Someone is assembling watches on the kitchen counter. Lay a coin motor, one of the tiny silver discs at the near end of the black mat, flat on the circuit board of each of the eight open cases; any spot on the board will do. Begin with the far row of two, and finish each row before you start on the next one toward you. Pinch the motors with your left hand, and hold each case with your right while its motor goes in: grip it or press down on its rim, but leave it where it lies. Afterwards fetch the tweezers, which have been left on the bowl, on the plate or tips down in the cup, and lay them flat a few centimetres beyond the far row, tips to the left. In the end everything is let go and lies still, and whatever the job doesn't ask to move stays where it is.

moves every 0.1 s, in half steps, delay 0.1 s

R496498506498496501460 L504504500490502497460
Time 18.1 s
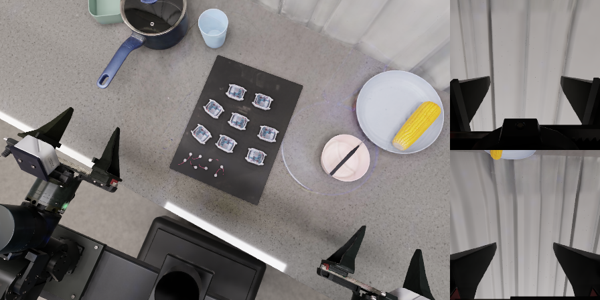C580 R561620237540511591408501540085 L445618284540508591408505540086

R493494514496494500460 L507508501483502496460
R485484532493486499460 L517520504464504491460
R478474548493478499472 L526530505448504484464
R474476564493472499485 L535540507436502480476
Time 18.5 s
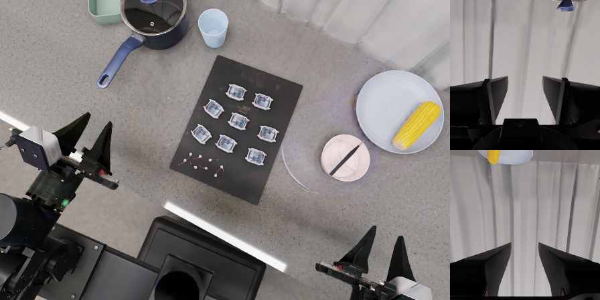C580 R560620241535517592407502536035 L447621285541522588409514539035

R471480574492470497495 L536546509432498480489
R470492581492470497500 L537552511430494481500
R471498585495470498500 L539556510428490481500
R470514587493470499500 L540564508429486485500
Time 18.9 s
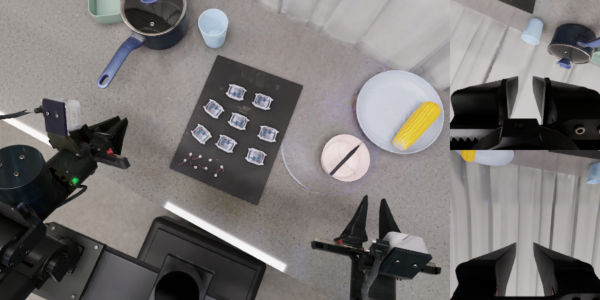C580 R555620254519525595402504518025 L454630287544554572412540525017

R469522590495470498500 L538568509428482488500
R466540587495470498500 L536576505430478491500
R463550586496470500500 L536582503429476494500
R461564580496470500500 L533592497430472498500
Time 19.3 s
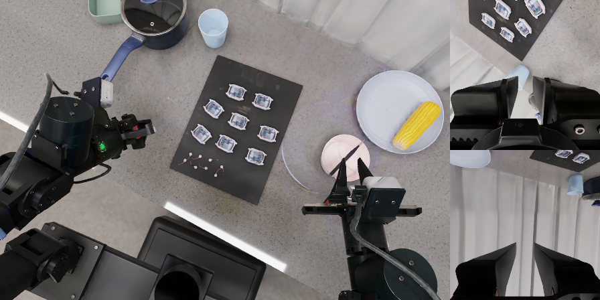C580 R550628270501532595400504500025 L461644289541579546413549494017

R457576575496470500500 L530596494429470500500
R452594564496470500500 L526604485431466506500
R451604554496470500500 L522610478431464510500
R448612538494470502500 L515612468434464513500
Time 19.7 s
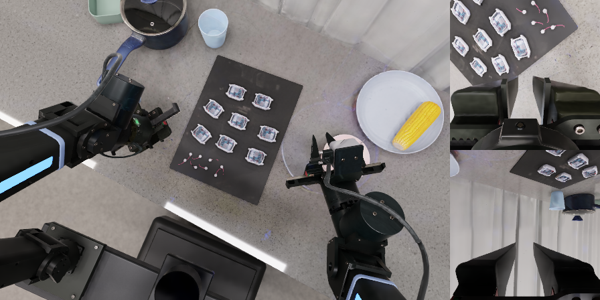C580 R542646283484538591402503481025 L467664288534593513417537457017

R446614528496470501500 L509612464438464516500
R453598512497476503500 L504594462448470516500
R460578503499480503500 L499574464459476516500
R474546500501488502500 L496546474473484513500
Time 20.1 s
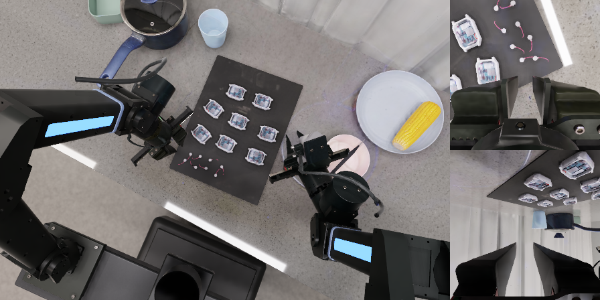C580 R534668288468542585406500465025 L470684283526595483428508431017

R481530497500492500500 L494530481482490509500
R490514497 L494514485490496506500
R494510496 L493508488493498505500
R495506498 L494506490
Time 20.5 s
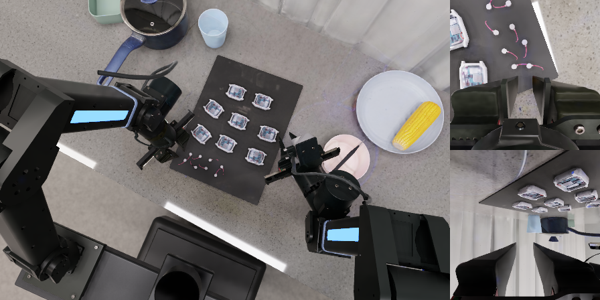C580 R532671288466541584407500463025 L470687281524595479430502429017

R494506496 L493506492
R494508496 L493506492
R496506495 L492506490
R497504497 L493504492
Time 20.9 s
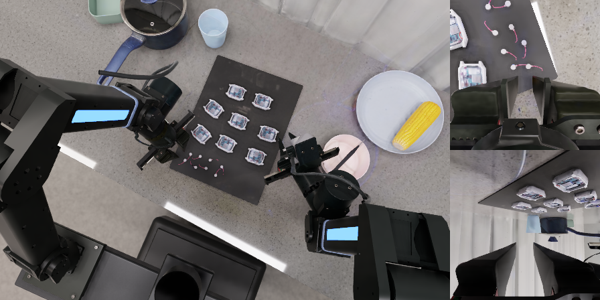C580 R532671288465541584408500462025 L470687281524595478430501428017

L496502495
L497502497
hold
hold
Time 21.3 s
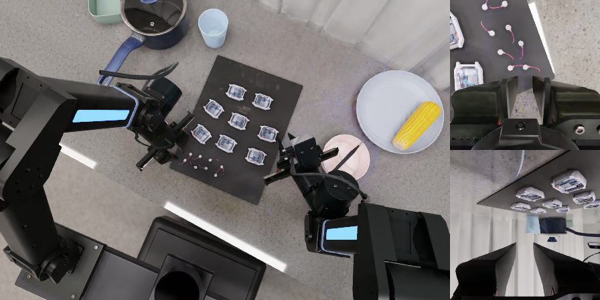C580 R531672288465542584408500462025 L469688280523595477430499428017

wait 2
L502504499503500501500
L505510496506500504500
L506508498506500504500
L509510501506500504500
L509512501509500505500
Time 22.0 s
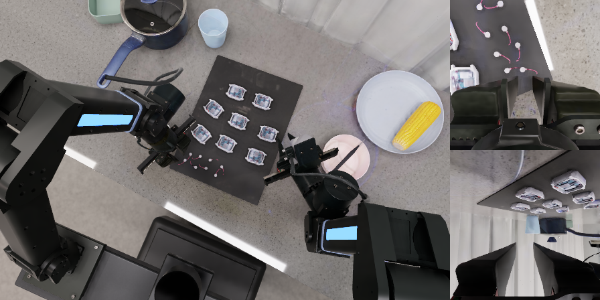C580 R531672288465542584408500462025 L469689279520596479430499429017

L507508501506500504500
L507508501506500504500
L507510501509500505500
L509510501508500503500
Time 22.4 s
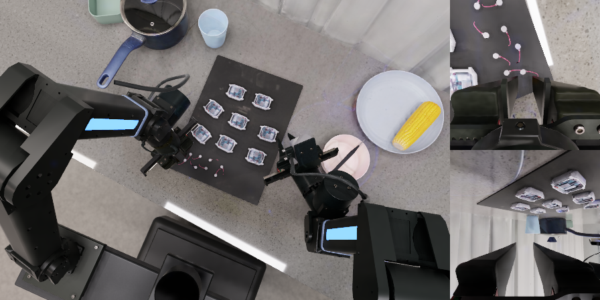C580 R531672288465542584408500462025 L470691278517597482430498429017

L509510501508500503500
L507510501509498505500
L506508500506500504500
L505510502
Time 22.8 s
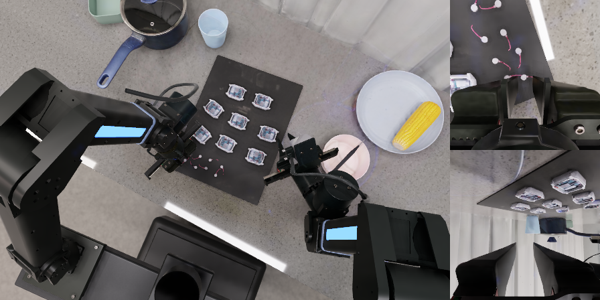C580 R531672288465542584408500462025 L471693277513598485430499429017

L501514504
L504510505
L505508507
L505510507
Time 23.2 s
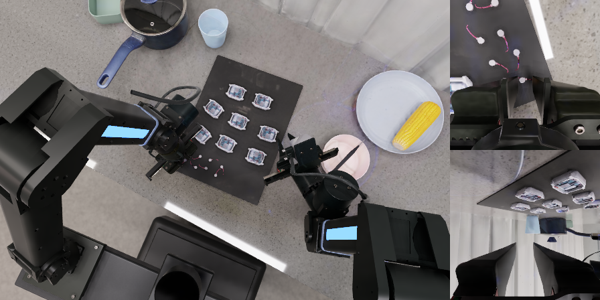C580 R531672288465542584408500462025 L471694277513598485430498429017

L500500500500500500500
L500500500
L500500500
hold
R496498512500492500500 L503502503
R490496523499486498500 L507504506504500499500
R476492548497468497500 L507504506504500499483
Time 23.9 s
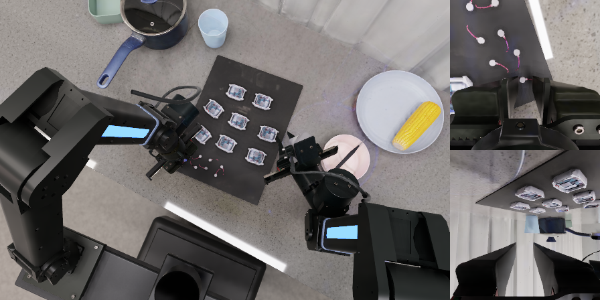C580 R531671289463541583409500459025 L471694277512598485430498429016

R467490567494454496500 L504504505504500499483
R457486582492442497500 L500504500502500499494
R452492579490438496500 L500504500502500499495
R454500563488444496500 L500490500500500500495
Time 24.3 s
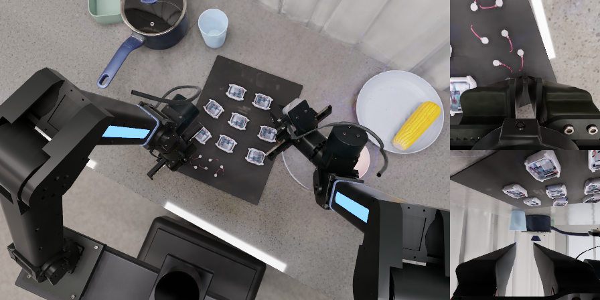C580 R525668305442543569424503435025 L472695278514598486430500429006

R457502549488450498500 L500478500
R472504526489466500500 L500464500
R483504511492478501500 L501460502
R491504499494488500500 L500474500
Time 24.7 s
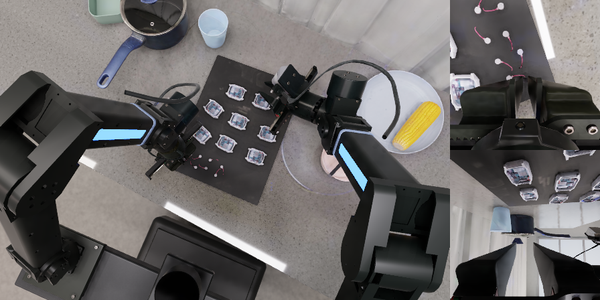C580 R519667316427547550444500417025 L472690278513598486430500429006

R494502496496494501500 L500490500
R497502497
R497500499 L503498501
L503498501
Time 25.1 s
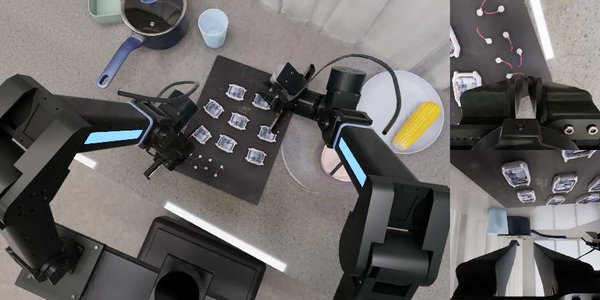C580 R519668316426548547446499416025 L471688277513598486430499429006

R497498499 L503498503
L503498501
hold
hold
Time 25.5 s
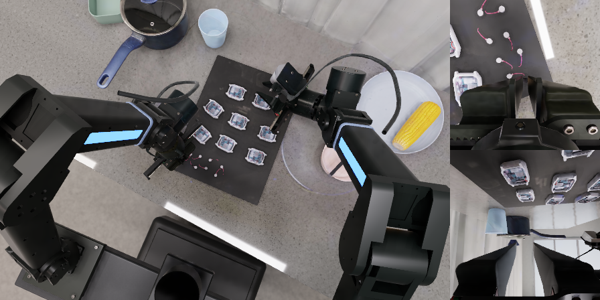C580 R519668315425548546447498415025 L472688277513598486430499429006

hold
hold
R477530513499492496526 L510494513500498500495
R457558526497484493526 L517490526499496498495
R436594528493474488515 L537486554499492496495
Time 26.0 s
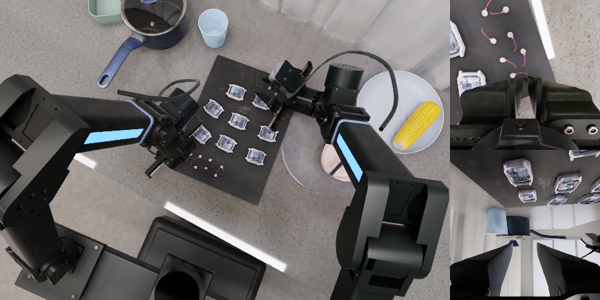C580 R517670318424548544449499414042 L473687279514598487430500428006

R431612532491472484500 L551484574494490496495
R459590516492480486500 L566486590493488494494
R487562499492488490500 L567492592491486495494
R504538499498494494500 L566500590490486496494
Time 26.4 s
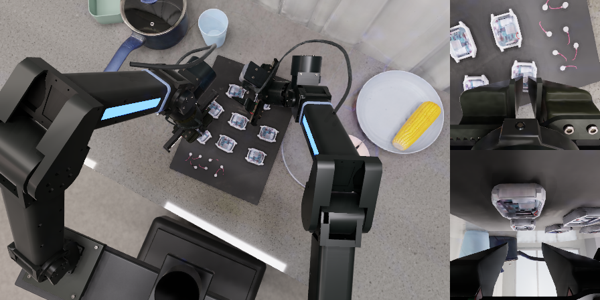C580 R505687322422555529464498407050 L485684296518598488435502424006

R509534501 L567502592490486496495
R506530498 L563506587490486496494
R502518499 L560510581488486496494
R501506504499502498479 L546520561488488496495
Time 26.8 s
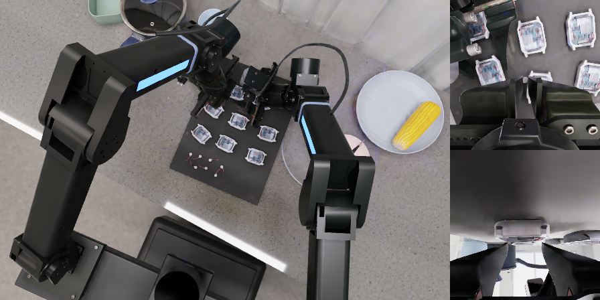C580 R506693322422556528465498406050 L499684315523596487442503419006

R501502504501502497479 L532528541488490498495
R501504502499500498488 L516524519491494499494
R500506500499500498493 L507518506494496500495
R501506497499500498493 L501520502
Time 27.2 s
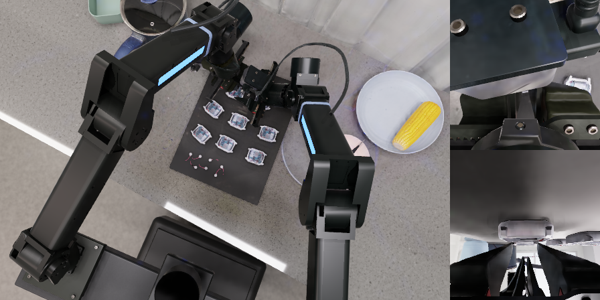C580 R506693323422556528465499406037 L505688324525596484446500416006

R501504497499502498494 L500524500
R501504497499502498504 L497526497
R502504499497500499490 L499522498
R502504499 L500516500
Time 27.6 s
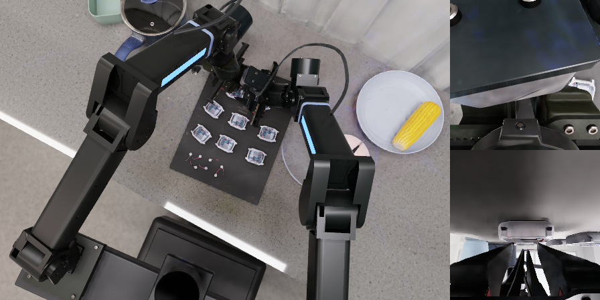C580 R506693323422556528465499406037 L505691324524596484446499416006

R499504498499500498504 L500512500
R502504499 L499510498
R502504499 L499508498
L500506500
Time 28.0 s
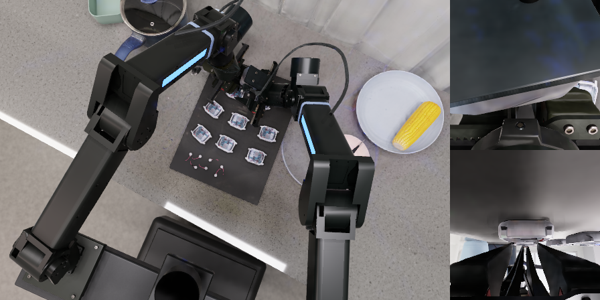C580 R506693323422556528465499406036 L505692324524596484446499416006

L500506500
L498506501
hold
hold
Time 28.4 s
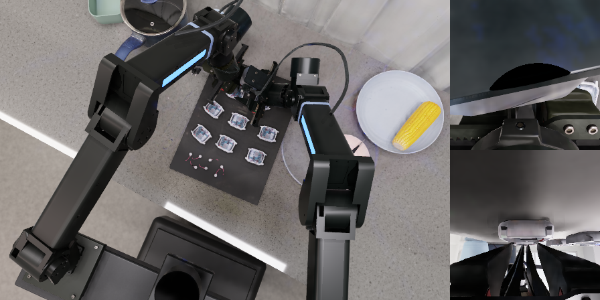C580 R506693323422556528465499406036 L505693324525595483447499415006

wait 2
L500500500500500500514
L500502500500500500507
L494482502
L490464506
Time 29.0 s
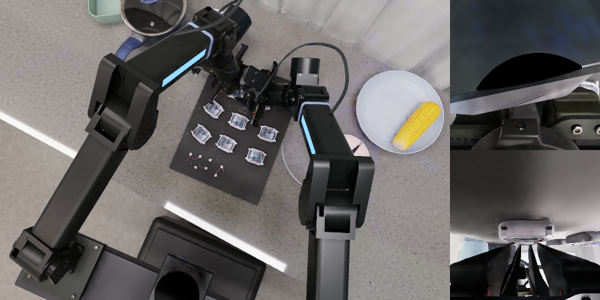C580 R506693323422556528465499406036 L505693324525595483447499415014

R500500500498500501515 L486452508
R500498500498500501515 L486450508
R497466499501500502510 L489464472501506502500
R497430503 L487478436503510503500
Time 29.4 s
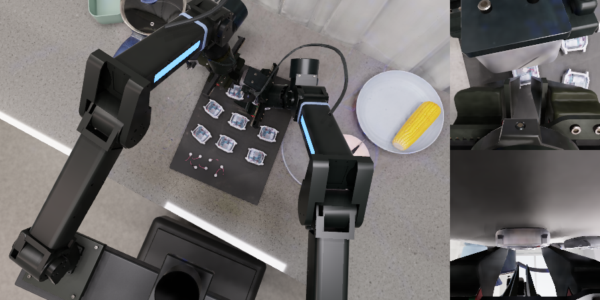C580 R507694322423558527465498406050 L502686324525595483448498415013

R499424507 L489490401506514504500
R497434510 L494494382510516504500
R521466494 L491496374512516504500
R547482483 L490496377512516504500
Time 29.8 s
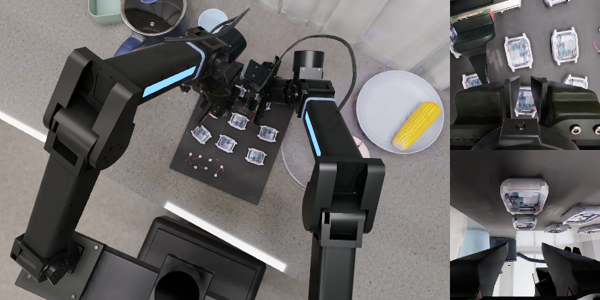C580 R507685321424558527465498406050 L498684300519596481439497421013

R578490475 L488504384512514504500
R598494471504500505500 L488512389512514504500
R569498479504498505500 L493526417510510504500
R534498489505496507500 L497534445508508503500
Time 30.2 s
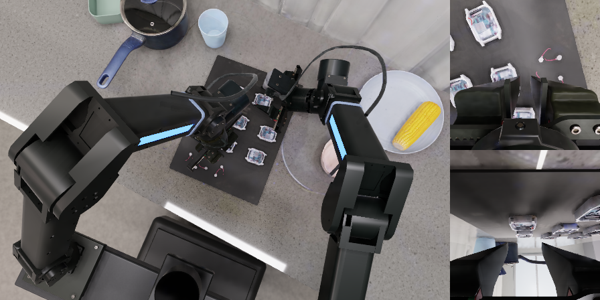C580 R522687317425559528463497407050 L496686279515598483432498427013

R499492496505494507500 L499528477507504501500
R494490500503496507500 L497520488505502502500
R495484504504498505500 L499508498
R496484506504500505500
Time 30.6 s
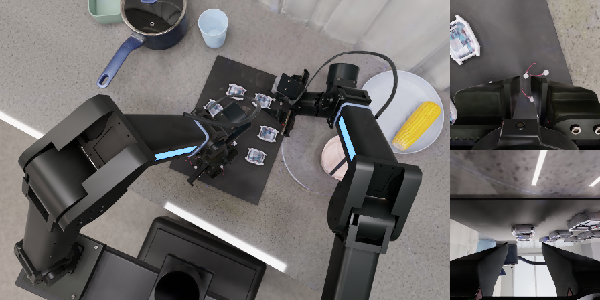C580 R525689315424559527465498406050 L496690274514598485430499428013

R495484504502500506500
R496482506504500505500
R496484506504500505500
R498488505
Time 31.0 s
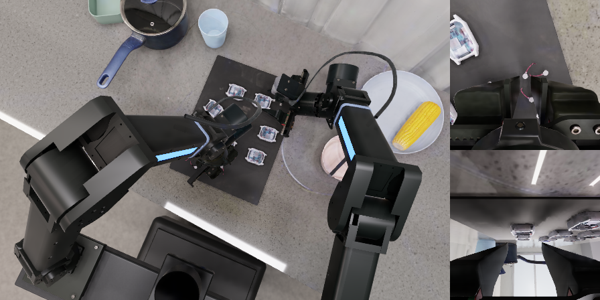C580 R524688315423558527465498406050 L495691273513598486430499428013

R499494503
hold
hold
L502508499
L503518497
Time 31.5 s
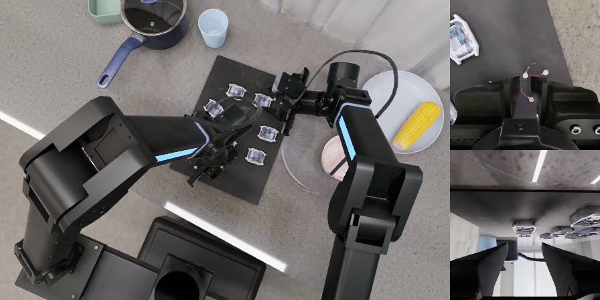C580 R524687316423557528465499406050 L496691274513598487430499428013

L503522497
L501522497
L500518500
L500514500
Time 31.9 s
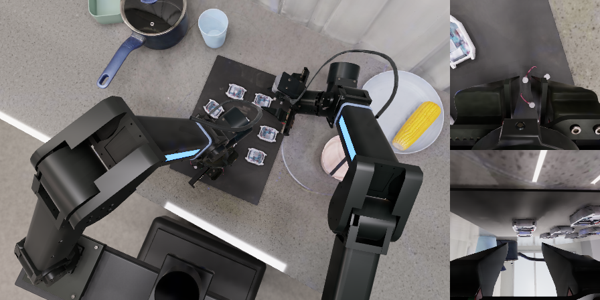C580 R524687316423557528465499406050 L496694273513598487430499429013

L500508500500500500487
L500506500500500500487
L497506499500500500495
L497506499500500500495
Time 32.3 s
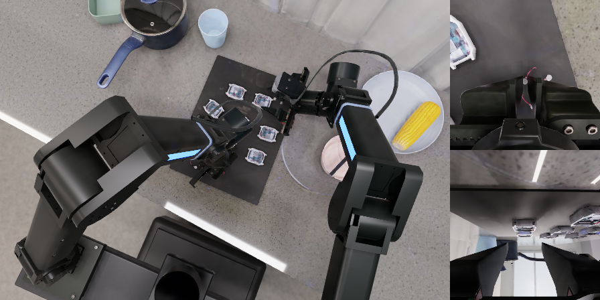C580 R524687316423557528465499406050 L496694273513598487430500428006

L497492499500500500495
L497478499
L497464499
L500454500
L497470497
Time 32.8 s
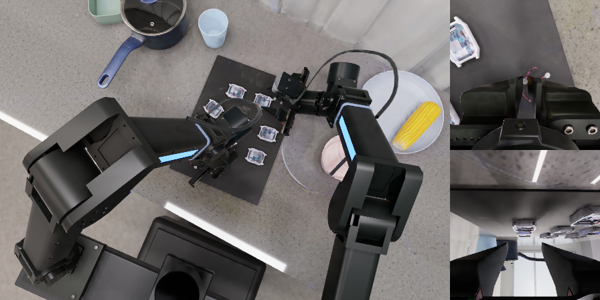C580 R524687316423557528465499406050 L496690273514598487430501428006

L497488497
L497498497
hold
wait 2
R500512500 L506492510498498501495
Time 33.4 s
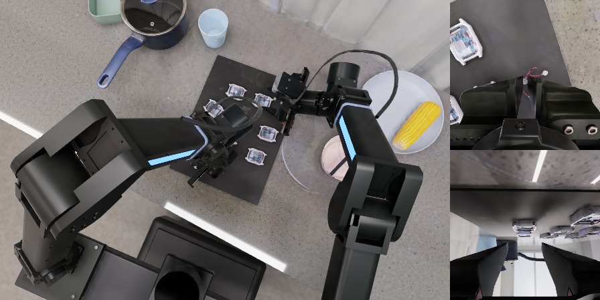C580 R524687316423557528465499406050 L496688273514598487430500428006

R500524500 L513488523497494499495
R500532500 L532484554497486497495
R501536497 L542482574496480495495
R502528499 L552486587493478494495
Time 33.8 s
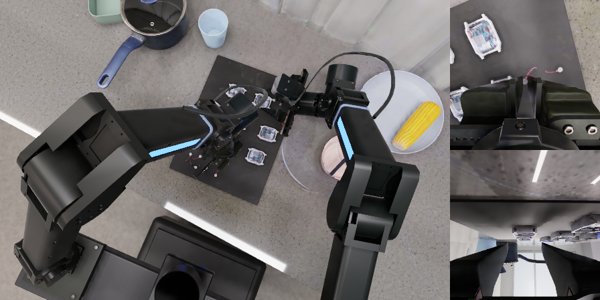C580 R524690316422557528465499406050 L500686280515598488434501425006

R501520502 L553492591491476493495
R501516502 L553498591491474493495
R502512499 L553500591491474495495
R502510499500500500479 L554504586491476495495
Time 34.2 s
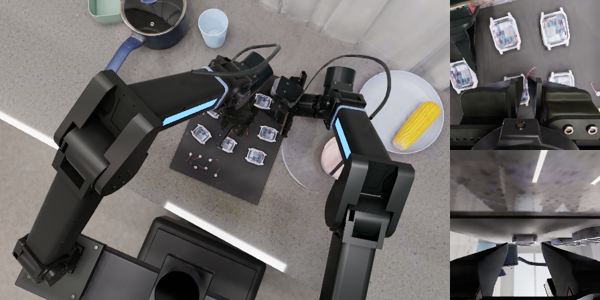C580 R524692316422557528465499406050 L512684299522597489447502415006

R502508499500500500479 L550508583491476495495
R501508497500500500488 L535518561490480496495
R501510497500500500494 L525526542490484497495
R499508498500500500494 L514524520493490499495
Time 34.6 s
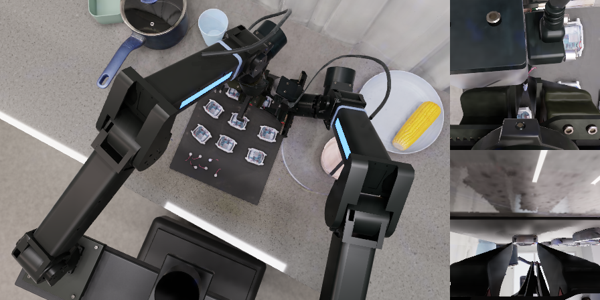C580 R524692316422556528465499406036 L521686315527596490459502409006

R499508498500500500494 L507518508495494498495
R501508497499500498504 L503514503
R501508497 L503518503
R500508500 L501522502
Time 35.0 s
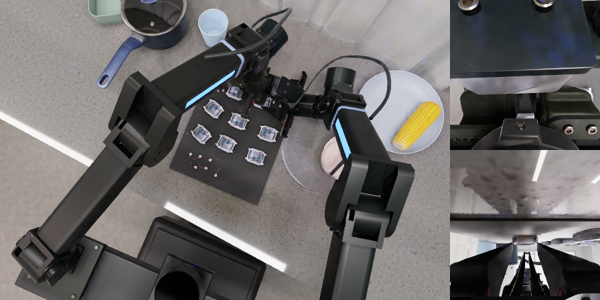C580 R524692316422556528465499406036 L522690317527596488462500408006

R500506500 L503520501
R502506499 L503512503
R502506499 L503508501
R500506500
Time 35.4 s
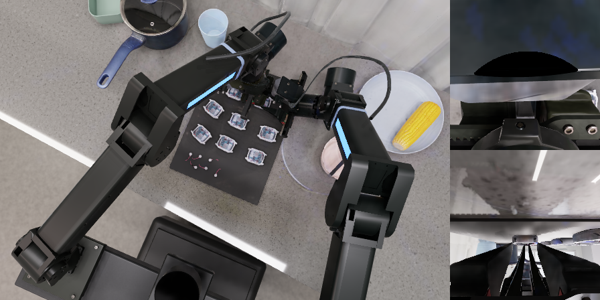C580 R524692316422555528465499406036 L522692317527596488462499408006

R500504500
hold
hold
hold
hold
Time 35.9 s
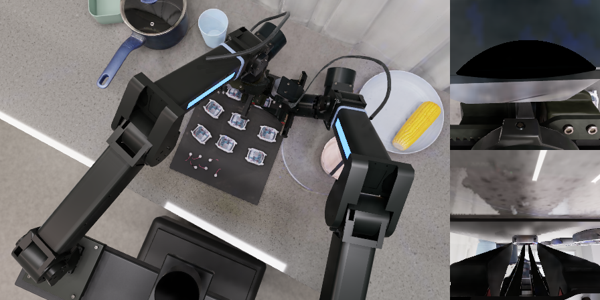C580 R524692316422555528465499406036 L522692317528595488462499407006

hold
hold
L500500500500500500514
L500500500500500500508
L494482502500500500505
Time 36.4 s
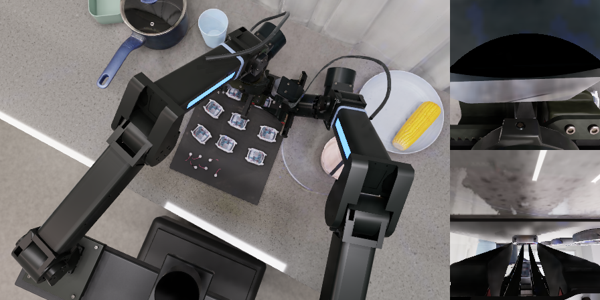C580 R524692316422555528465499406036 L523693317528595488462499407011

L489464504
R500502500499500498515 L485452506
R500500500499500498515 L485450506
R499460498498500501510 L467468483499508503500
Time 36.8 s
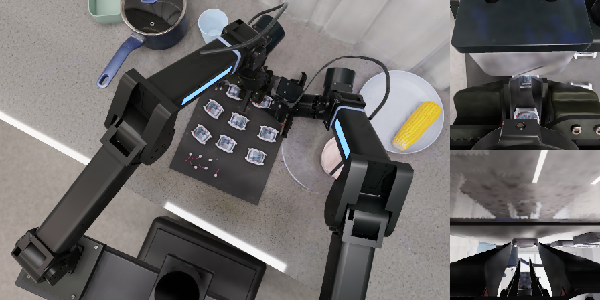C580 R524694316423557528465499406045 L521687318529595488463500407014

R498416501 L450484462500514504500
R500412504502500506500 L430490444504520505500
R499428507505500507500 L418490436508522503500
R476464494500506506500 L409492435510524504500
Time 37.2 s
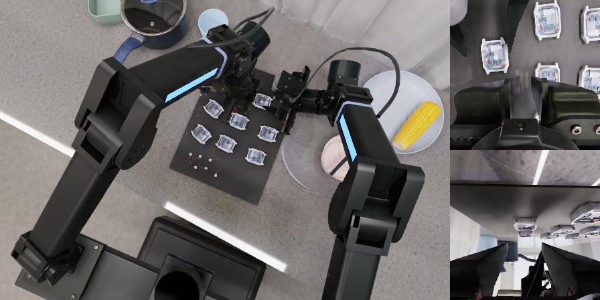C580 R524685316424559528465500406050 L510684309524596484456496410014

R454476488500514506500 L410496437510526504500
R413476492507528506500 L408500436510526504500
R385472492509540505500 L409500435510526504500
R387476498509540505500 L413506438510526504500
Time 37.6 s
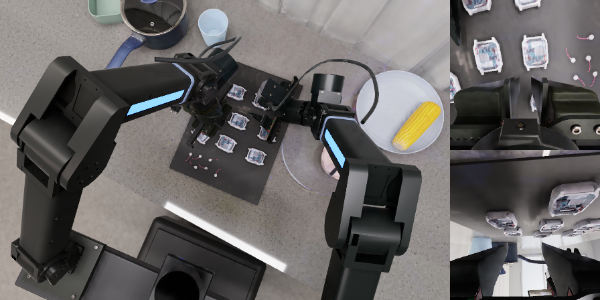C580 R513686310428560535454497411050 L492684294519597484444497417014

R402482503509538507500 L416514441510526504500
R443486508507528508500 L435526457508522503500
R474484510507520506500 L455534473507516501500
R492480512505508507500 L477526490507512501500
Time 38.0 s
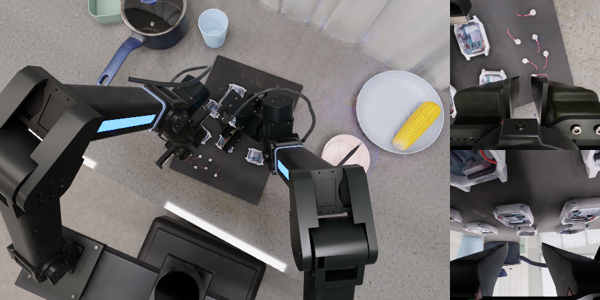C580 R496687308437559550438499422050 L477688283514598484434498425014

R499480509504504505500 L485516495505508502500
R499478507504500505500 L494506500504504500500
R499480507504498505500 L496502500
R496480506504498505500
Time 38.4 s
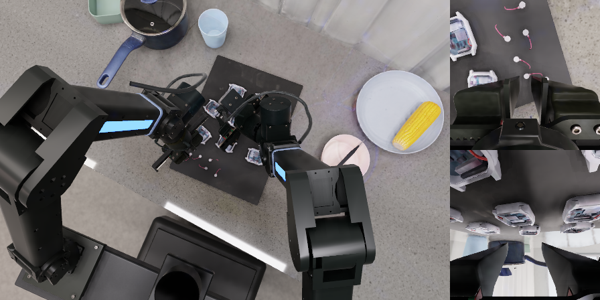C580 R496687309439559552435499424050 L475691282514598486431500427014

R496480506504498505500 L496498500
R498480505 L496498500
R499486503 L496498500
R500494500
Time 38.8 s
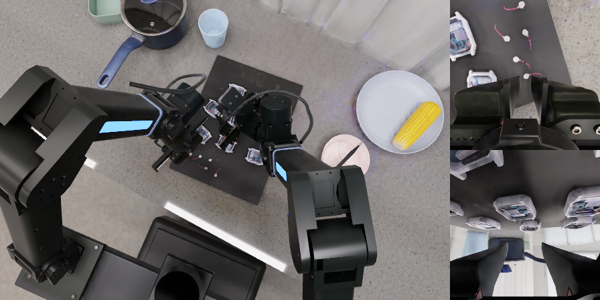C580 R496685309437557553435500424050 L475691282514598486431500428014

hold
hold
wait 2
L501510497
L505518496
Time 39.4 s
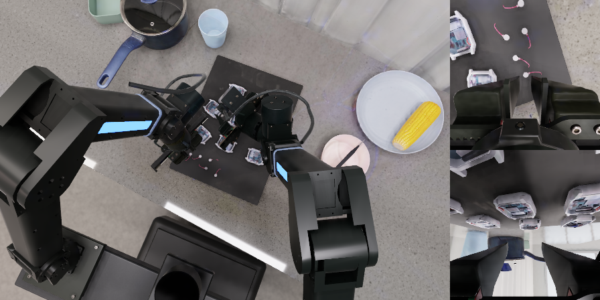C580 R496685309437557553435499424050 L475691282514598487431500428014

L505524496
L504522499
L502518499
L502512499
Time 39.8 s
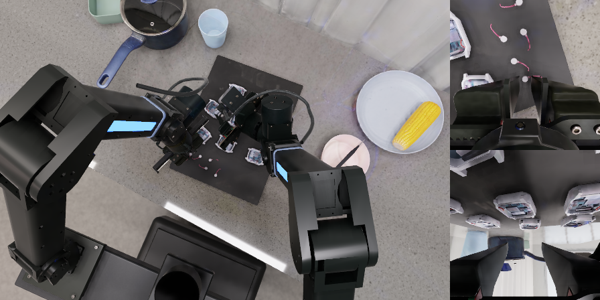C580 R496685309437557553435499424050 L475694282513598486430500428014

L502508499500500500486
L502506499500500500486
L500506500501500502495
L500506500501500502495
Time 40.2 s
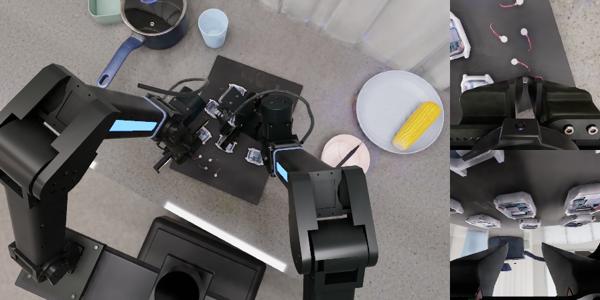C580 R496685309437557553435499424050 L475695282514598487430500428006

L500492500501500502495
L499478498
L499464498
L501458497
L499474496
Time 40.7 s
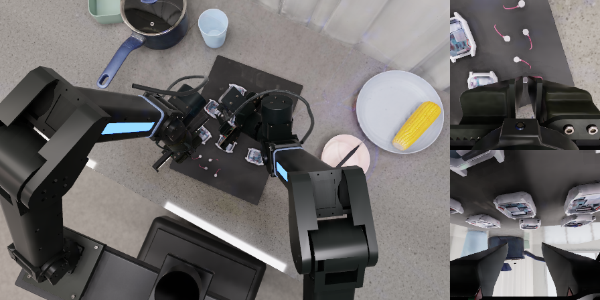C580 R496685309437557553435499424050 L476690282513598488430501429006

L499488496
L499496496
hold
hold
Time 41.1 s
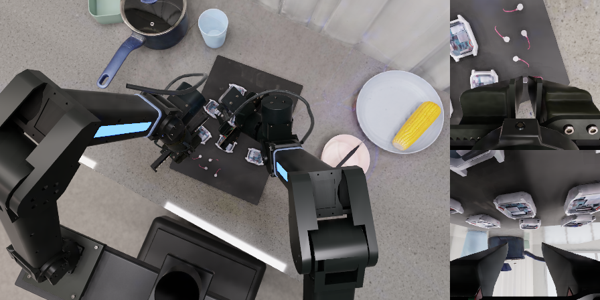C580 R496685309437557553435499424050 L475688282513598487430500429006

hold
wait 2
R481508506 L495494515497496499495
R461516509 L488488530497494497495
R464528508 L503482572495488493495
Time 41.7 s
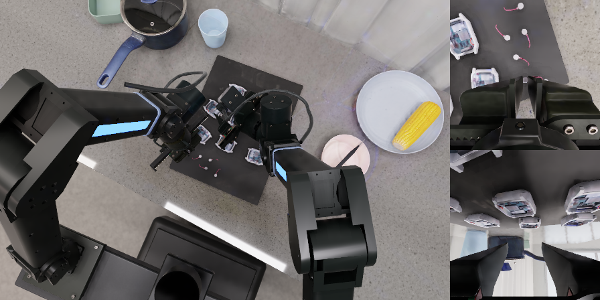C580 R494685310437556553436499423050 L475687283513598487431499428006

R486536501 L524482598492484490495
R503538503 L556488607491482488495
R507538506 L575498595489480489495
R504530505 L566514568488482492495
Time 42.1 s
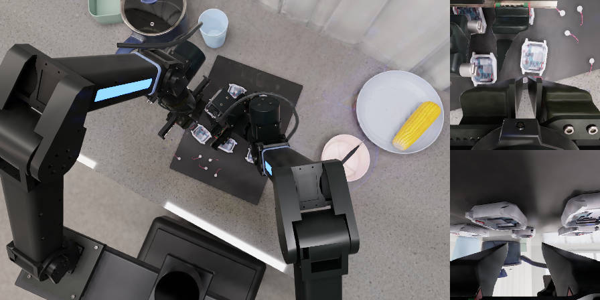C580 R491690310436556552436499423050 L481684303520597487439502421006

R501520502 L549524547489484494495
R501510502499500498479 L525526525490490496495
R501506502499500498479 L512520513494494496495
R500508500499500498488 L502518506
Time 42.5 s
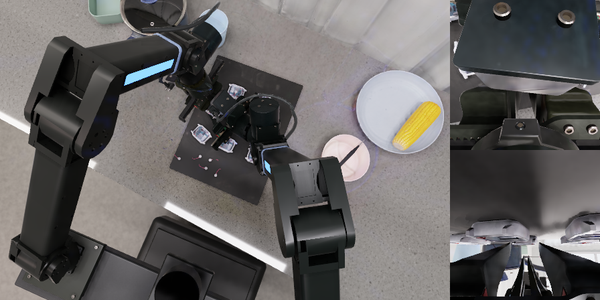C580 R491692311436556552436499423039 L490688312524596484445500416006

R502508499499502498494 L501522502
R502508499499502498494 L503522503
R502508499499500498494 L503520503
R502508499499500498504 L503512503
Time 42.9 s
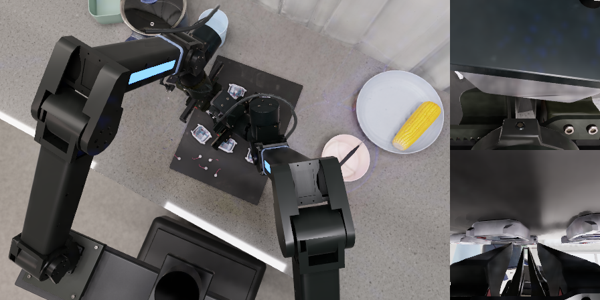C580 R491692311436556553436499423036 L489691312524596483446499416006

R501506497 L503506503
R501506497 L503504503
R501506497 L503502503
R501504497 L503502503
R501504497 L503504501
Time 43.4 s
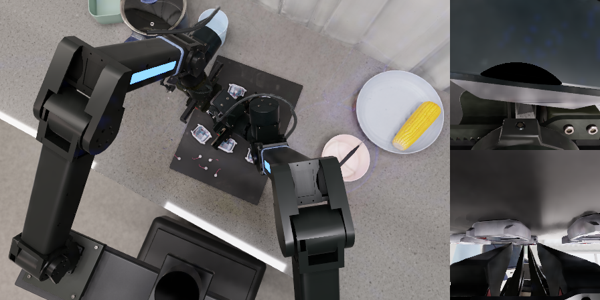C580 R491692311436556553436499423036 L490692312525595483446499416006

R501504497
R501504497
R499504498
R499504498
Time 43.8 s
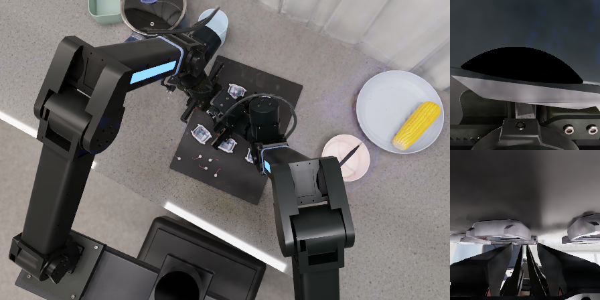C580 R491693311436556553436499423036 L490693312526595483446500416006

L500500500500500500514
L500502500500500500508
L495484504
L490464506
R499500498498500501515 L486450508
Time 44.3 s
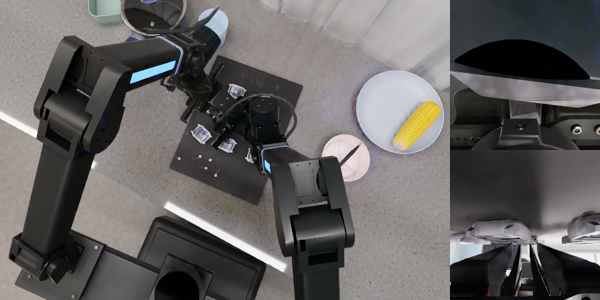C580 R491693311436556553436499423036 L489692313525595483447499415014

R499498498498500501515 L488448509
R499460498500500500510 L489468494
R497414503 L489482478501504502500
R496410510506500504500 L481492452501508504500
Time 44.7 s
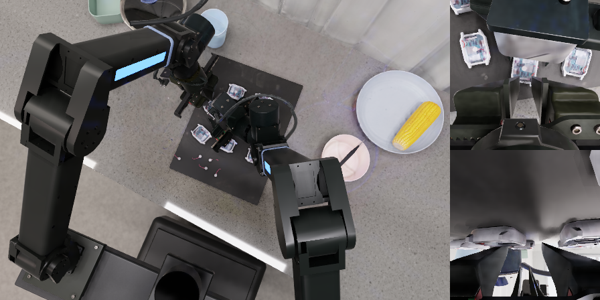C580 R492692309438560551435498424050 L487685313526595483448499415014

R494430513508498503500 L474492435504512505500
R526468490503488503500 L465492413509514505500
R556480480503480503500 L458494394509516505500
R608488480508472499500 L465504374504516509500
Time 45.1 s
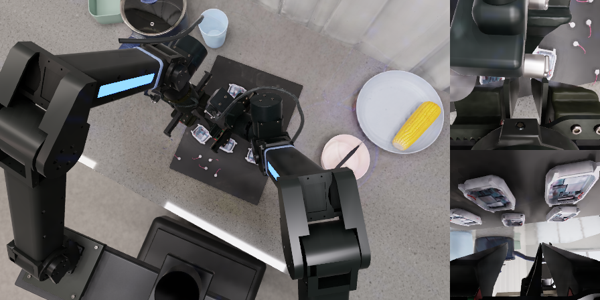C580 R489683305430557543444493418051 L482683300525596486443503418014

R656500487513474490500 L464516357500518515500
R609496482512472497500 L514526385503516512500
R535502473506472504500 L566526422510514504500
R495496487505480507500 L572526450510510503500
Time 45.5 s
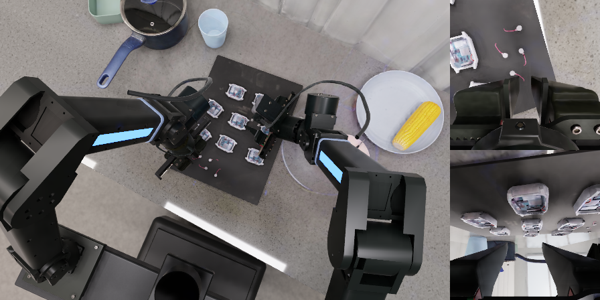C580 R513685302428560536454497412052 L481686276516597483433498425014

R496486501507490506500 L555522461506506504500
R499480507509496505500 L533514485506500504500
R496482506507498506500 L521506494505500502500
R497482508506498504500 L507502501
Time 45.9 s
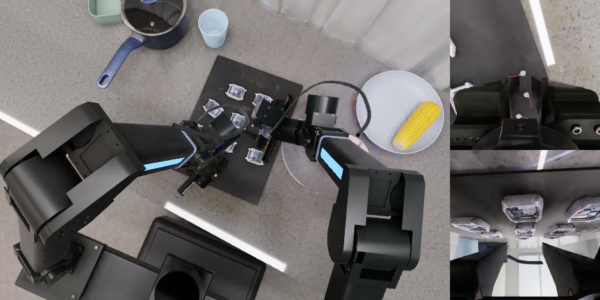C580 R513687300426559532459497409052 L491690268514598485430499429014

R497480508506498504500 L503500503
R499484507504500505500
R499488507
R500492504
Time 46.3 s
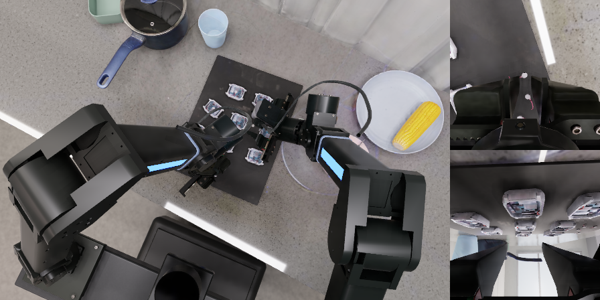C580 R513685301425557532459498409052 L491691268513598486430499428014

R499496503
hold
hold
hold
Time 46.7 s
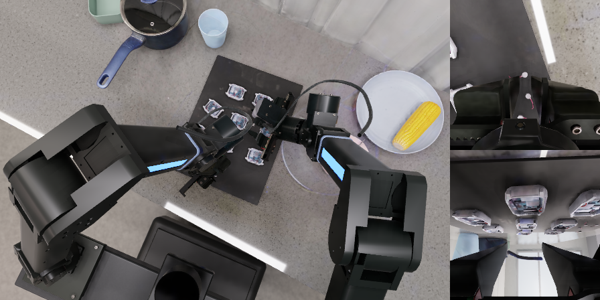C580 R513684301424557533459498409052 L491691268513598486430499428014

L503508497
L505516496
L503522497
L501522497
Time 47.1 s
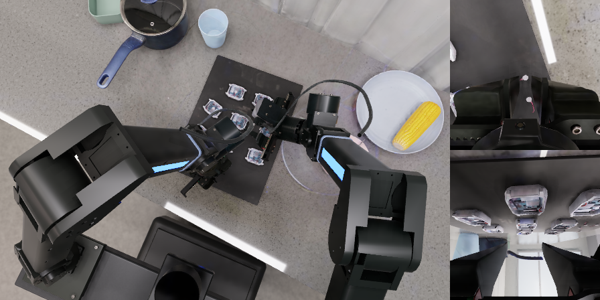C580 R513684301424556533459498409052 L492692268513598486430499429014

L500516500
L500512500
L500508500500500500486
L500506500500500500486
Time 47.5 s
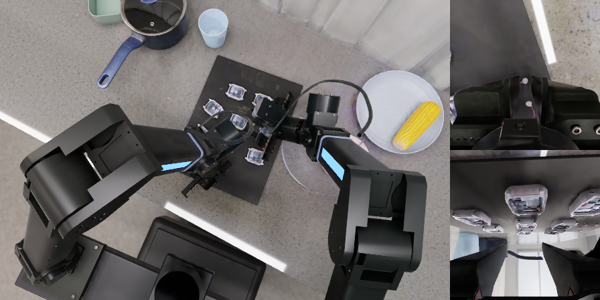C580 R513684301424556533459498409052 L492694268513598487430500429010

L497506499500500500495
L495506498500500500495
L495492498500500500495
L497478497
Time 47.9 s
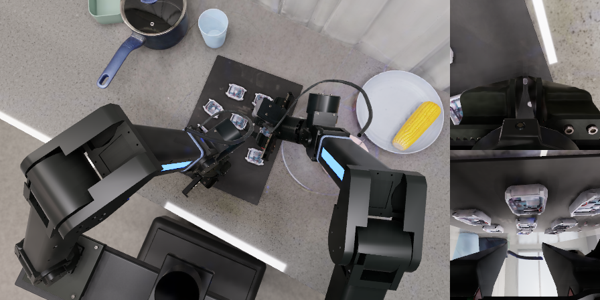C580 R513684301424556533459498409052 L492694268514598487430500429006

L497464497
L497458497
L494474496
L494490496
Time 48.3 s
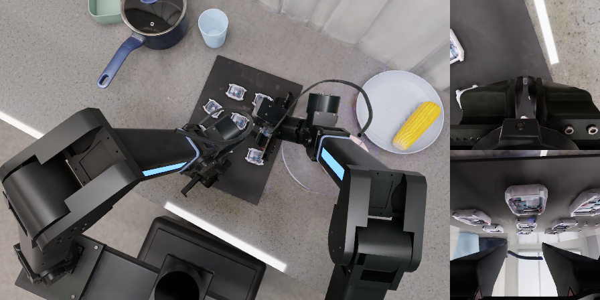C580 R513684301424556533459498409052 L493689268515598488430501428006

L494498496
L497498497
hold
hold
hold
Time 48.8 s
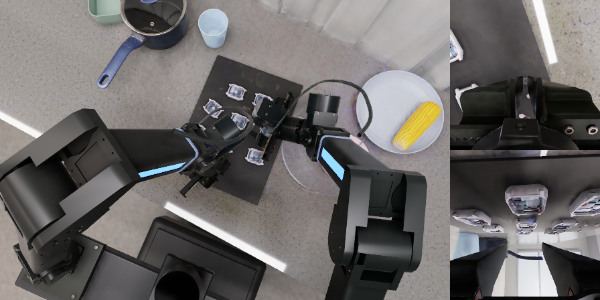C580 R513684301424556533459498409052 L492688268514598487430500428006

hold
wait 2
R480510504 L498494518498498501495
R461518509 L498488538497494499495
R468528506 L515484580496488495495
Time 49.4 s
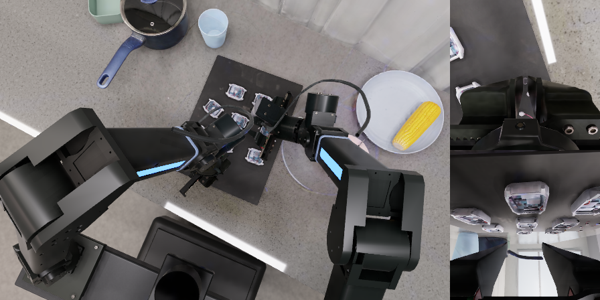C580 R510685302424556533459499409052 L492687270514598487431500427006

R491534504 L532484608493484492495
R507538501 L553490623489482489495
R508540503 L560498618487482490495
R505530502 L547514587488486492495
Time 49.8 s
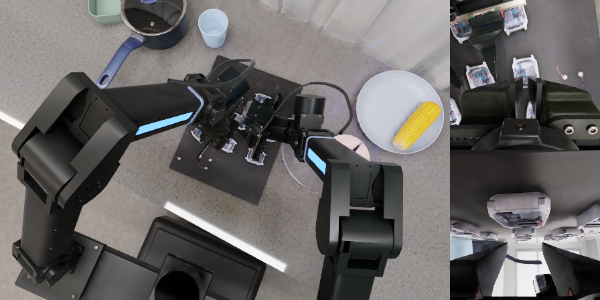C580 R507690302423555532460498408052 L500684292521597487440502420006

R504518500 L533524562489488494495
R504510500500500496478 L520526533492492497495
R504508500500500496478 L511520517495494498495
R504508499499500496488 L504520505
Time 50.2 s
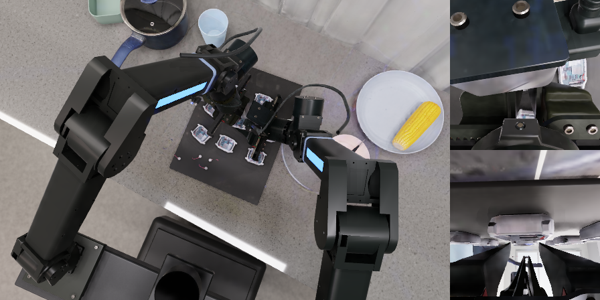C580 R507692302424556533460498409039 L506688303524596484445500416006

R503508497499500498494 L503522501
R503508497499502498494 L501522502
R502508499499502498494 L503520503
R502508499499502498504 L503512503
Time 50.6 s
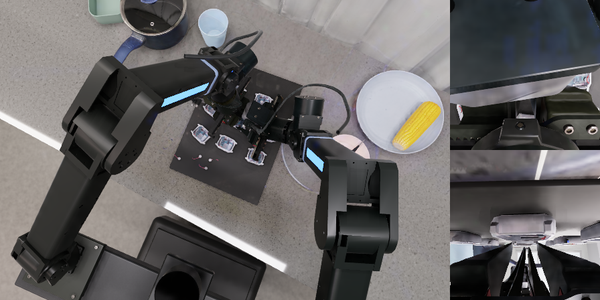C580 R507693303424556533460499408036 L506691303524596483446499416006

R502506499 L503506503
R502506499 L503504503
R502506499 L503504503
R502504499 L503504503
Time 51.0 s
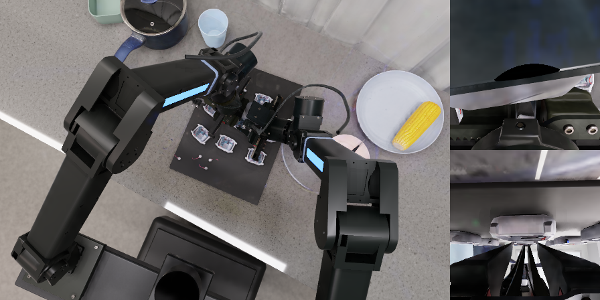C580 R507693303424555533460499408036 L506692303524596483446499416006

R501504497
R501504497
R501504497
hold
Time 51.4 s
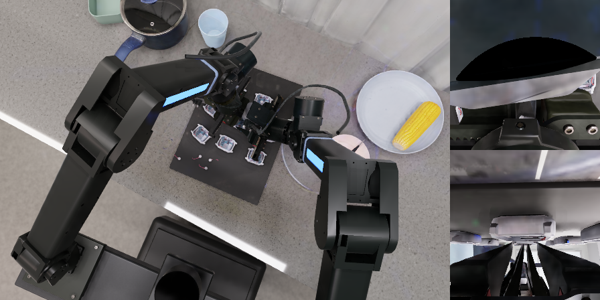C580 R507693303424555533460499409036 L506693304525595483446499416006

L500500500500500500514
L500502500500500500508
L495482504
L490464506
R502502499499500498515 L486452508
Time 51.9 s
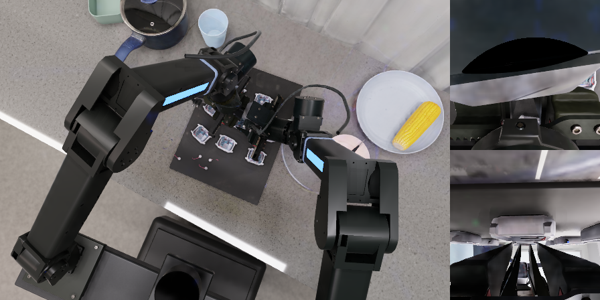C580 R507693303424555533460499409036 L506691304525595483447499415014

R500500500499500498515 L485452506
R499460498498498501510 L475468475501506502500
R496418501 L467482449502512506500
R496412506504498505500 L456492423506518509500
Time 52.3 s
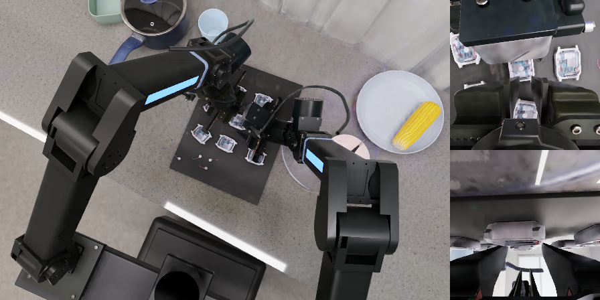C580 R508692301426560532458497409050 L502684303525595483447499416014

R494430511507496508500 L448496413510522509500
R520464492505494507500 L447504409512522508500
R547474477503490507500 L451512416511522506500
R580480468506486509500 L464526443511518506500
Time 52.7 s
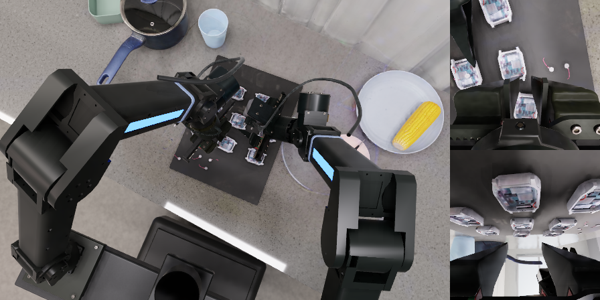C580 R511685300427560531459497409050 L492684285517597483437498423014

R597488461507482508500 L478536468509514505500
R566494471508484510500 L490530487508508503500
R531500481506488510500 L493520494505506502500
R499488498508490510500 L497508499504504500500
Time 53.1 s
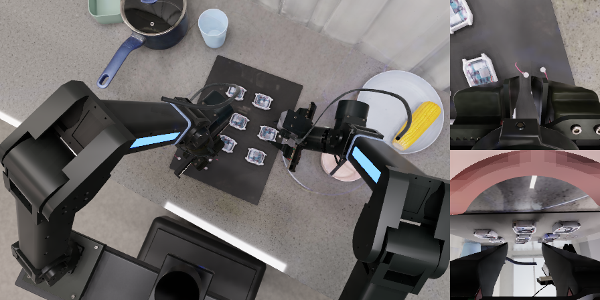C580 R527688293425561526465497407050 L488690278514598485432499427014

R496478506508494510500
R496474510508498510500
R496476510506500510500
R496476510506500510500
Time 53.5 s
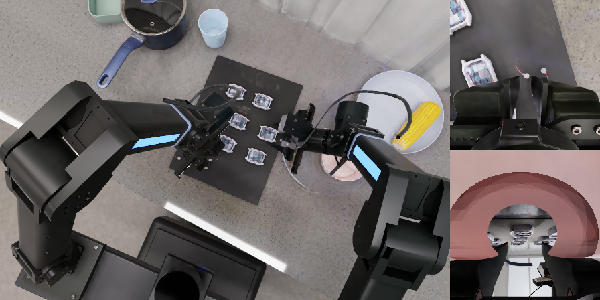C580 R528688292424560524468497405050 L488690278514598486431500427014

R496476510506498510500
R497482510505500507500
R498490505
R498496501
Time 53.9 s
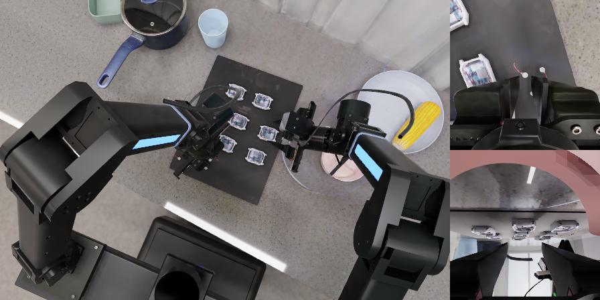C580 R527686294422557525468498405050 L488691278513598486431499428014

R498496501
R499496503
R501496502
hold
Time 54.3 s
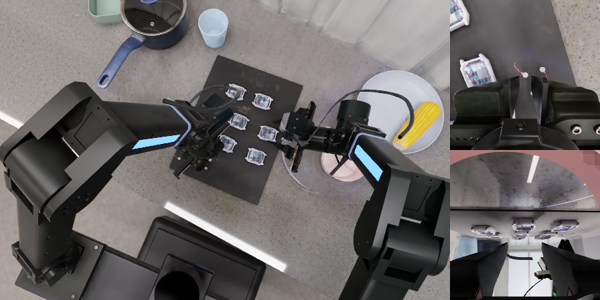C580 R527686294422556526468498405050 L488690278513598487431500428014

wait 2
L501508497
L505518496
L503524497
L501524497
L501516502
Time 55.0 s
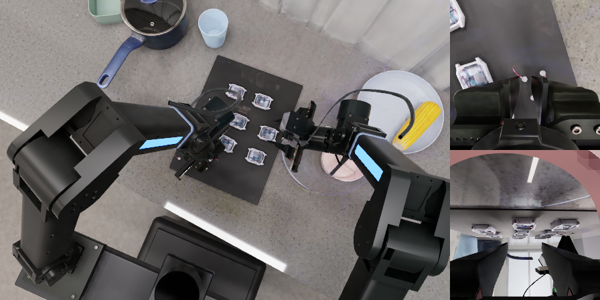C580 R527686294422556526468499405050 L488693277513598487430500429014

L501512502
L501508502500498500486
L501506502500498500486
L500506500499498503495
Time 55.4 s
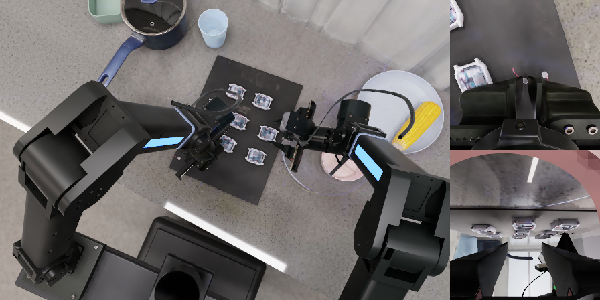C580 R527686294422556526468499405050 L488694278514598487430500429006

L499506498499500503495
L500492500500500500495
L497478499
L497464499
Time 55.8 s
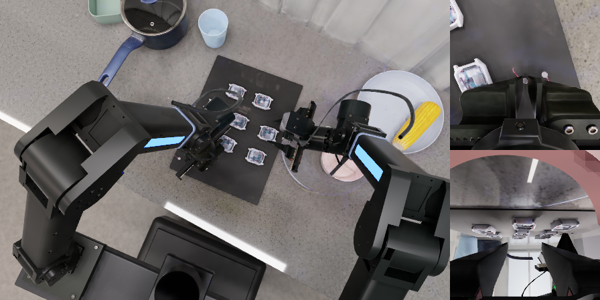C580 R527686294422556526468498405050 L488694278513598487430500429006

L499458498
L497474497
L497490497
L497498497
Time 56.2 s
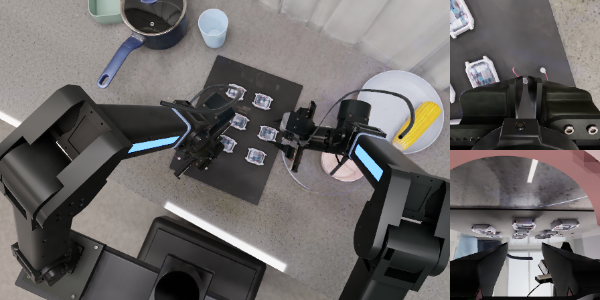C580 R527686294422556526468498405050 L488688278514598487430500429006

hold
hold
R500514500 L511492506498496501495
R500528500 L524486512497494499495
R500536500 L557482525497490497495
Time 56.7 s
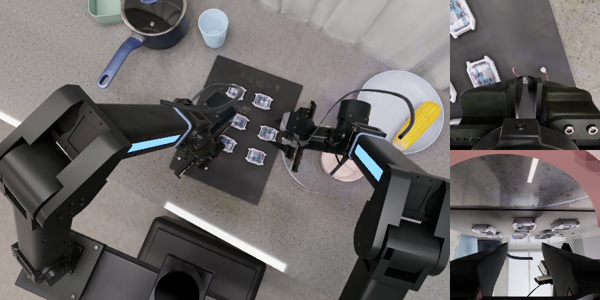C580 R527687294422556526468499405050 L490687279514598487430500428006

R499536498 L579484531493486494495
R500528500 L597488539491484493495
R500522500 L602494539489482494495
R500516500 L599502538489482494495
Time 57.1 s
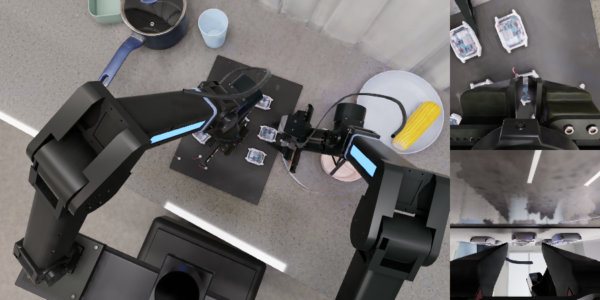C580 R527692294422556526468498405050 L506684287519597487436502423006

R500512500 L595506533487482494495
R500510500502500499479 L572518523490486496495
R500508500500500500479 L551526514490488497495
R499508498500500500488 L528526506491492499495
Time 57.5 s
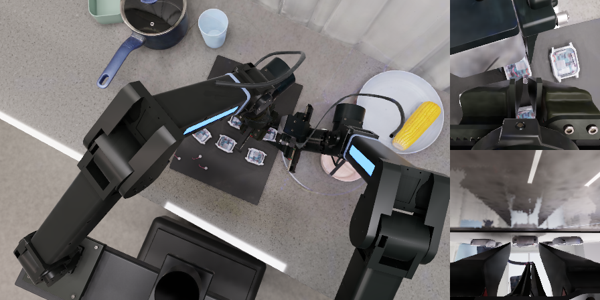C580 R527693294422556526468499405039 L523686294524596485444501417006

R499508496500498500493 L515518500494496500495
R499506496500500500493 L505518496
R499506496499500498493 L502522495
R499506496497500499504 L503522497
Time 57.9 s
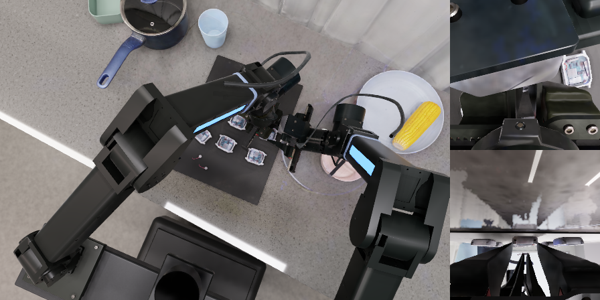C580 R527693294421556527468500405037 L525689295524596484446499416006

R499506498497498499490 L504520499
R499506498 L506512498
R499506498499500498504 L504506499
R499506498 L504504499
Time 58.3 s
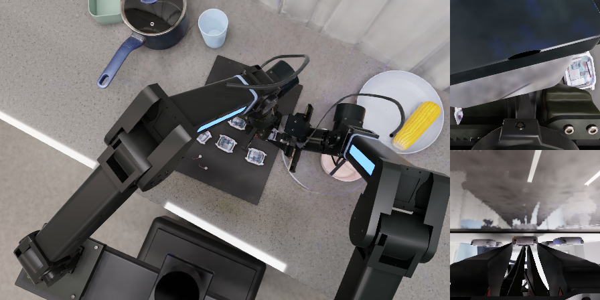C580 R527693294421555526468499405037 L525692295524596483446499416006

R499504498 L503504497
R499506498 L504504499
R499506498 L503504497
R499506498 L503502497
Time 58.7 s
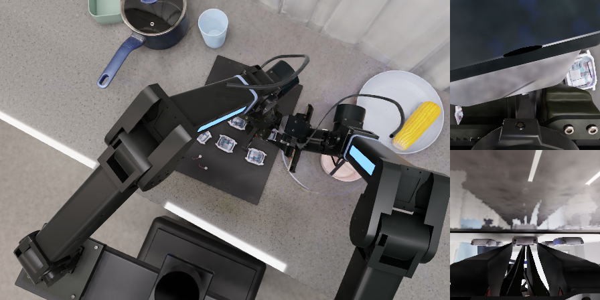C580 R527693294421555527468499405037 L525692295524596483446499416006

R499504498
R499506498
R499506498
R499506498
R499504498
L500502500499500498514
L500502500499500498508
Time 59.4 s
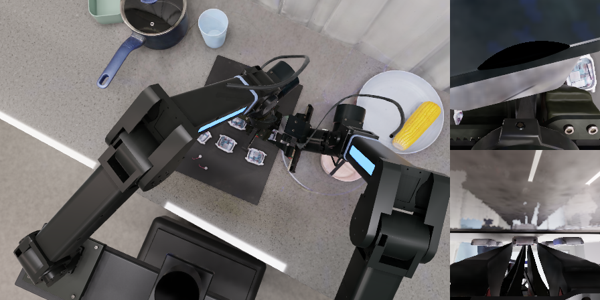C580 R527693294421555527468499405037 L526692295525595483446499416007

L493484503
L486466508
R497500499499498498515 L485452510
R499498498499498498515 L487450512
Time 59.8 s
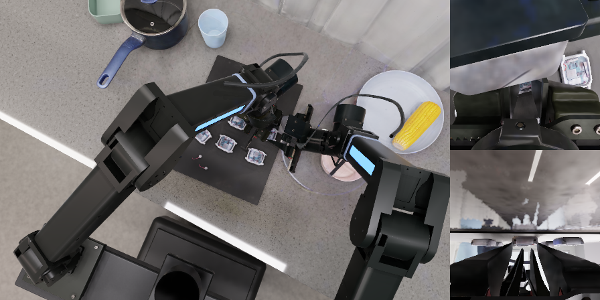C580 R527693294421556526468499405039 L525689295525595483447499415014

R499458498500500500510 L461468494501504502500
R503416503 L437484482501506504500
R506414510504502505500 L411492477504510505500
R504438511504500505500 L396492477508512503500
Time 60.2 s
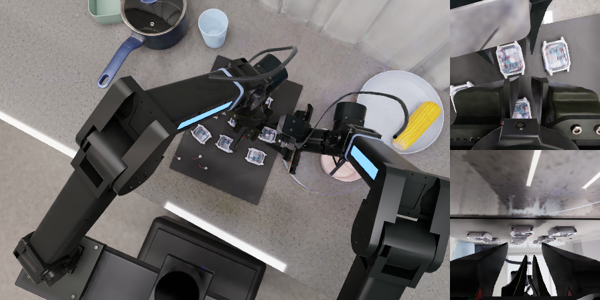C580 R526687293423559525469499405050 L516684293523595481445497416014

R479470502500508506500 L385494475510514504500
R458478504504514505500 L385496477510514504500
R413480513506526504500 L387500476510516503500
R382482517506536504500 L386500474510516503500
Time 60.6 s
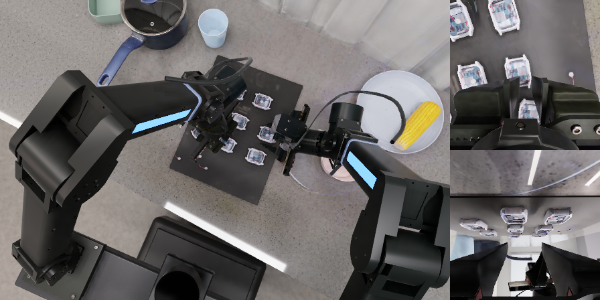C580 R520684291424559528464497407050 L494684286518597482440497420014

R363480523508544503500 L389508475510516504500
R365478528509548505500 L394514478510516504500
R386486528509544505500 L421526484510514503500
R405494527509540505500 L445532492509510501500
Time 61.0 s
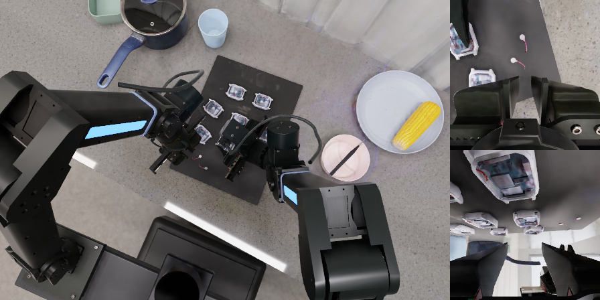C580 R494685290434560545443499418050 L473686280514598484434497425014

R444500522507528506500 L472526500506508500500
R470498516505518507500 L482518503504506500500
R493490516504510505500 L491506506
R501488514504504505500 L494502502
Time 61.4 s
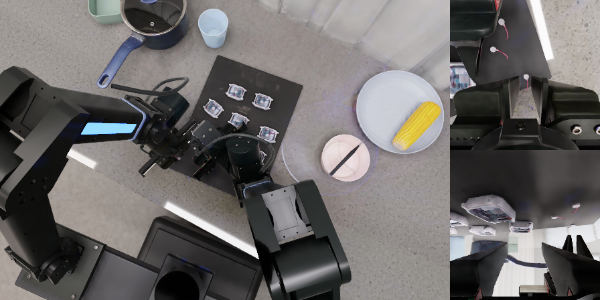C580 R483687292441559555431500428050 L468690279514598485431499428014

R500486511504500505500 L497500503
R500486511506500504500 L497498503
R500484511506500504500 L494498502
R500486511506500504500 L494498502
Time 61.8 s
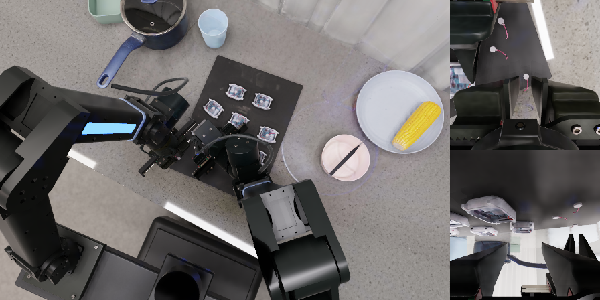C580 R483687292442559556430500429050 L468691279514598486431499428014

R499490509 L496498501
R498492505
R499494503
R499496503
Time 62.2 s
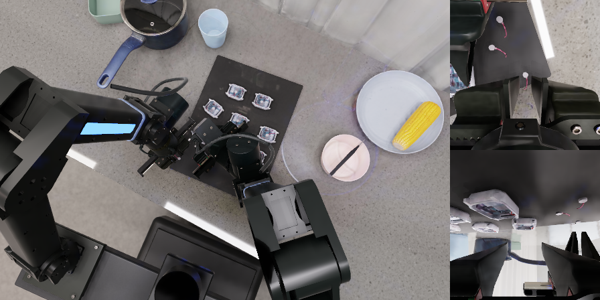C580 R483686293441557557430500429050 L467690279513598486430499428014

hold
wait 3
L502510499
L505518496
L505522496
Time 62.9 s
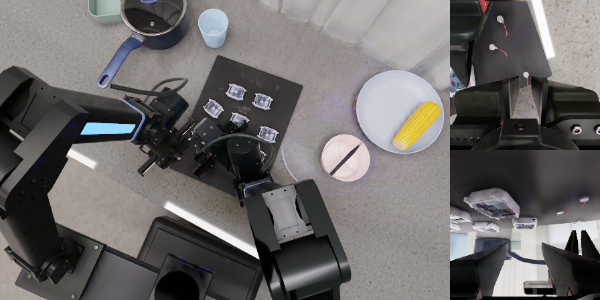C580 R483685293441557557430500429050 L467691279514598486430500428014

L503522497
L502518499
L502512499
L502506499500498500486
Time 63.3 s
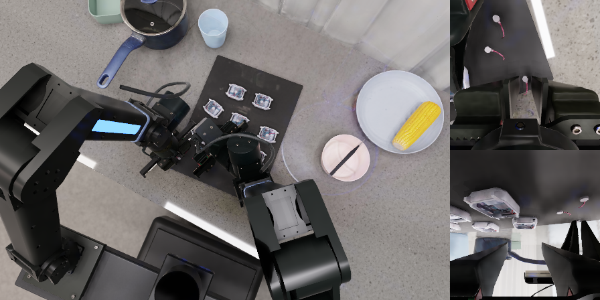C580 R483685293441557557430500429050 L468695279513598486430500429014

L501506497500498500486
L501506497501500502495
L499506498501500502495
L499492498499500503495
L499478498
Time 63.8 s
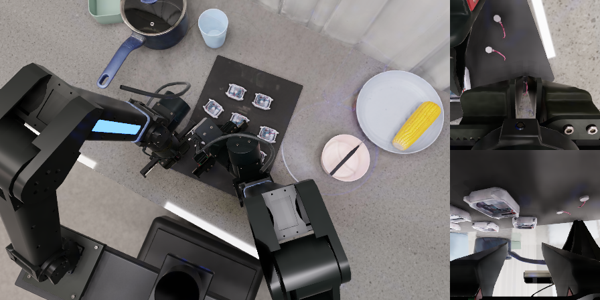C580 R483685293441557557430500429050 L468695279513598487430500429006

L501464497
L501458497
L500474494
L500492494
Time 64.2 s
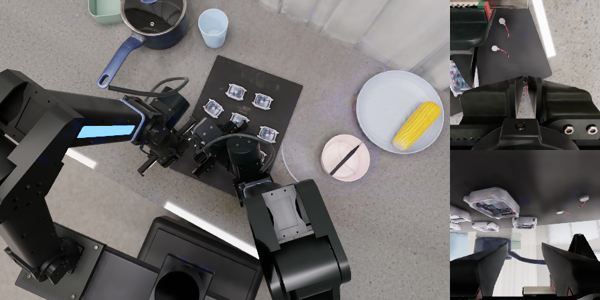C580 R483685293441557557430500429050 L468688279513598487430500429006

L500500494
L499500496
L499502496
hold
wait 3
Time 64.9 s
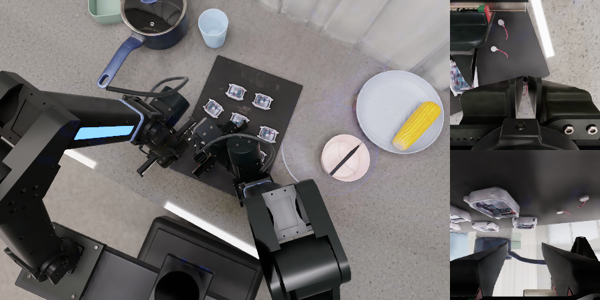C580 R483685293441557557430500429050 L468688279513598486430499429006

R500520500 L501490514499496496495
R500540500 L502480532498490494495
R500548496 L536480557494480490495
R502540495 L570484573490474487495
R502522499 L575504563488476487495
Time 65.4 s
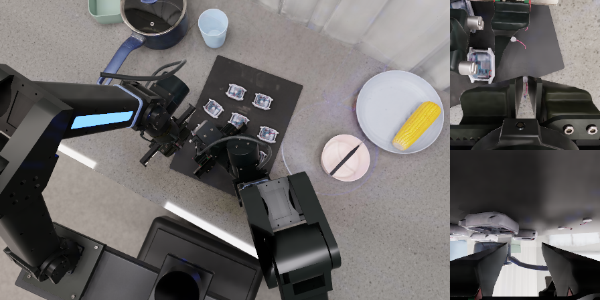C580 R483691293441557557430500428050 L472685287517598486436501423006

R502514499 L558520542487478490495
R501510497497500499479 L533524517489486494495
R501508497497500499479 L516518507493490494495
R503508497497500499488 L507516501497496497495
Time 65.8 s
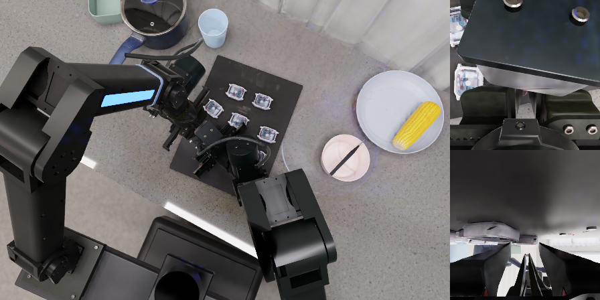C580 R482692294441556558430500428039 L481689295524596483445499416006

R502508495497500499494 L505520502
R502508495497500499494 L503518503
R503508497497500499494 L503516503
R503508497497500499504 L504508505
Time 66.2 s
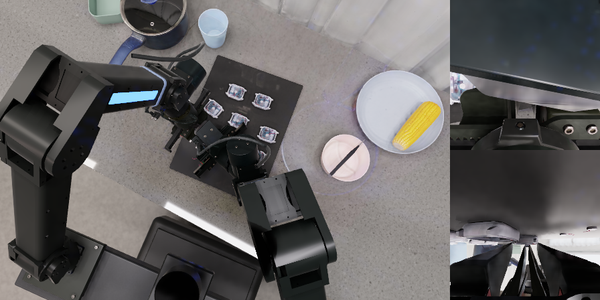C580 R482692294441556558430500428036 L481692295524595482446498416006

R503508497 L503504503
R503508497 L503500503
R503506497 L503500503
R503506497
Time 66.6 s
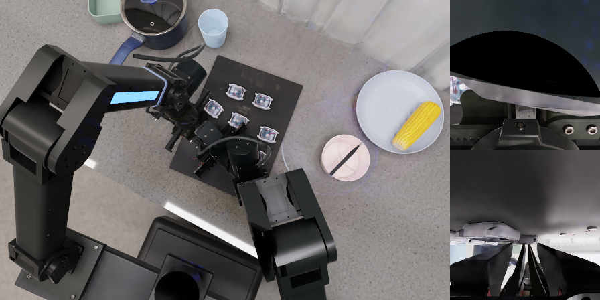C580 R482692294441556558430500428036 L481693295524595483446498416006

R503506497
R501506497
R501506497
R501504497
R501504497
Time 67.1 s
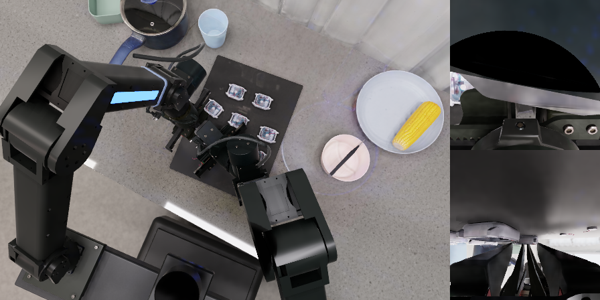C580 R482692294441556558430500428036 L482693295525595483446499416006

R501504497
R501504497 L500502500500500500514
R501504497 L500502500500500500508
R501504497 L494482502500500500505
R501504497 L490464506
R501502497500500500515 L486454508
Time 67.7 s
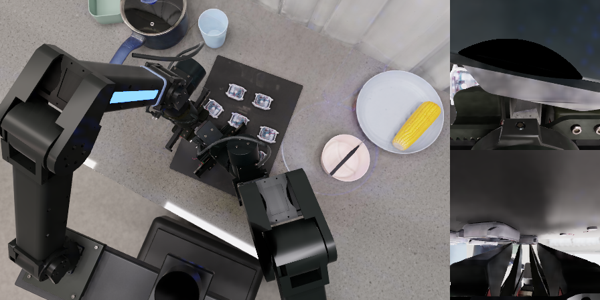C580 R482692294441556558430500428036 L481691296525595483447499415014

R501500497500500500515 L486454503
R499460498500500500510 L487468488501504502500
R500418504 L487482477501506502500
R497416510 L477494447502512506500
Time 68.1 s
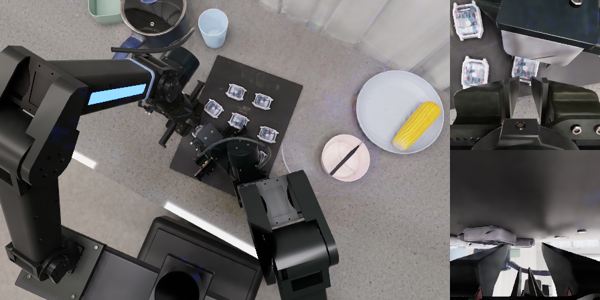C580 R483691292442559556430499428050 L479684296525595483447499415014

R496436512508498503500 L471496428507516508500
R526470494503488503500 L496512413510522509500
R556478489505478502500 L524528409511524511500
R597480489510466503500 L542534421506522510500
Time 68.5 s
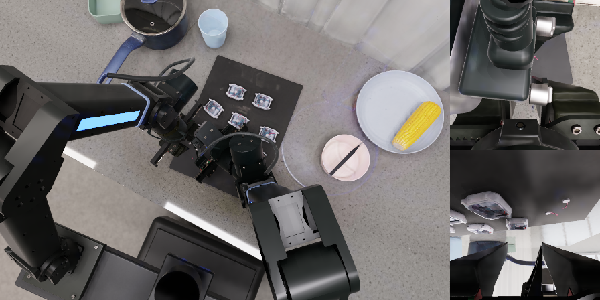C580 R485685288437561549435494424051 L477685284520597487439502421014

R620476498519458503500 L539534435501516513500
R596476513522468502500 L512530450495508515500
R542488496514472503500 L507516480499504509500
R496492491508480503500 L504504500
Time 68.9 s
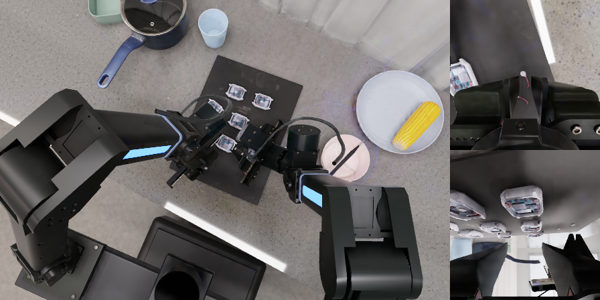C580 R505686287430559539449497414051 L485690273514598485430499428014

R496488501508490503500
R497484510508496503500
R496484510508496503500
R497484508508498503500
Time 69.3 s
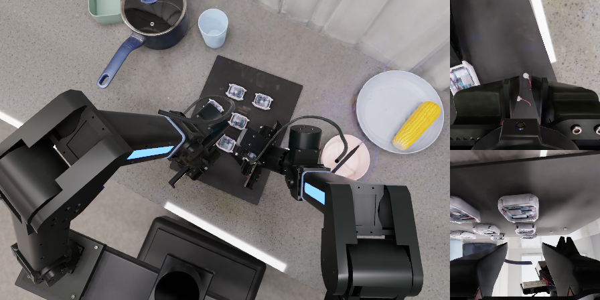C580 R505686285428559535454497411051 L485690273514598486430500428014

R497484508508498503500
R497486508506498504500
R499488507
R500492504
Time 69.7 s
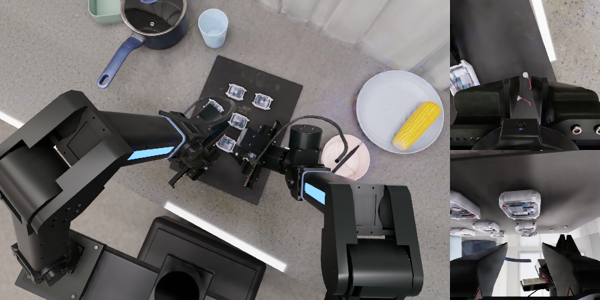C580 R504685285426557536455498411051 L485690273513598486430500429014

R499496503
hold
hold
hold
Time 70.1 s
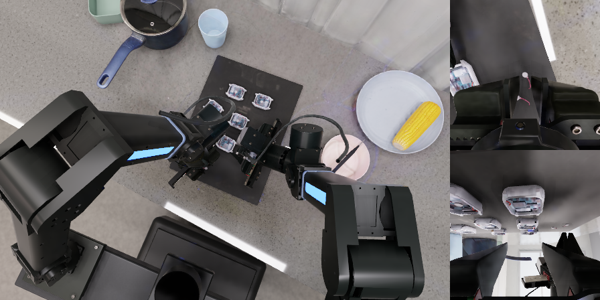C580 R504685286426557536455499411051 L485690273513598486430499429014

L504508499
L505518496
L506522498
L506520504
L504514505
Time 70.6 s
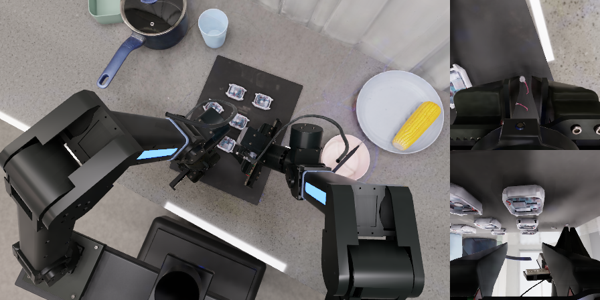C580 R504684286426557536455499411051 L485694271512598486430498429014

L506510504
L504508505502500499486
L503506503502500499486
L500506500500500500495
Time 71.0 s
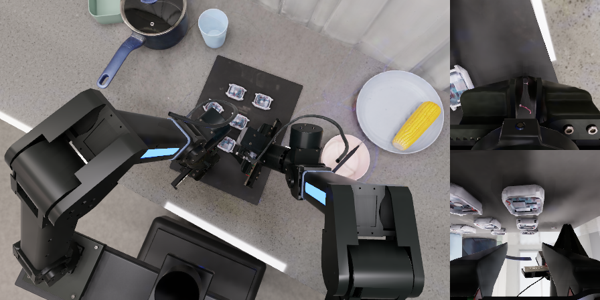C580 R504685286426557536455499411051 L486694272513598486430499429006

L500506500500500500495
L500492500500500500495
L500478500
L498464501
L500458500
L500474500
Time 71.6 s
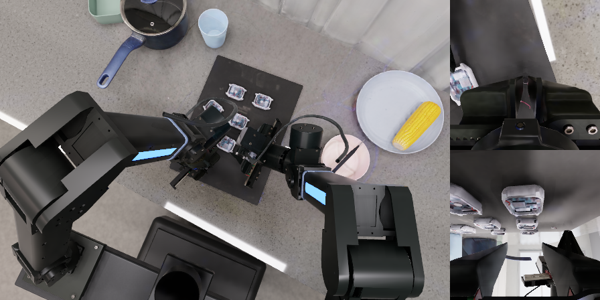C580 R504685286426557536455499410051 L486690272513598486430499429006

L497490499
hold
hold
hold
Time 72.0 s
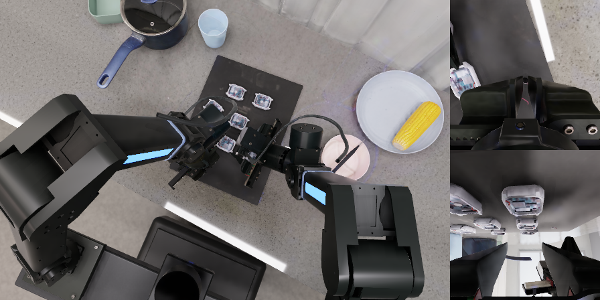C580 R504685286426557536455499410051 L485688272513598486430499429006

hold
R481508506 L506492509499496498495
R461518511 L512486514499494496495
R469528508 L527480536497488493495
R492530507 L542480552494482490495
R507534506 L549490562491478488495
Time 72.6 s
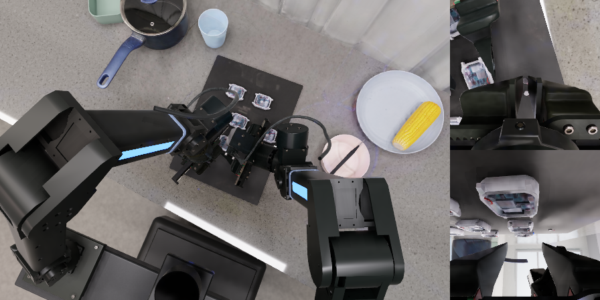C580 R498688286425556535457499410051 L489685277516598487434501425006

R507536508 L547502559487478490495
R505526507 L536516542488482492495
R505516507 L526526526491486493495
R505508507501504497478 L514524509494490496495
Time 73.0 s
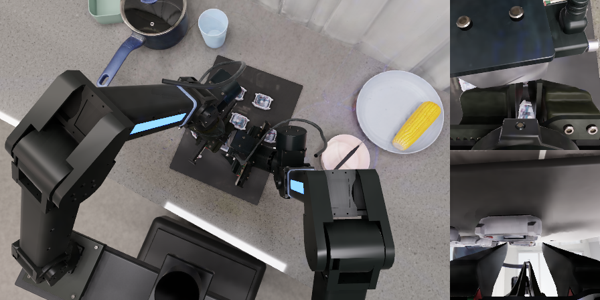C580 R499693287425556535457499410051 L496686287523596484443500418006

R504506505499504498478 L509516507496494495495
R505504502499502498488 L509514505
R504506500499502498493 L506520504
R504506500499502498493 L505520502
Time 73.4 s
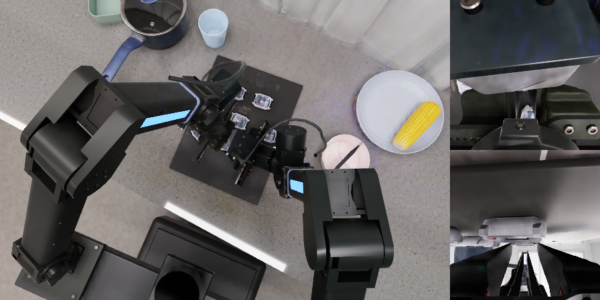C580 R499693287425556536456499410037 L497690288524596483446499416006

R504504500499502498493 L505516502
R504504500 L505510502
R504504500 L505504502
R503504501 L505502502
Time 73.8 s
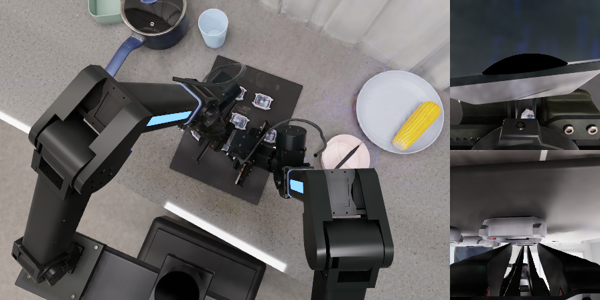C580 R499693287425556536456499410037 L497692288524596483446499416006

R503504501 L505502502
R503504501 L505502502
R503504501 L505500502
hold
hold
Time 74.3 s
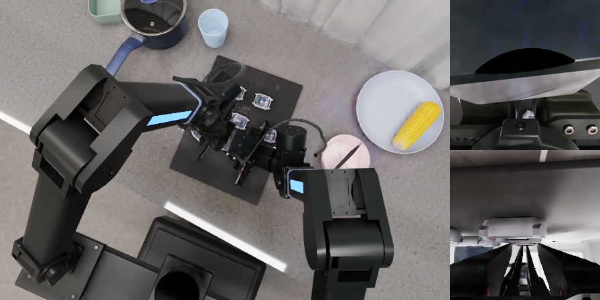C580 R499693287425556536456499410037 L498693289525595483446499416006

hold
hold
L500502500500500500514
L500502500500500500508
L494482502500500500505
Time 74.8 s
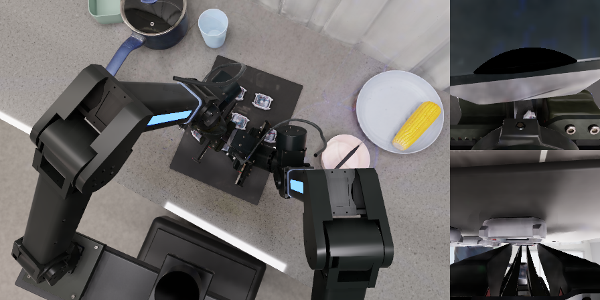C580 R499693287425556536456499410037 L498693289525595483446499416011

L490464506
R502500499499500498514 L487454505
R502500499499500498514 L484456504
R497464499500500500510 L468470485502508506500
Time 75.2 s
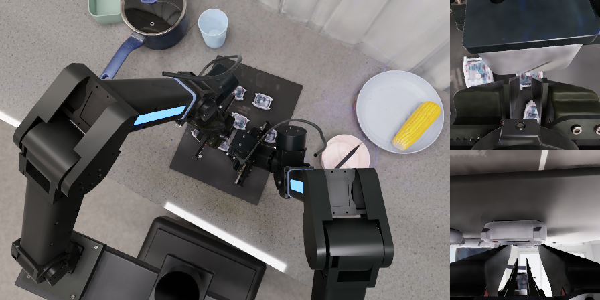C580 R500694287427558537455499411045 L497687290526595484447500415014

R493426499 L451480470505516507500
R493424503502496506500 L433498456507524512500
R492446501502496506500 L423510453510528513500
R518476480500492504500 L444528468511524511500
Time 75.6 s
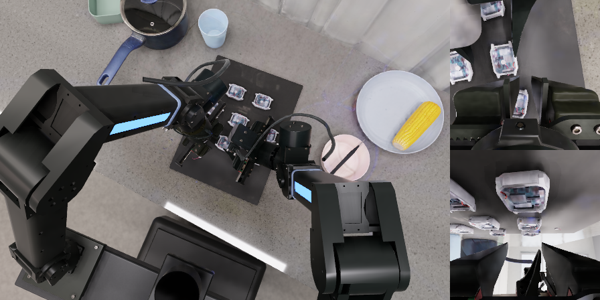C580 R500685288428558538454500411050 L487684284520596483440498420014

R546484471500488504500 L469540487512520508500
R579494460502482506500 L489534500510514504500
R593500452502478506500 L493522499506510504500
R562504462505480507500 L496508501503506503500
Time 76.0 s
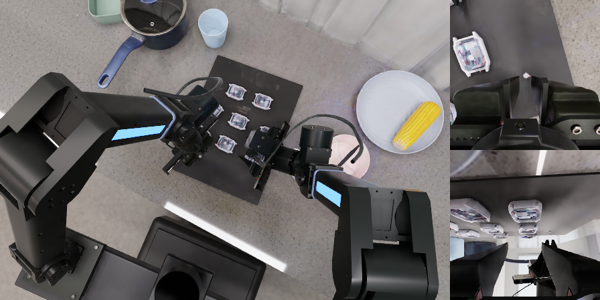C580 R512685283427559533458498409050 L482690281514598486432499427014

R528508472505484507500 L497504499
R497498486505488507500 L497500499
R494488496505492507500
R492484501505496507500
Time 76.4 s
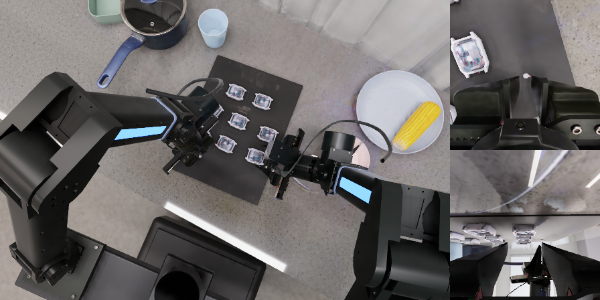C580 R520688278425560528464498407050 L482690280514598486431499427014

R492486501503496507500
R492486501503498507500
R492486501503498507500
R494490500502498506500
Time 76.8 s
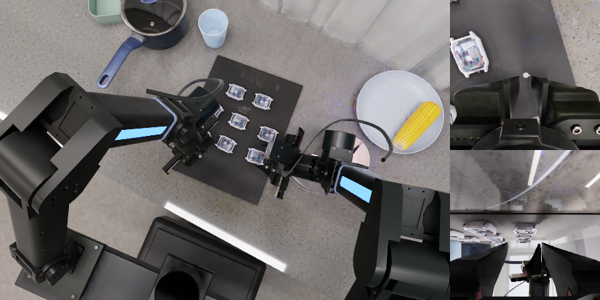C580 R519688279424558527465498406050 L481691281513598486431499428014

R496492501
R498494501
R498496501
hold
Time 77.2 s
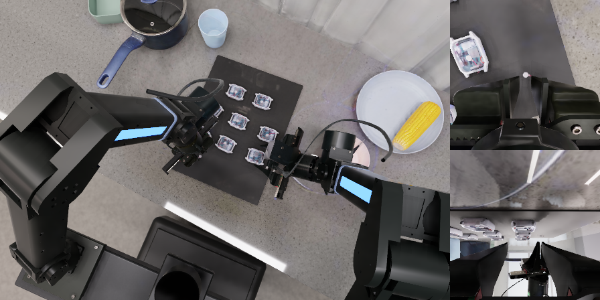C580 R519687278422557527466498406050 L481690281513598486430499428014

L501510497
L505518496
L506524498
L503524501
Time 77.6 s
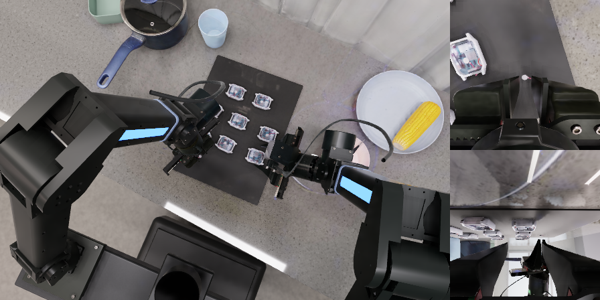C580 R519686279422557527466499406050 L481692280513598486430499429014

L501518504
L501512504
L501508504502498499486
L501506504502498499486
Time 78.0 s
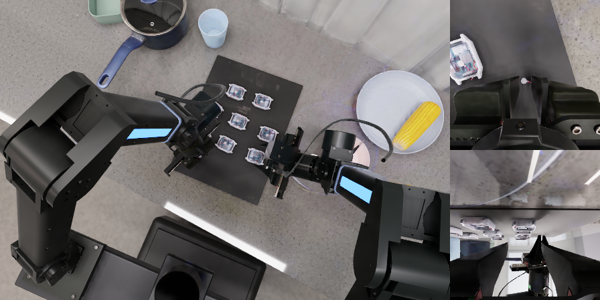C580 R519686279422557527466499406050 L482694280513598486430499429010

L498506501500498500495
L498506501500498500494
L498492501500498500494
L497478499
L497464499
L501456502
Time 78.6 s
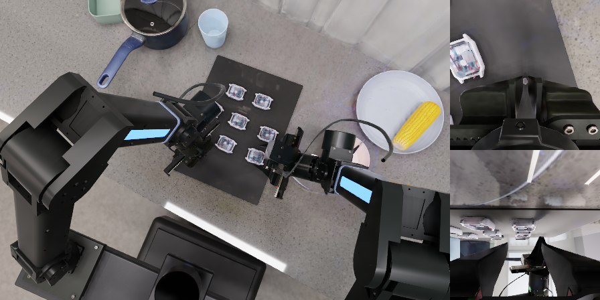C580 R519686278422557527466499406050 L482693280513598487430500429006

L500470500
L499486498
L500496500
L501496502
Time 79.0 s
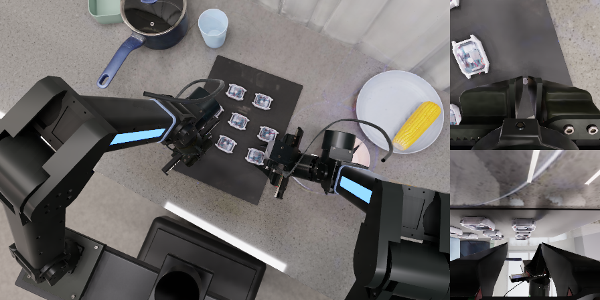C580 R519686278422557527466499406050 L481688280513598487430500429006

L501496502
L501496502
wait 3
R501512502 L518492502497496499494
R501526502 L532484500497494497495
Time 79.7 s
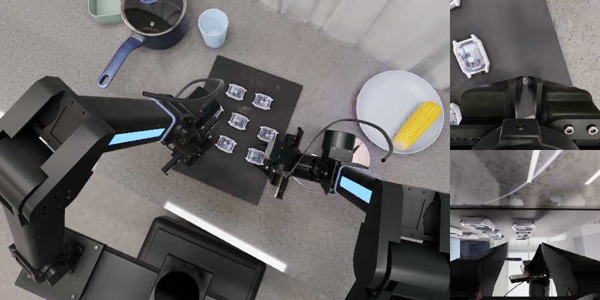C580 R519686279422557527466499406050 L482688280513598487430500428006

R500532500 L576482496495488493494
R500532500 L608484491491484493494
R501524504 L630492491489480489494
R501520504 L627502488487476490494
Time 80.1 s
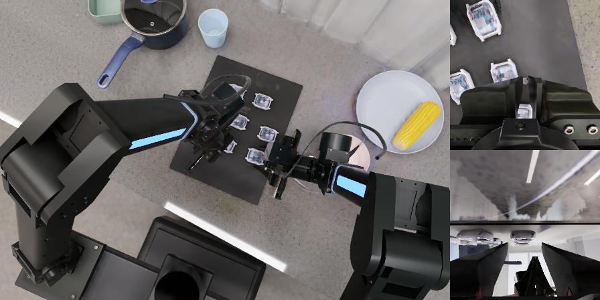C580 R518692278422557527466498406050 L501684281520597486437502423006

R501512502 L597518489489478494494
R503508501 L574528490490484496494
R503506501500500500479 L541528494493490499494
R500506500500500500479 L521522494495494498494
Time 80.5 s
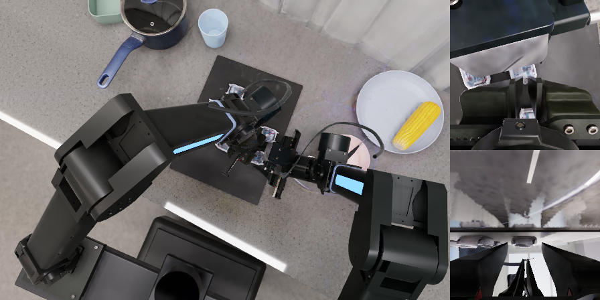C580 R518693279422556527466499406046 L515687280524596484445500417006

R502506499500500500488 L509520496
R502504499500500500493 L507522495
R502504499500500500493 L505522496
R502504499499500498493 L505520496
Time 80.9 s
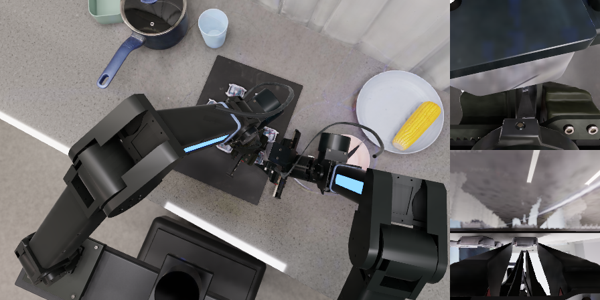C580 R518693279422556527466499406037 L517691280525595484447499415006

R502504499 L505514496
R502504499 L505506496
L505504496
L505504496
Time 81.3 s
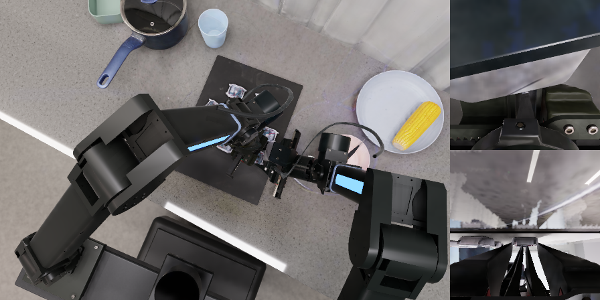C580 R518693279422556527466499406037 L517692280525595484447499415006

L505504496
L505504496
L502502495
hold
hold
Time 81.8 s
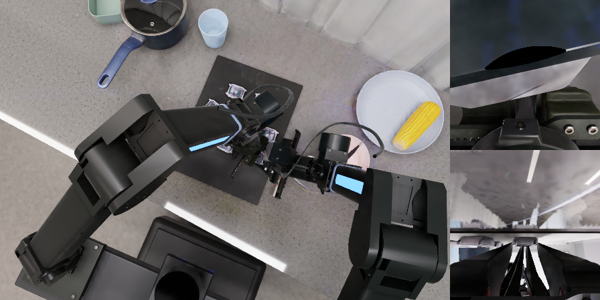C580 R518693279422556527466499406037 L517693280525595483446499416006

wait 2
L500502500500500500514
L500502500500500500507
L494484502
L490466506
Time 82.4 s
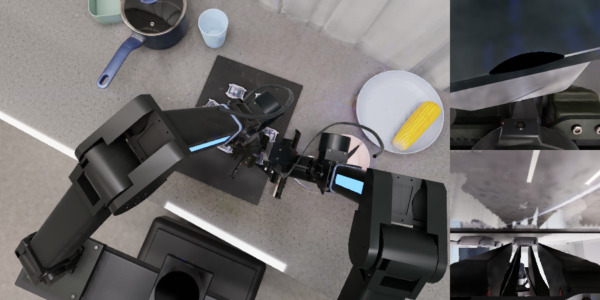C580 R518693279422556527466499406037 L517692280526595483446499416014

R500500500500500500514 L487454510
R500500500500500500514 L485452510
R498466501501500502510 L465456514504504505500
R496430501 L449456523509510507500
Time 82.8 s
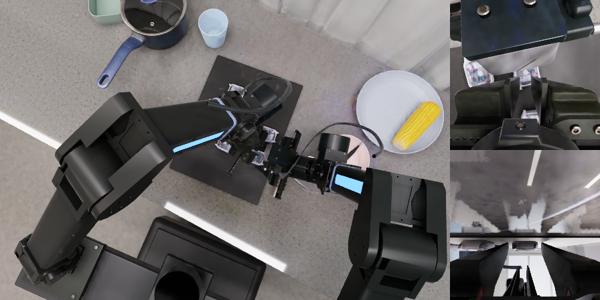C580 R519694278423558527466499406049 L515685281526595483447500415013

R495430504 L416446538516518513500
R494448502 L390434544521524515500
R503464497489510500479 L374434540521528520500
R513464501481520495479 L371440534519530520500
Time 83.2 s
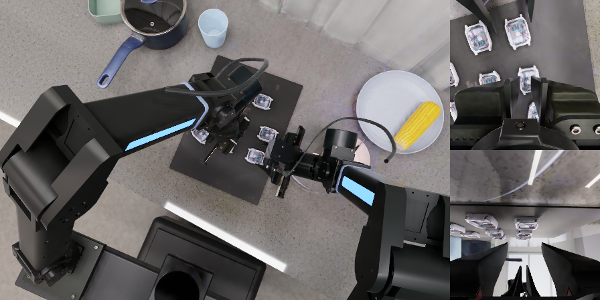C580 R519685279424559528465499406045 L500674287519598490439504421013

R533464506471538486488 L375452522515530522500
R543466504462552481500 L379458516515530522500
R553470503460562480500 L402470509512526519500
R556476501462568481500 L422478505509520516500
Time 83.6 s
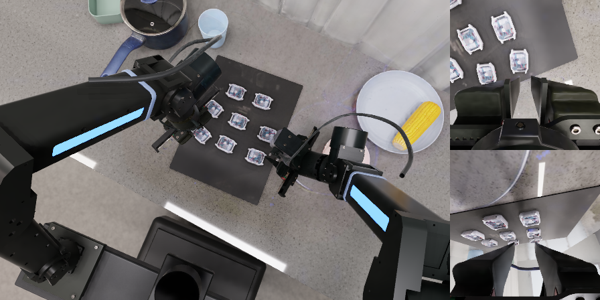C580 R526679279440573532443489419030 L478665291506600497427503432013

R561482497467574481500 L451486502504514511500
R564484498474576483500 L469490504503510507500
R566488499483580483500 L484496504501506504500
R570490502487582484500 L489496504
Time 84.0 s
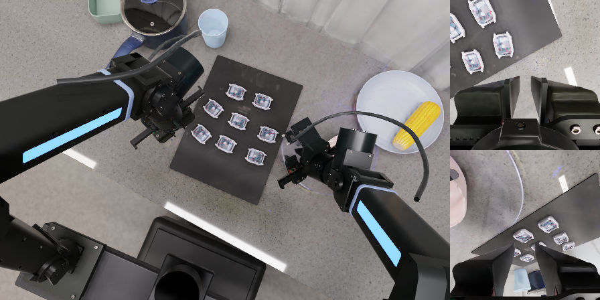C580 R538677278468587537412487455030 L471662291501600499422500438013

R572492503496584484500 L493496503
R574492503503586486500 L493496503
R575494500510586487500 L493496503
R574492503514588488500 L494496502
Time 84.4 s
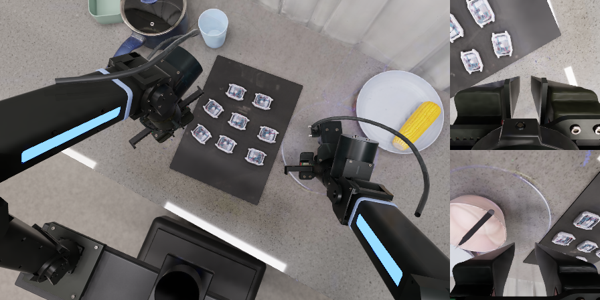C580 R552678276500592540400498506030 L470662291501600499421500438013

R572492502521586487500 L494498502
R571494500527582487500
R557498497526566490500
R545498499525554492500
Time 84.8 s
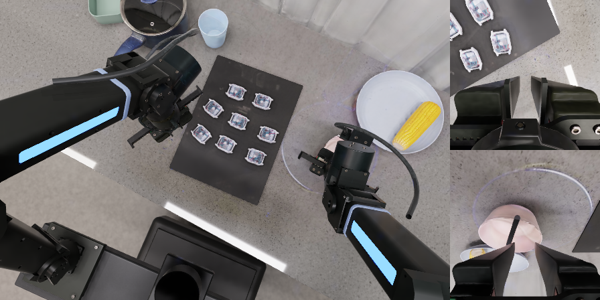C580 R564678274530586541415504553030 L469662292500600499421500439013

R527496504520534496500
R517496504514522499500
R507494508509510501500
R503494507506504500500
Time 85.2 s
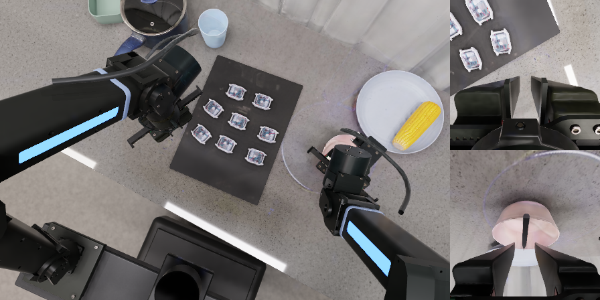C580 R569679273541582541428502569029 L469662292500600499421500439013

R500494506
R503494507
R500494506
R500494506
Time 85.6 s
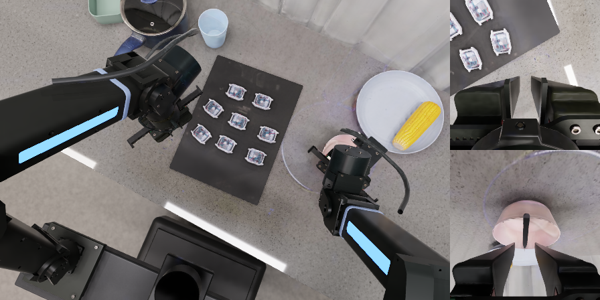C580 R569679274542581541428502570029 L469662292500600499421500439013

R500494504
R501496504
R501496502
hold
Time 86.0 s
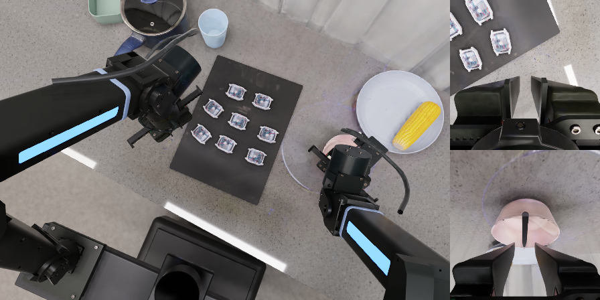C580 R569679274542581542429501570029 L469662292500600499421500439013

hold
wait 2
R502516506
R506530509
R507534508
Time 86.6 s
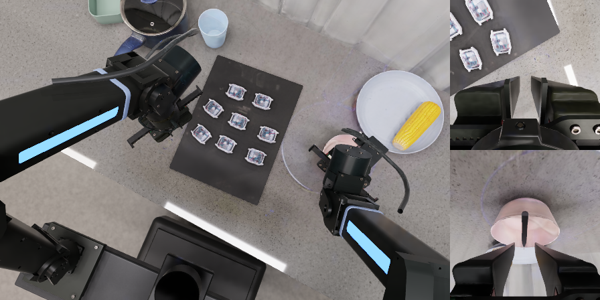C580 R570680274542581542429500570029 L469662292500600499421500439013

R508528510
R504518509
R502512506
R500504504500500500471
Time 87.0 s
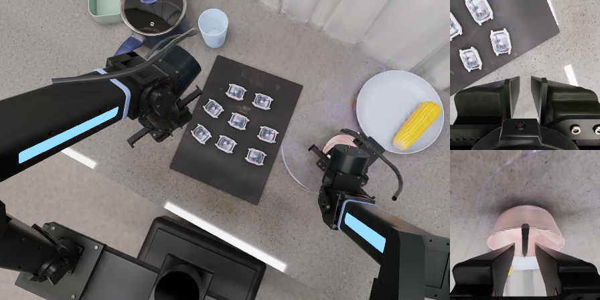C580 R571685275542581542429500571029 L469662292500600499421500439013

R501502502498500501471
R500502500498498501485
R500504500498498501492
R498504501498498501492
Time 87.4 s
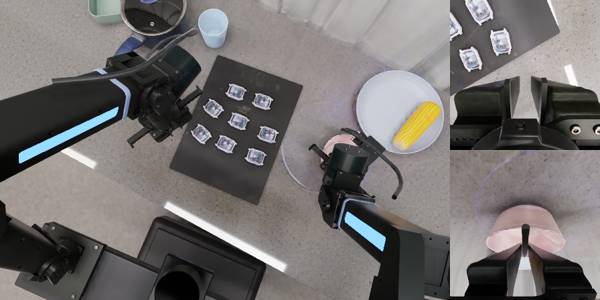C580 R571685276542581542429500571009 L469662292500600499421500439013

R497504499498500501492
R499484498
R499466498
R500448500
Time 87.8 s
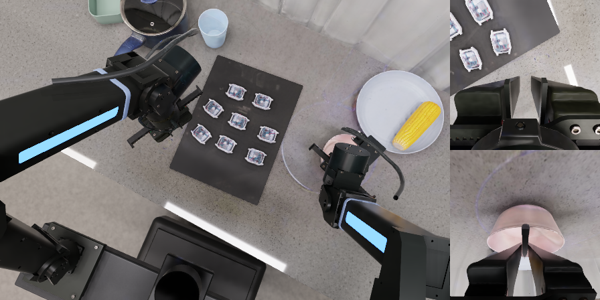C580 R571683276541581541429500571009 L469662292500600499421500439013

R500442500
R500464500
R500486500
hold
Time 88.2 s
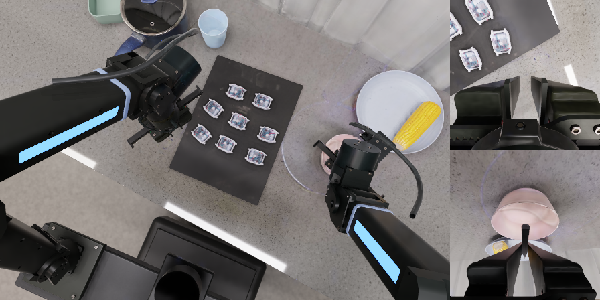C580 R571675276541581541429500571009 L469662292500600499421500439013

hold
hold
R493496516499490498492
R488496530495482498492
R470498566488458498492
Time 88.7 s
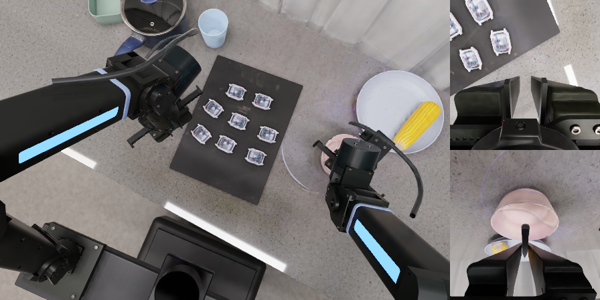C580 R570675277540581542427501568009 L469662292500600499421500439013

R458502588482440498492
R443504600482426498492
R438506598481420497492
R434512593483418496492
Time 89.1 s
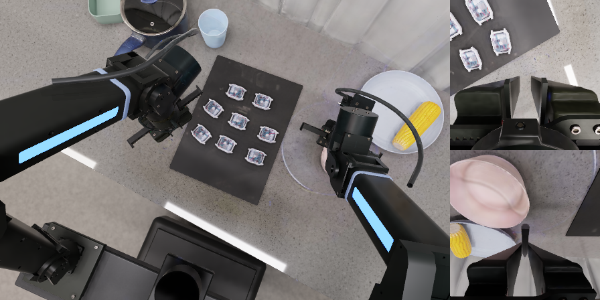C580 R563674295524585547407506537009 L469662292500600499421500439013

R430514588486416497492
R427518581490416496492
R423520576494414496492
R419524567499414496492
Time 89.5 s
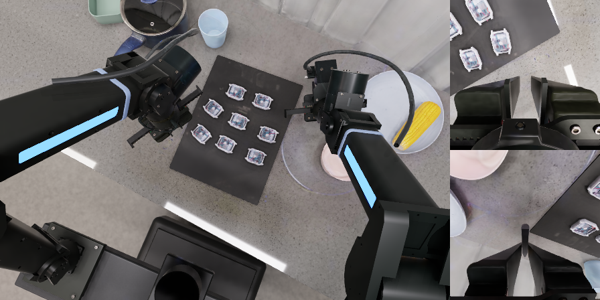C580 R551676312502588548401510487009 L469662292500600499421500439013

R417528561503416497492
R416534553508416499492
R413538547511416500492
R416544538513420501492
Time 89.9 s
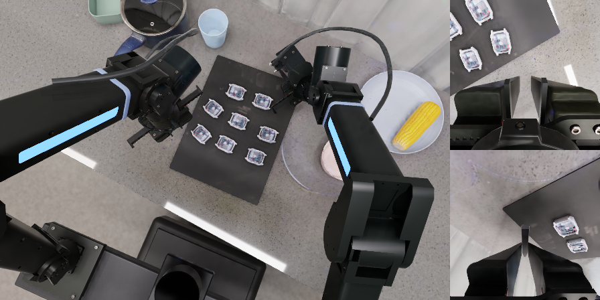C580 R537682325479586546421513440009 L469662292500600499421500439013

R417546529515422500492
R429542516513436501492
R442536506512450502492
R464524501508468503492
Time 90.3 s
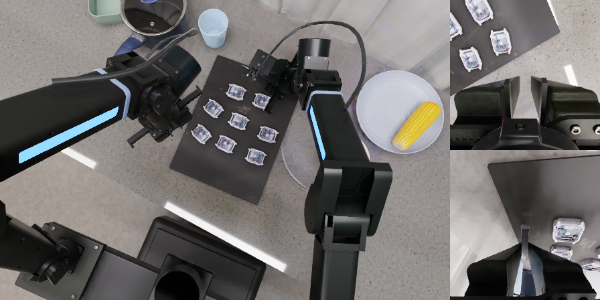C580 R524689331461583541453521414009 L469662292500600499421500439013

R478516498504480505492
R486514497501490504492
R490516497500494504492
R492516497
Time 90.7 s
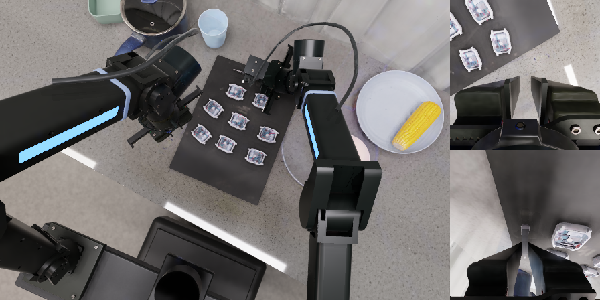C580 R521692332457581539463523410009 L469662292500600499421500439013

R491512495
R492508497
R492506497
R492504497
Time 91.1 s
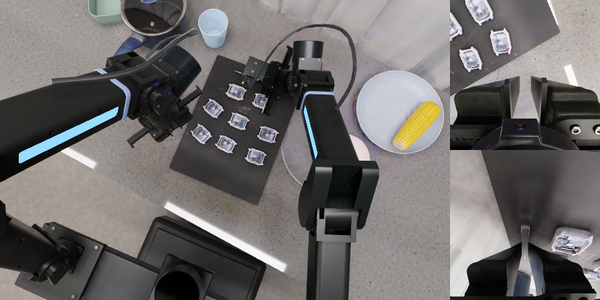C580 R521694332456581539464523410009 L469662292500600499421500439013

R492504497
R492504497
R495504498
hold
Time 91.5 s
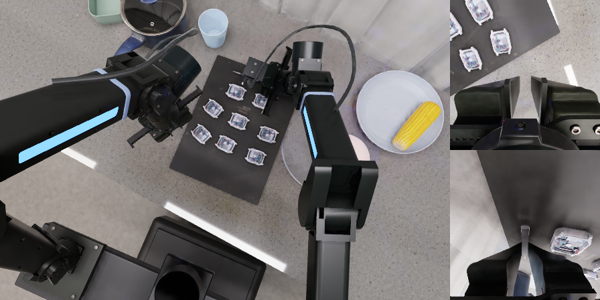C580 R521694331455581538464523410009 L469662292500600499421500439013

hold
hold
R499502498500500500514
R500502500500500500512
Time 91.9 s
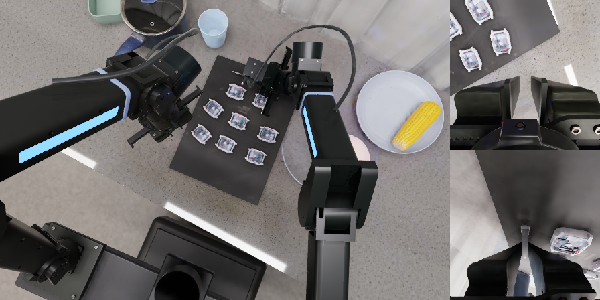C580 R520694331455581538464522409010 L469662292500600499421500439013

R500500500500500500509
R500498500
R499480498
R499464498
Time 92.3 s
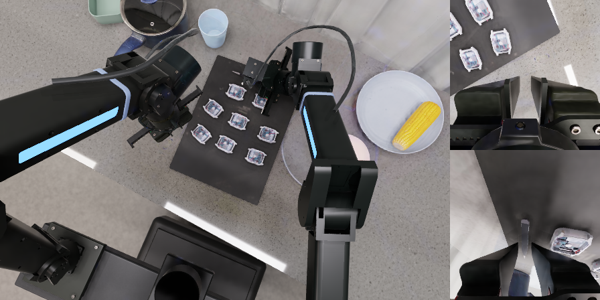C580 R520694331454581538464522409019 L469662292500600499421500439013

R501446493
R503436486
R512424461
R523412439
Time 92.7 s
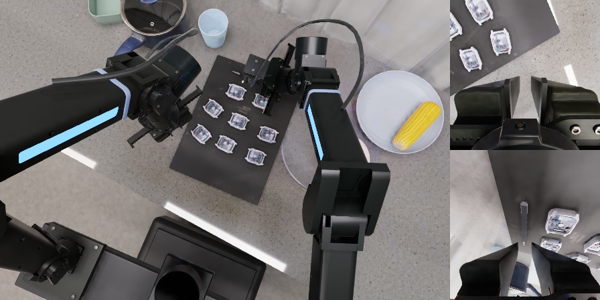C580 R520685328454581537464521409019 L469662292500600499421500439013

R538418422
R548432414
R552450408
R550454409
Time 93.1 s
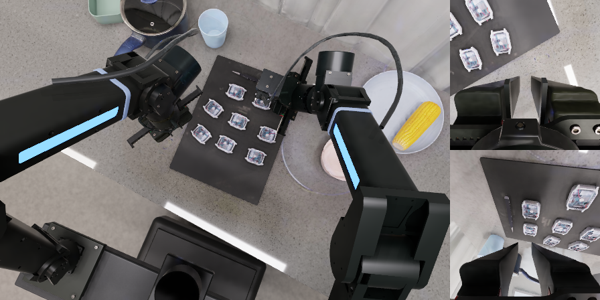C580 R527672311454581537464521409019 L469662292500600499421500439013

R536460429
R530468445
R519480467
R512486480
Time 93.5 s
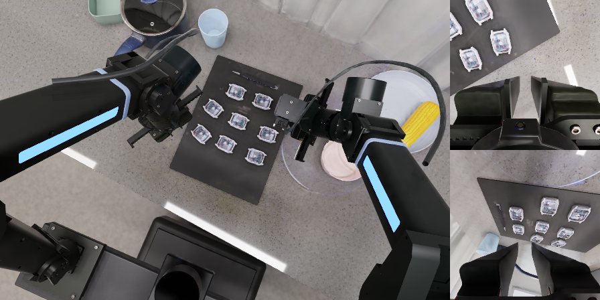C580 R534666298454581538464522409019 L469662292500600499421500439013

R503492492
R500494496
R502494499
R502494499
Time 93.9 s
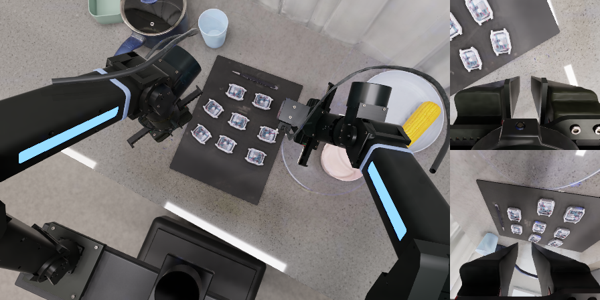C580 R535665296454581537464522409019 L469662292500600499421500439013

R503492501
R503492501
R502496499
hold
hold
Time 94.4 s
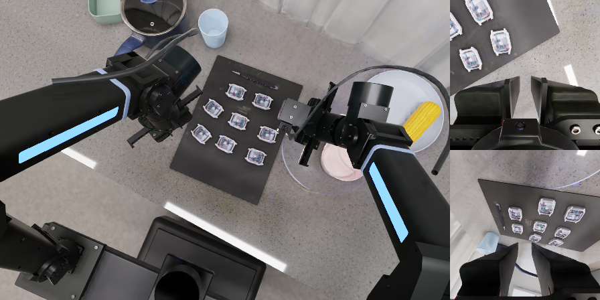C580 R535664296454580538464522409019 L469662292500600499421500439013

hold
hold
hold
hold
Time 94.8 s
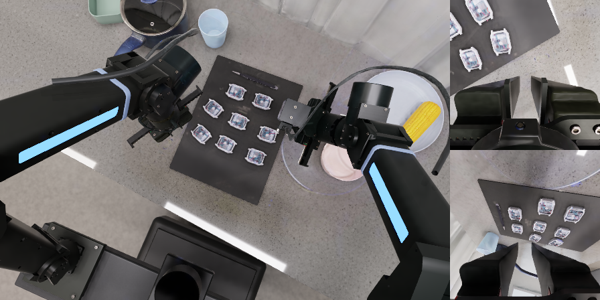C580 R535664296454580538464522409020 L469662292500600499421500439013

hold
hold
hold
hold
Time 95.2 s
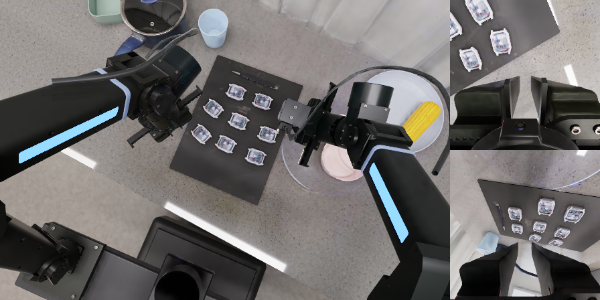C580 R535664296454580538464522409020 L469662292500600499421500439013

hold
hold
hold
hold
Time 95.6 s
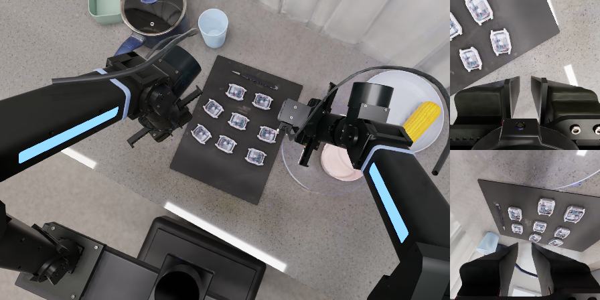C580 R535664296454580538464522409020 L469662292500600499421500439013

done
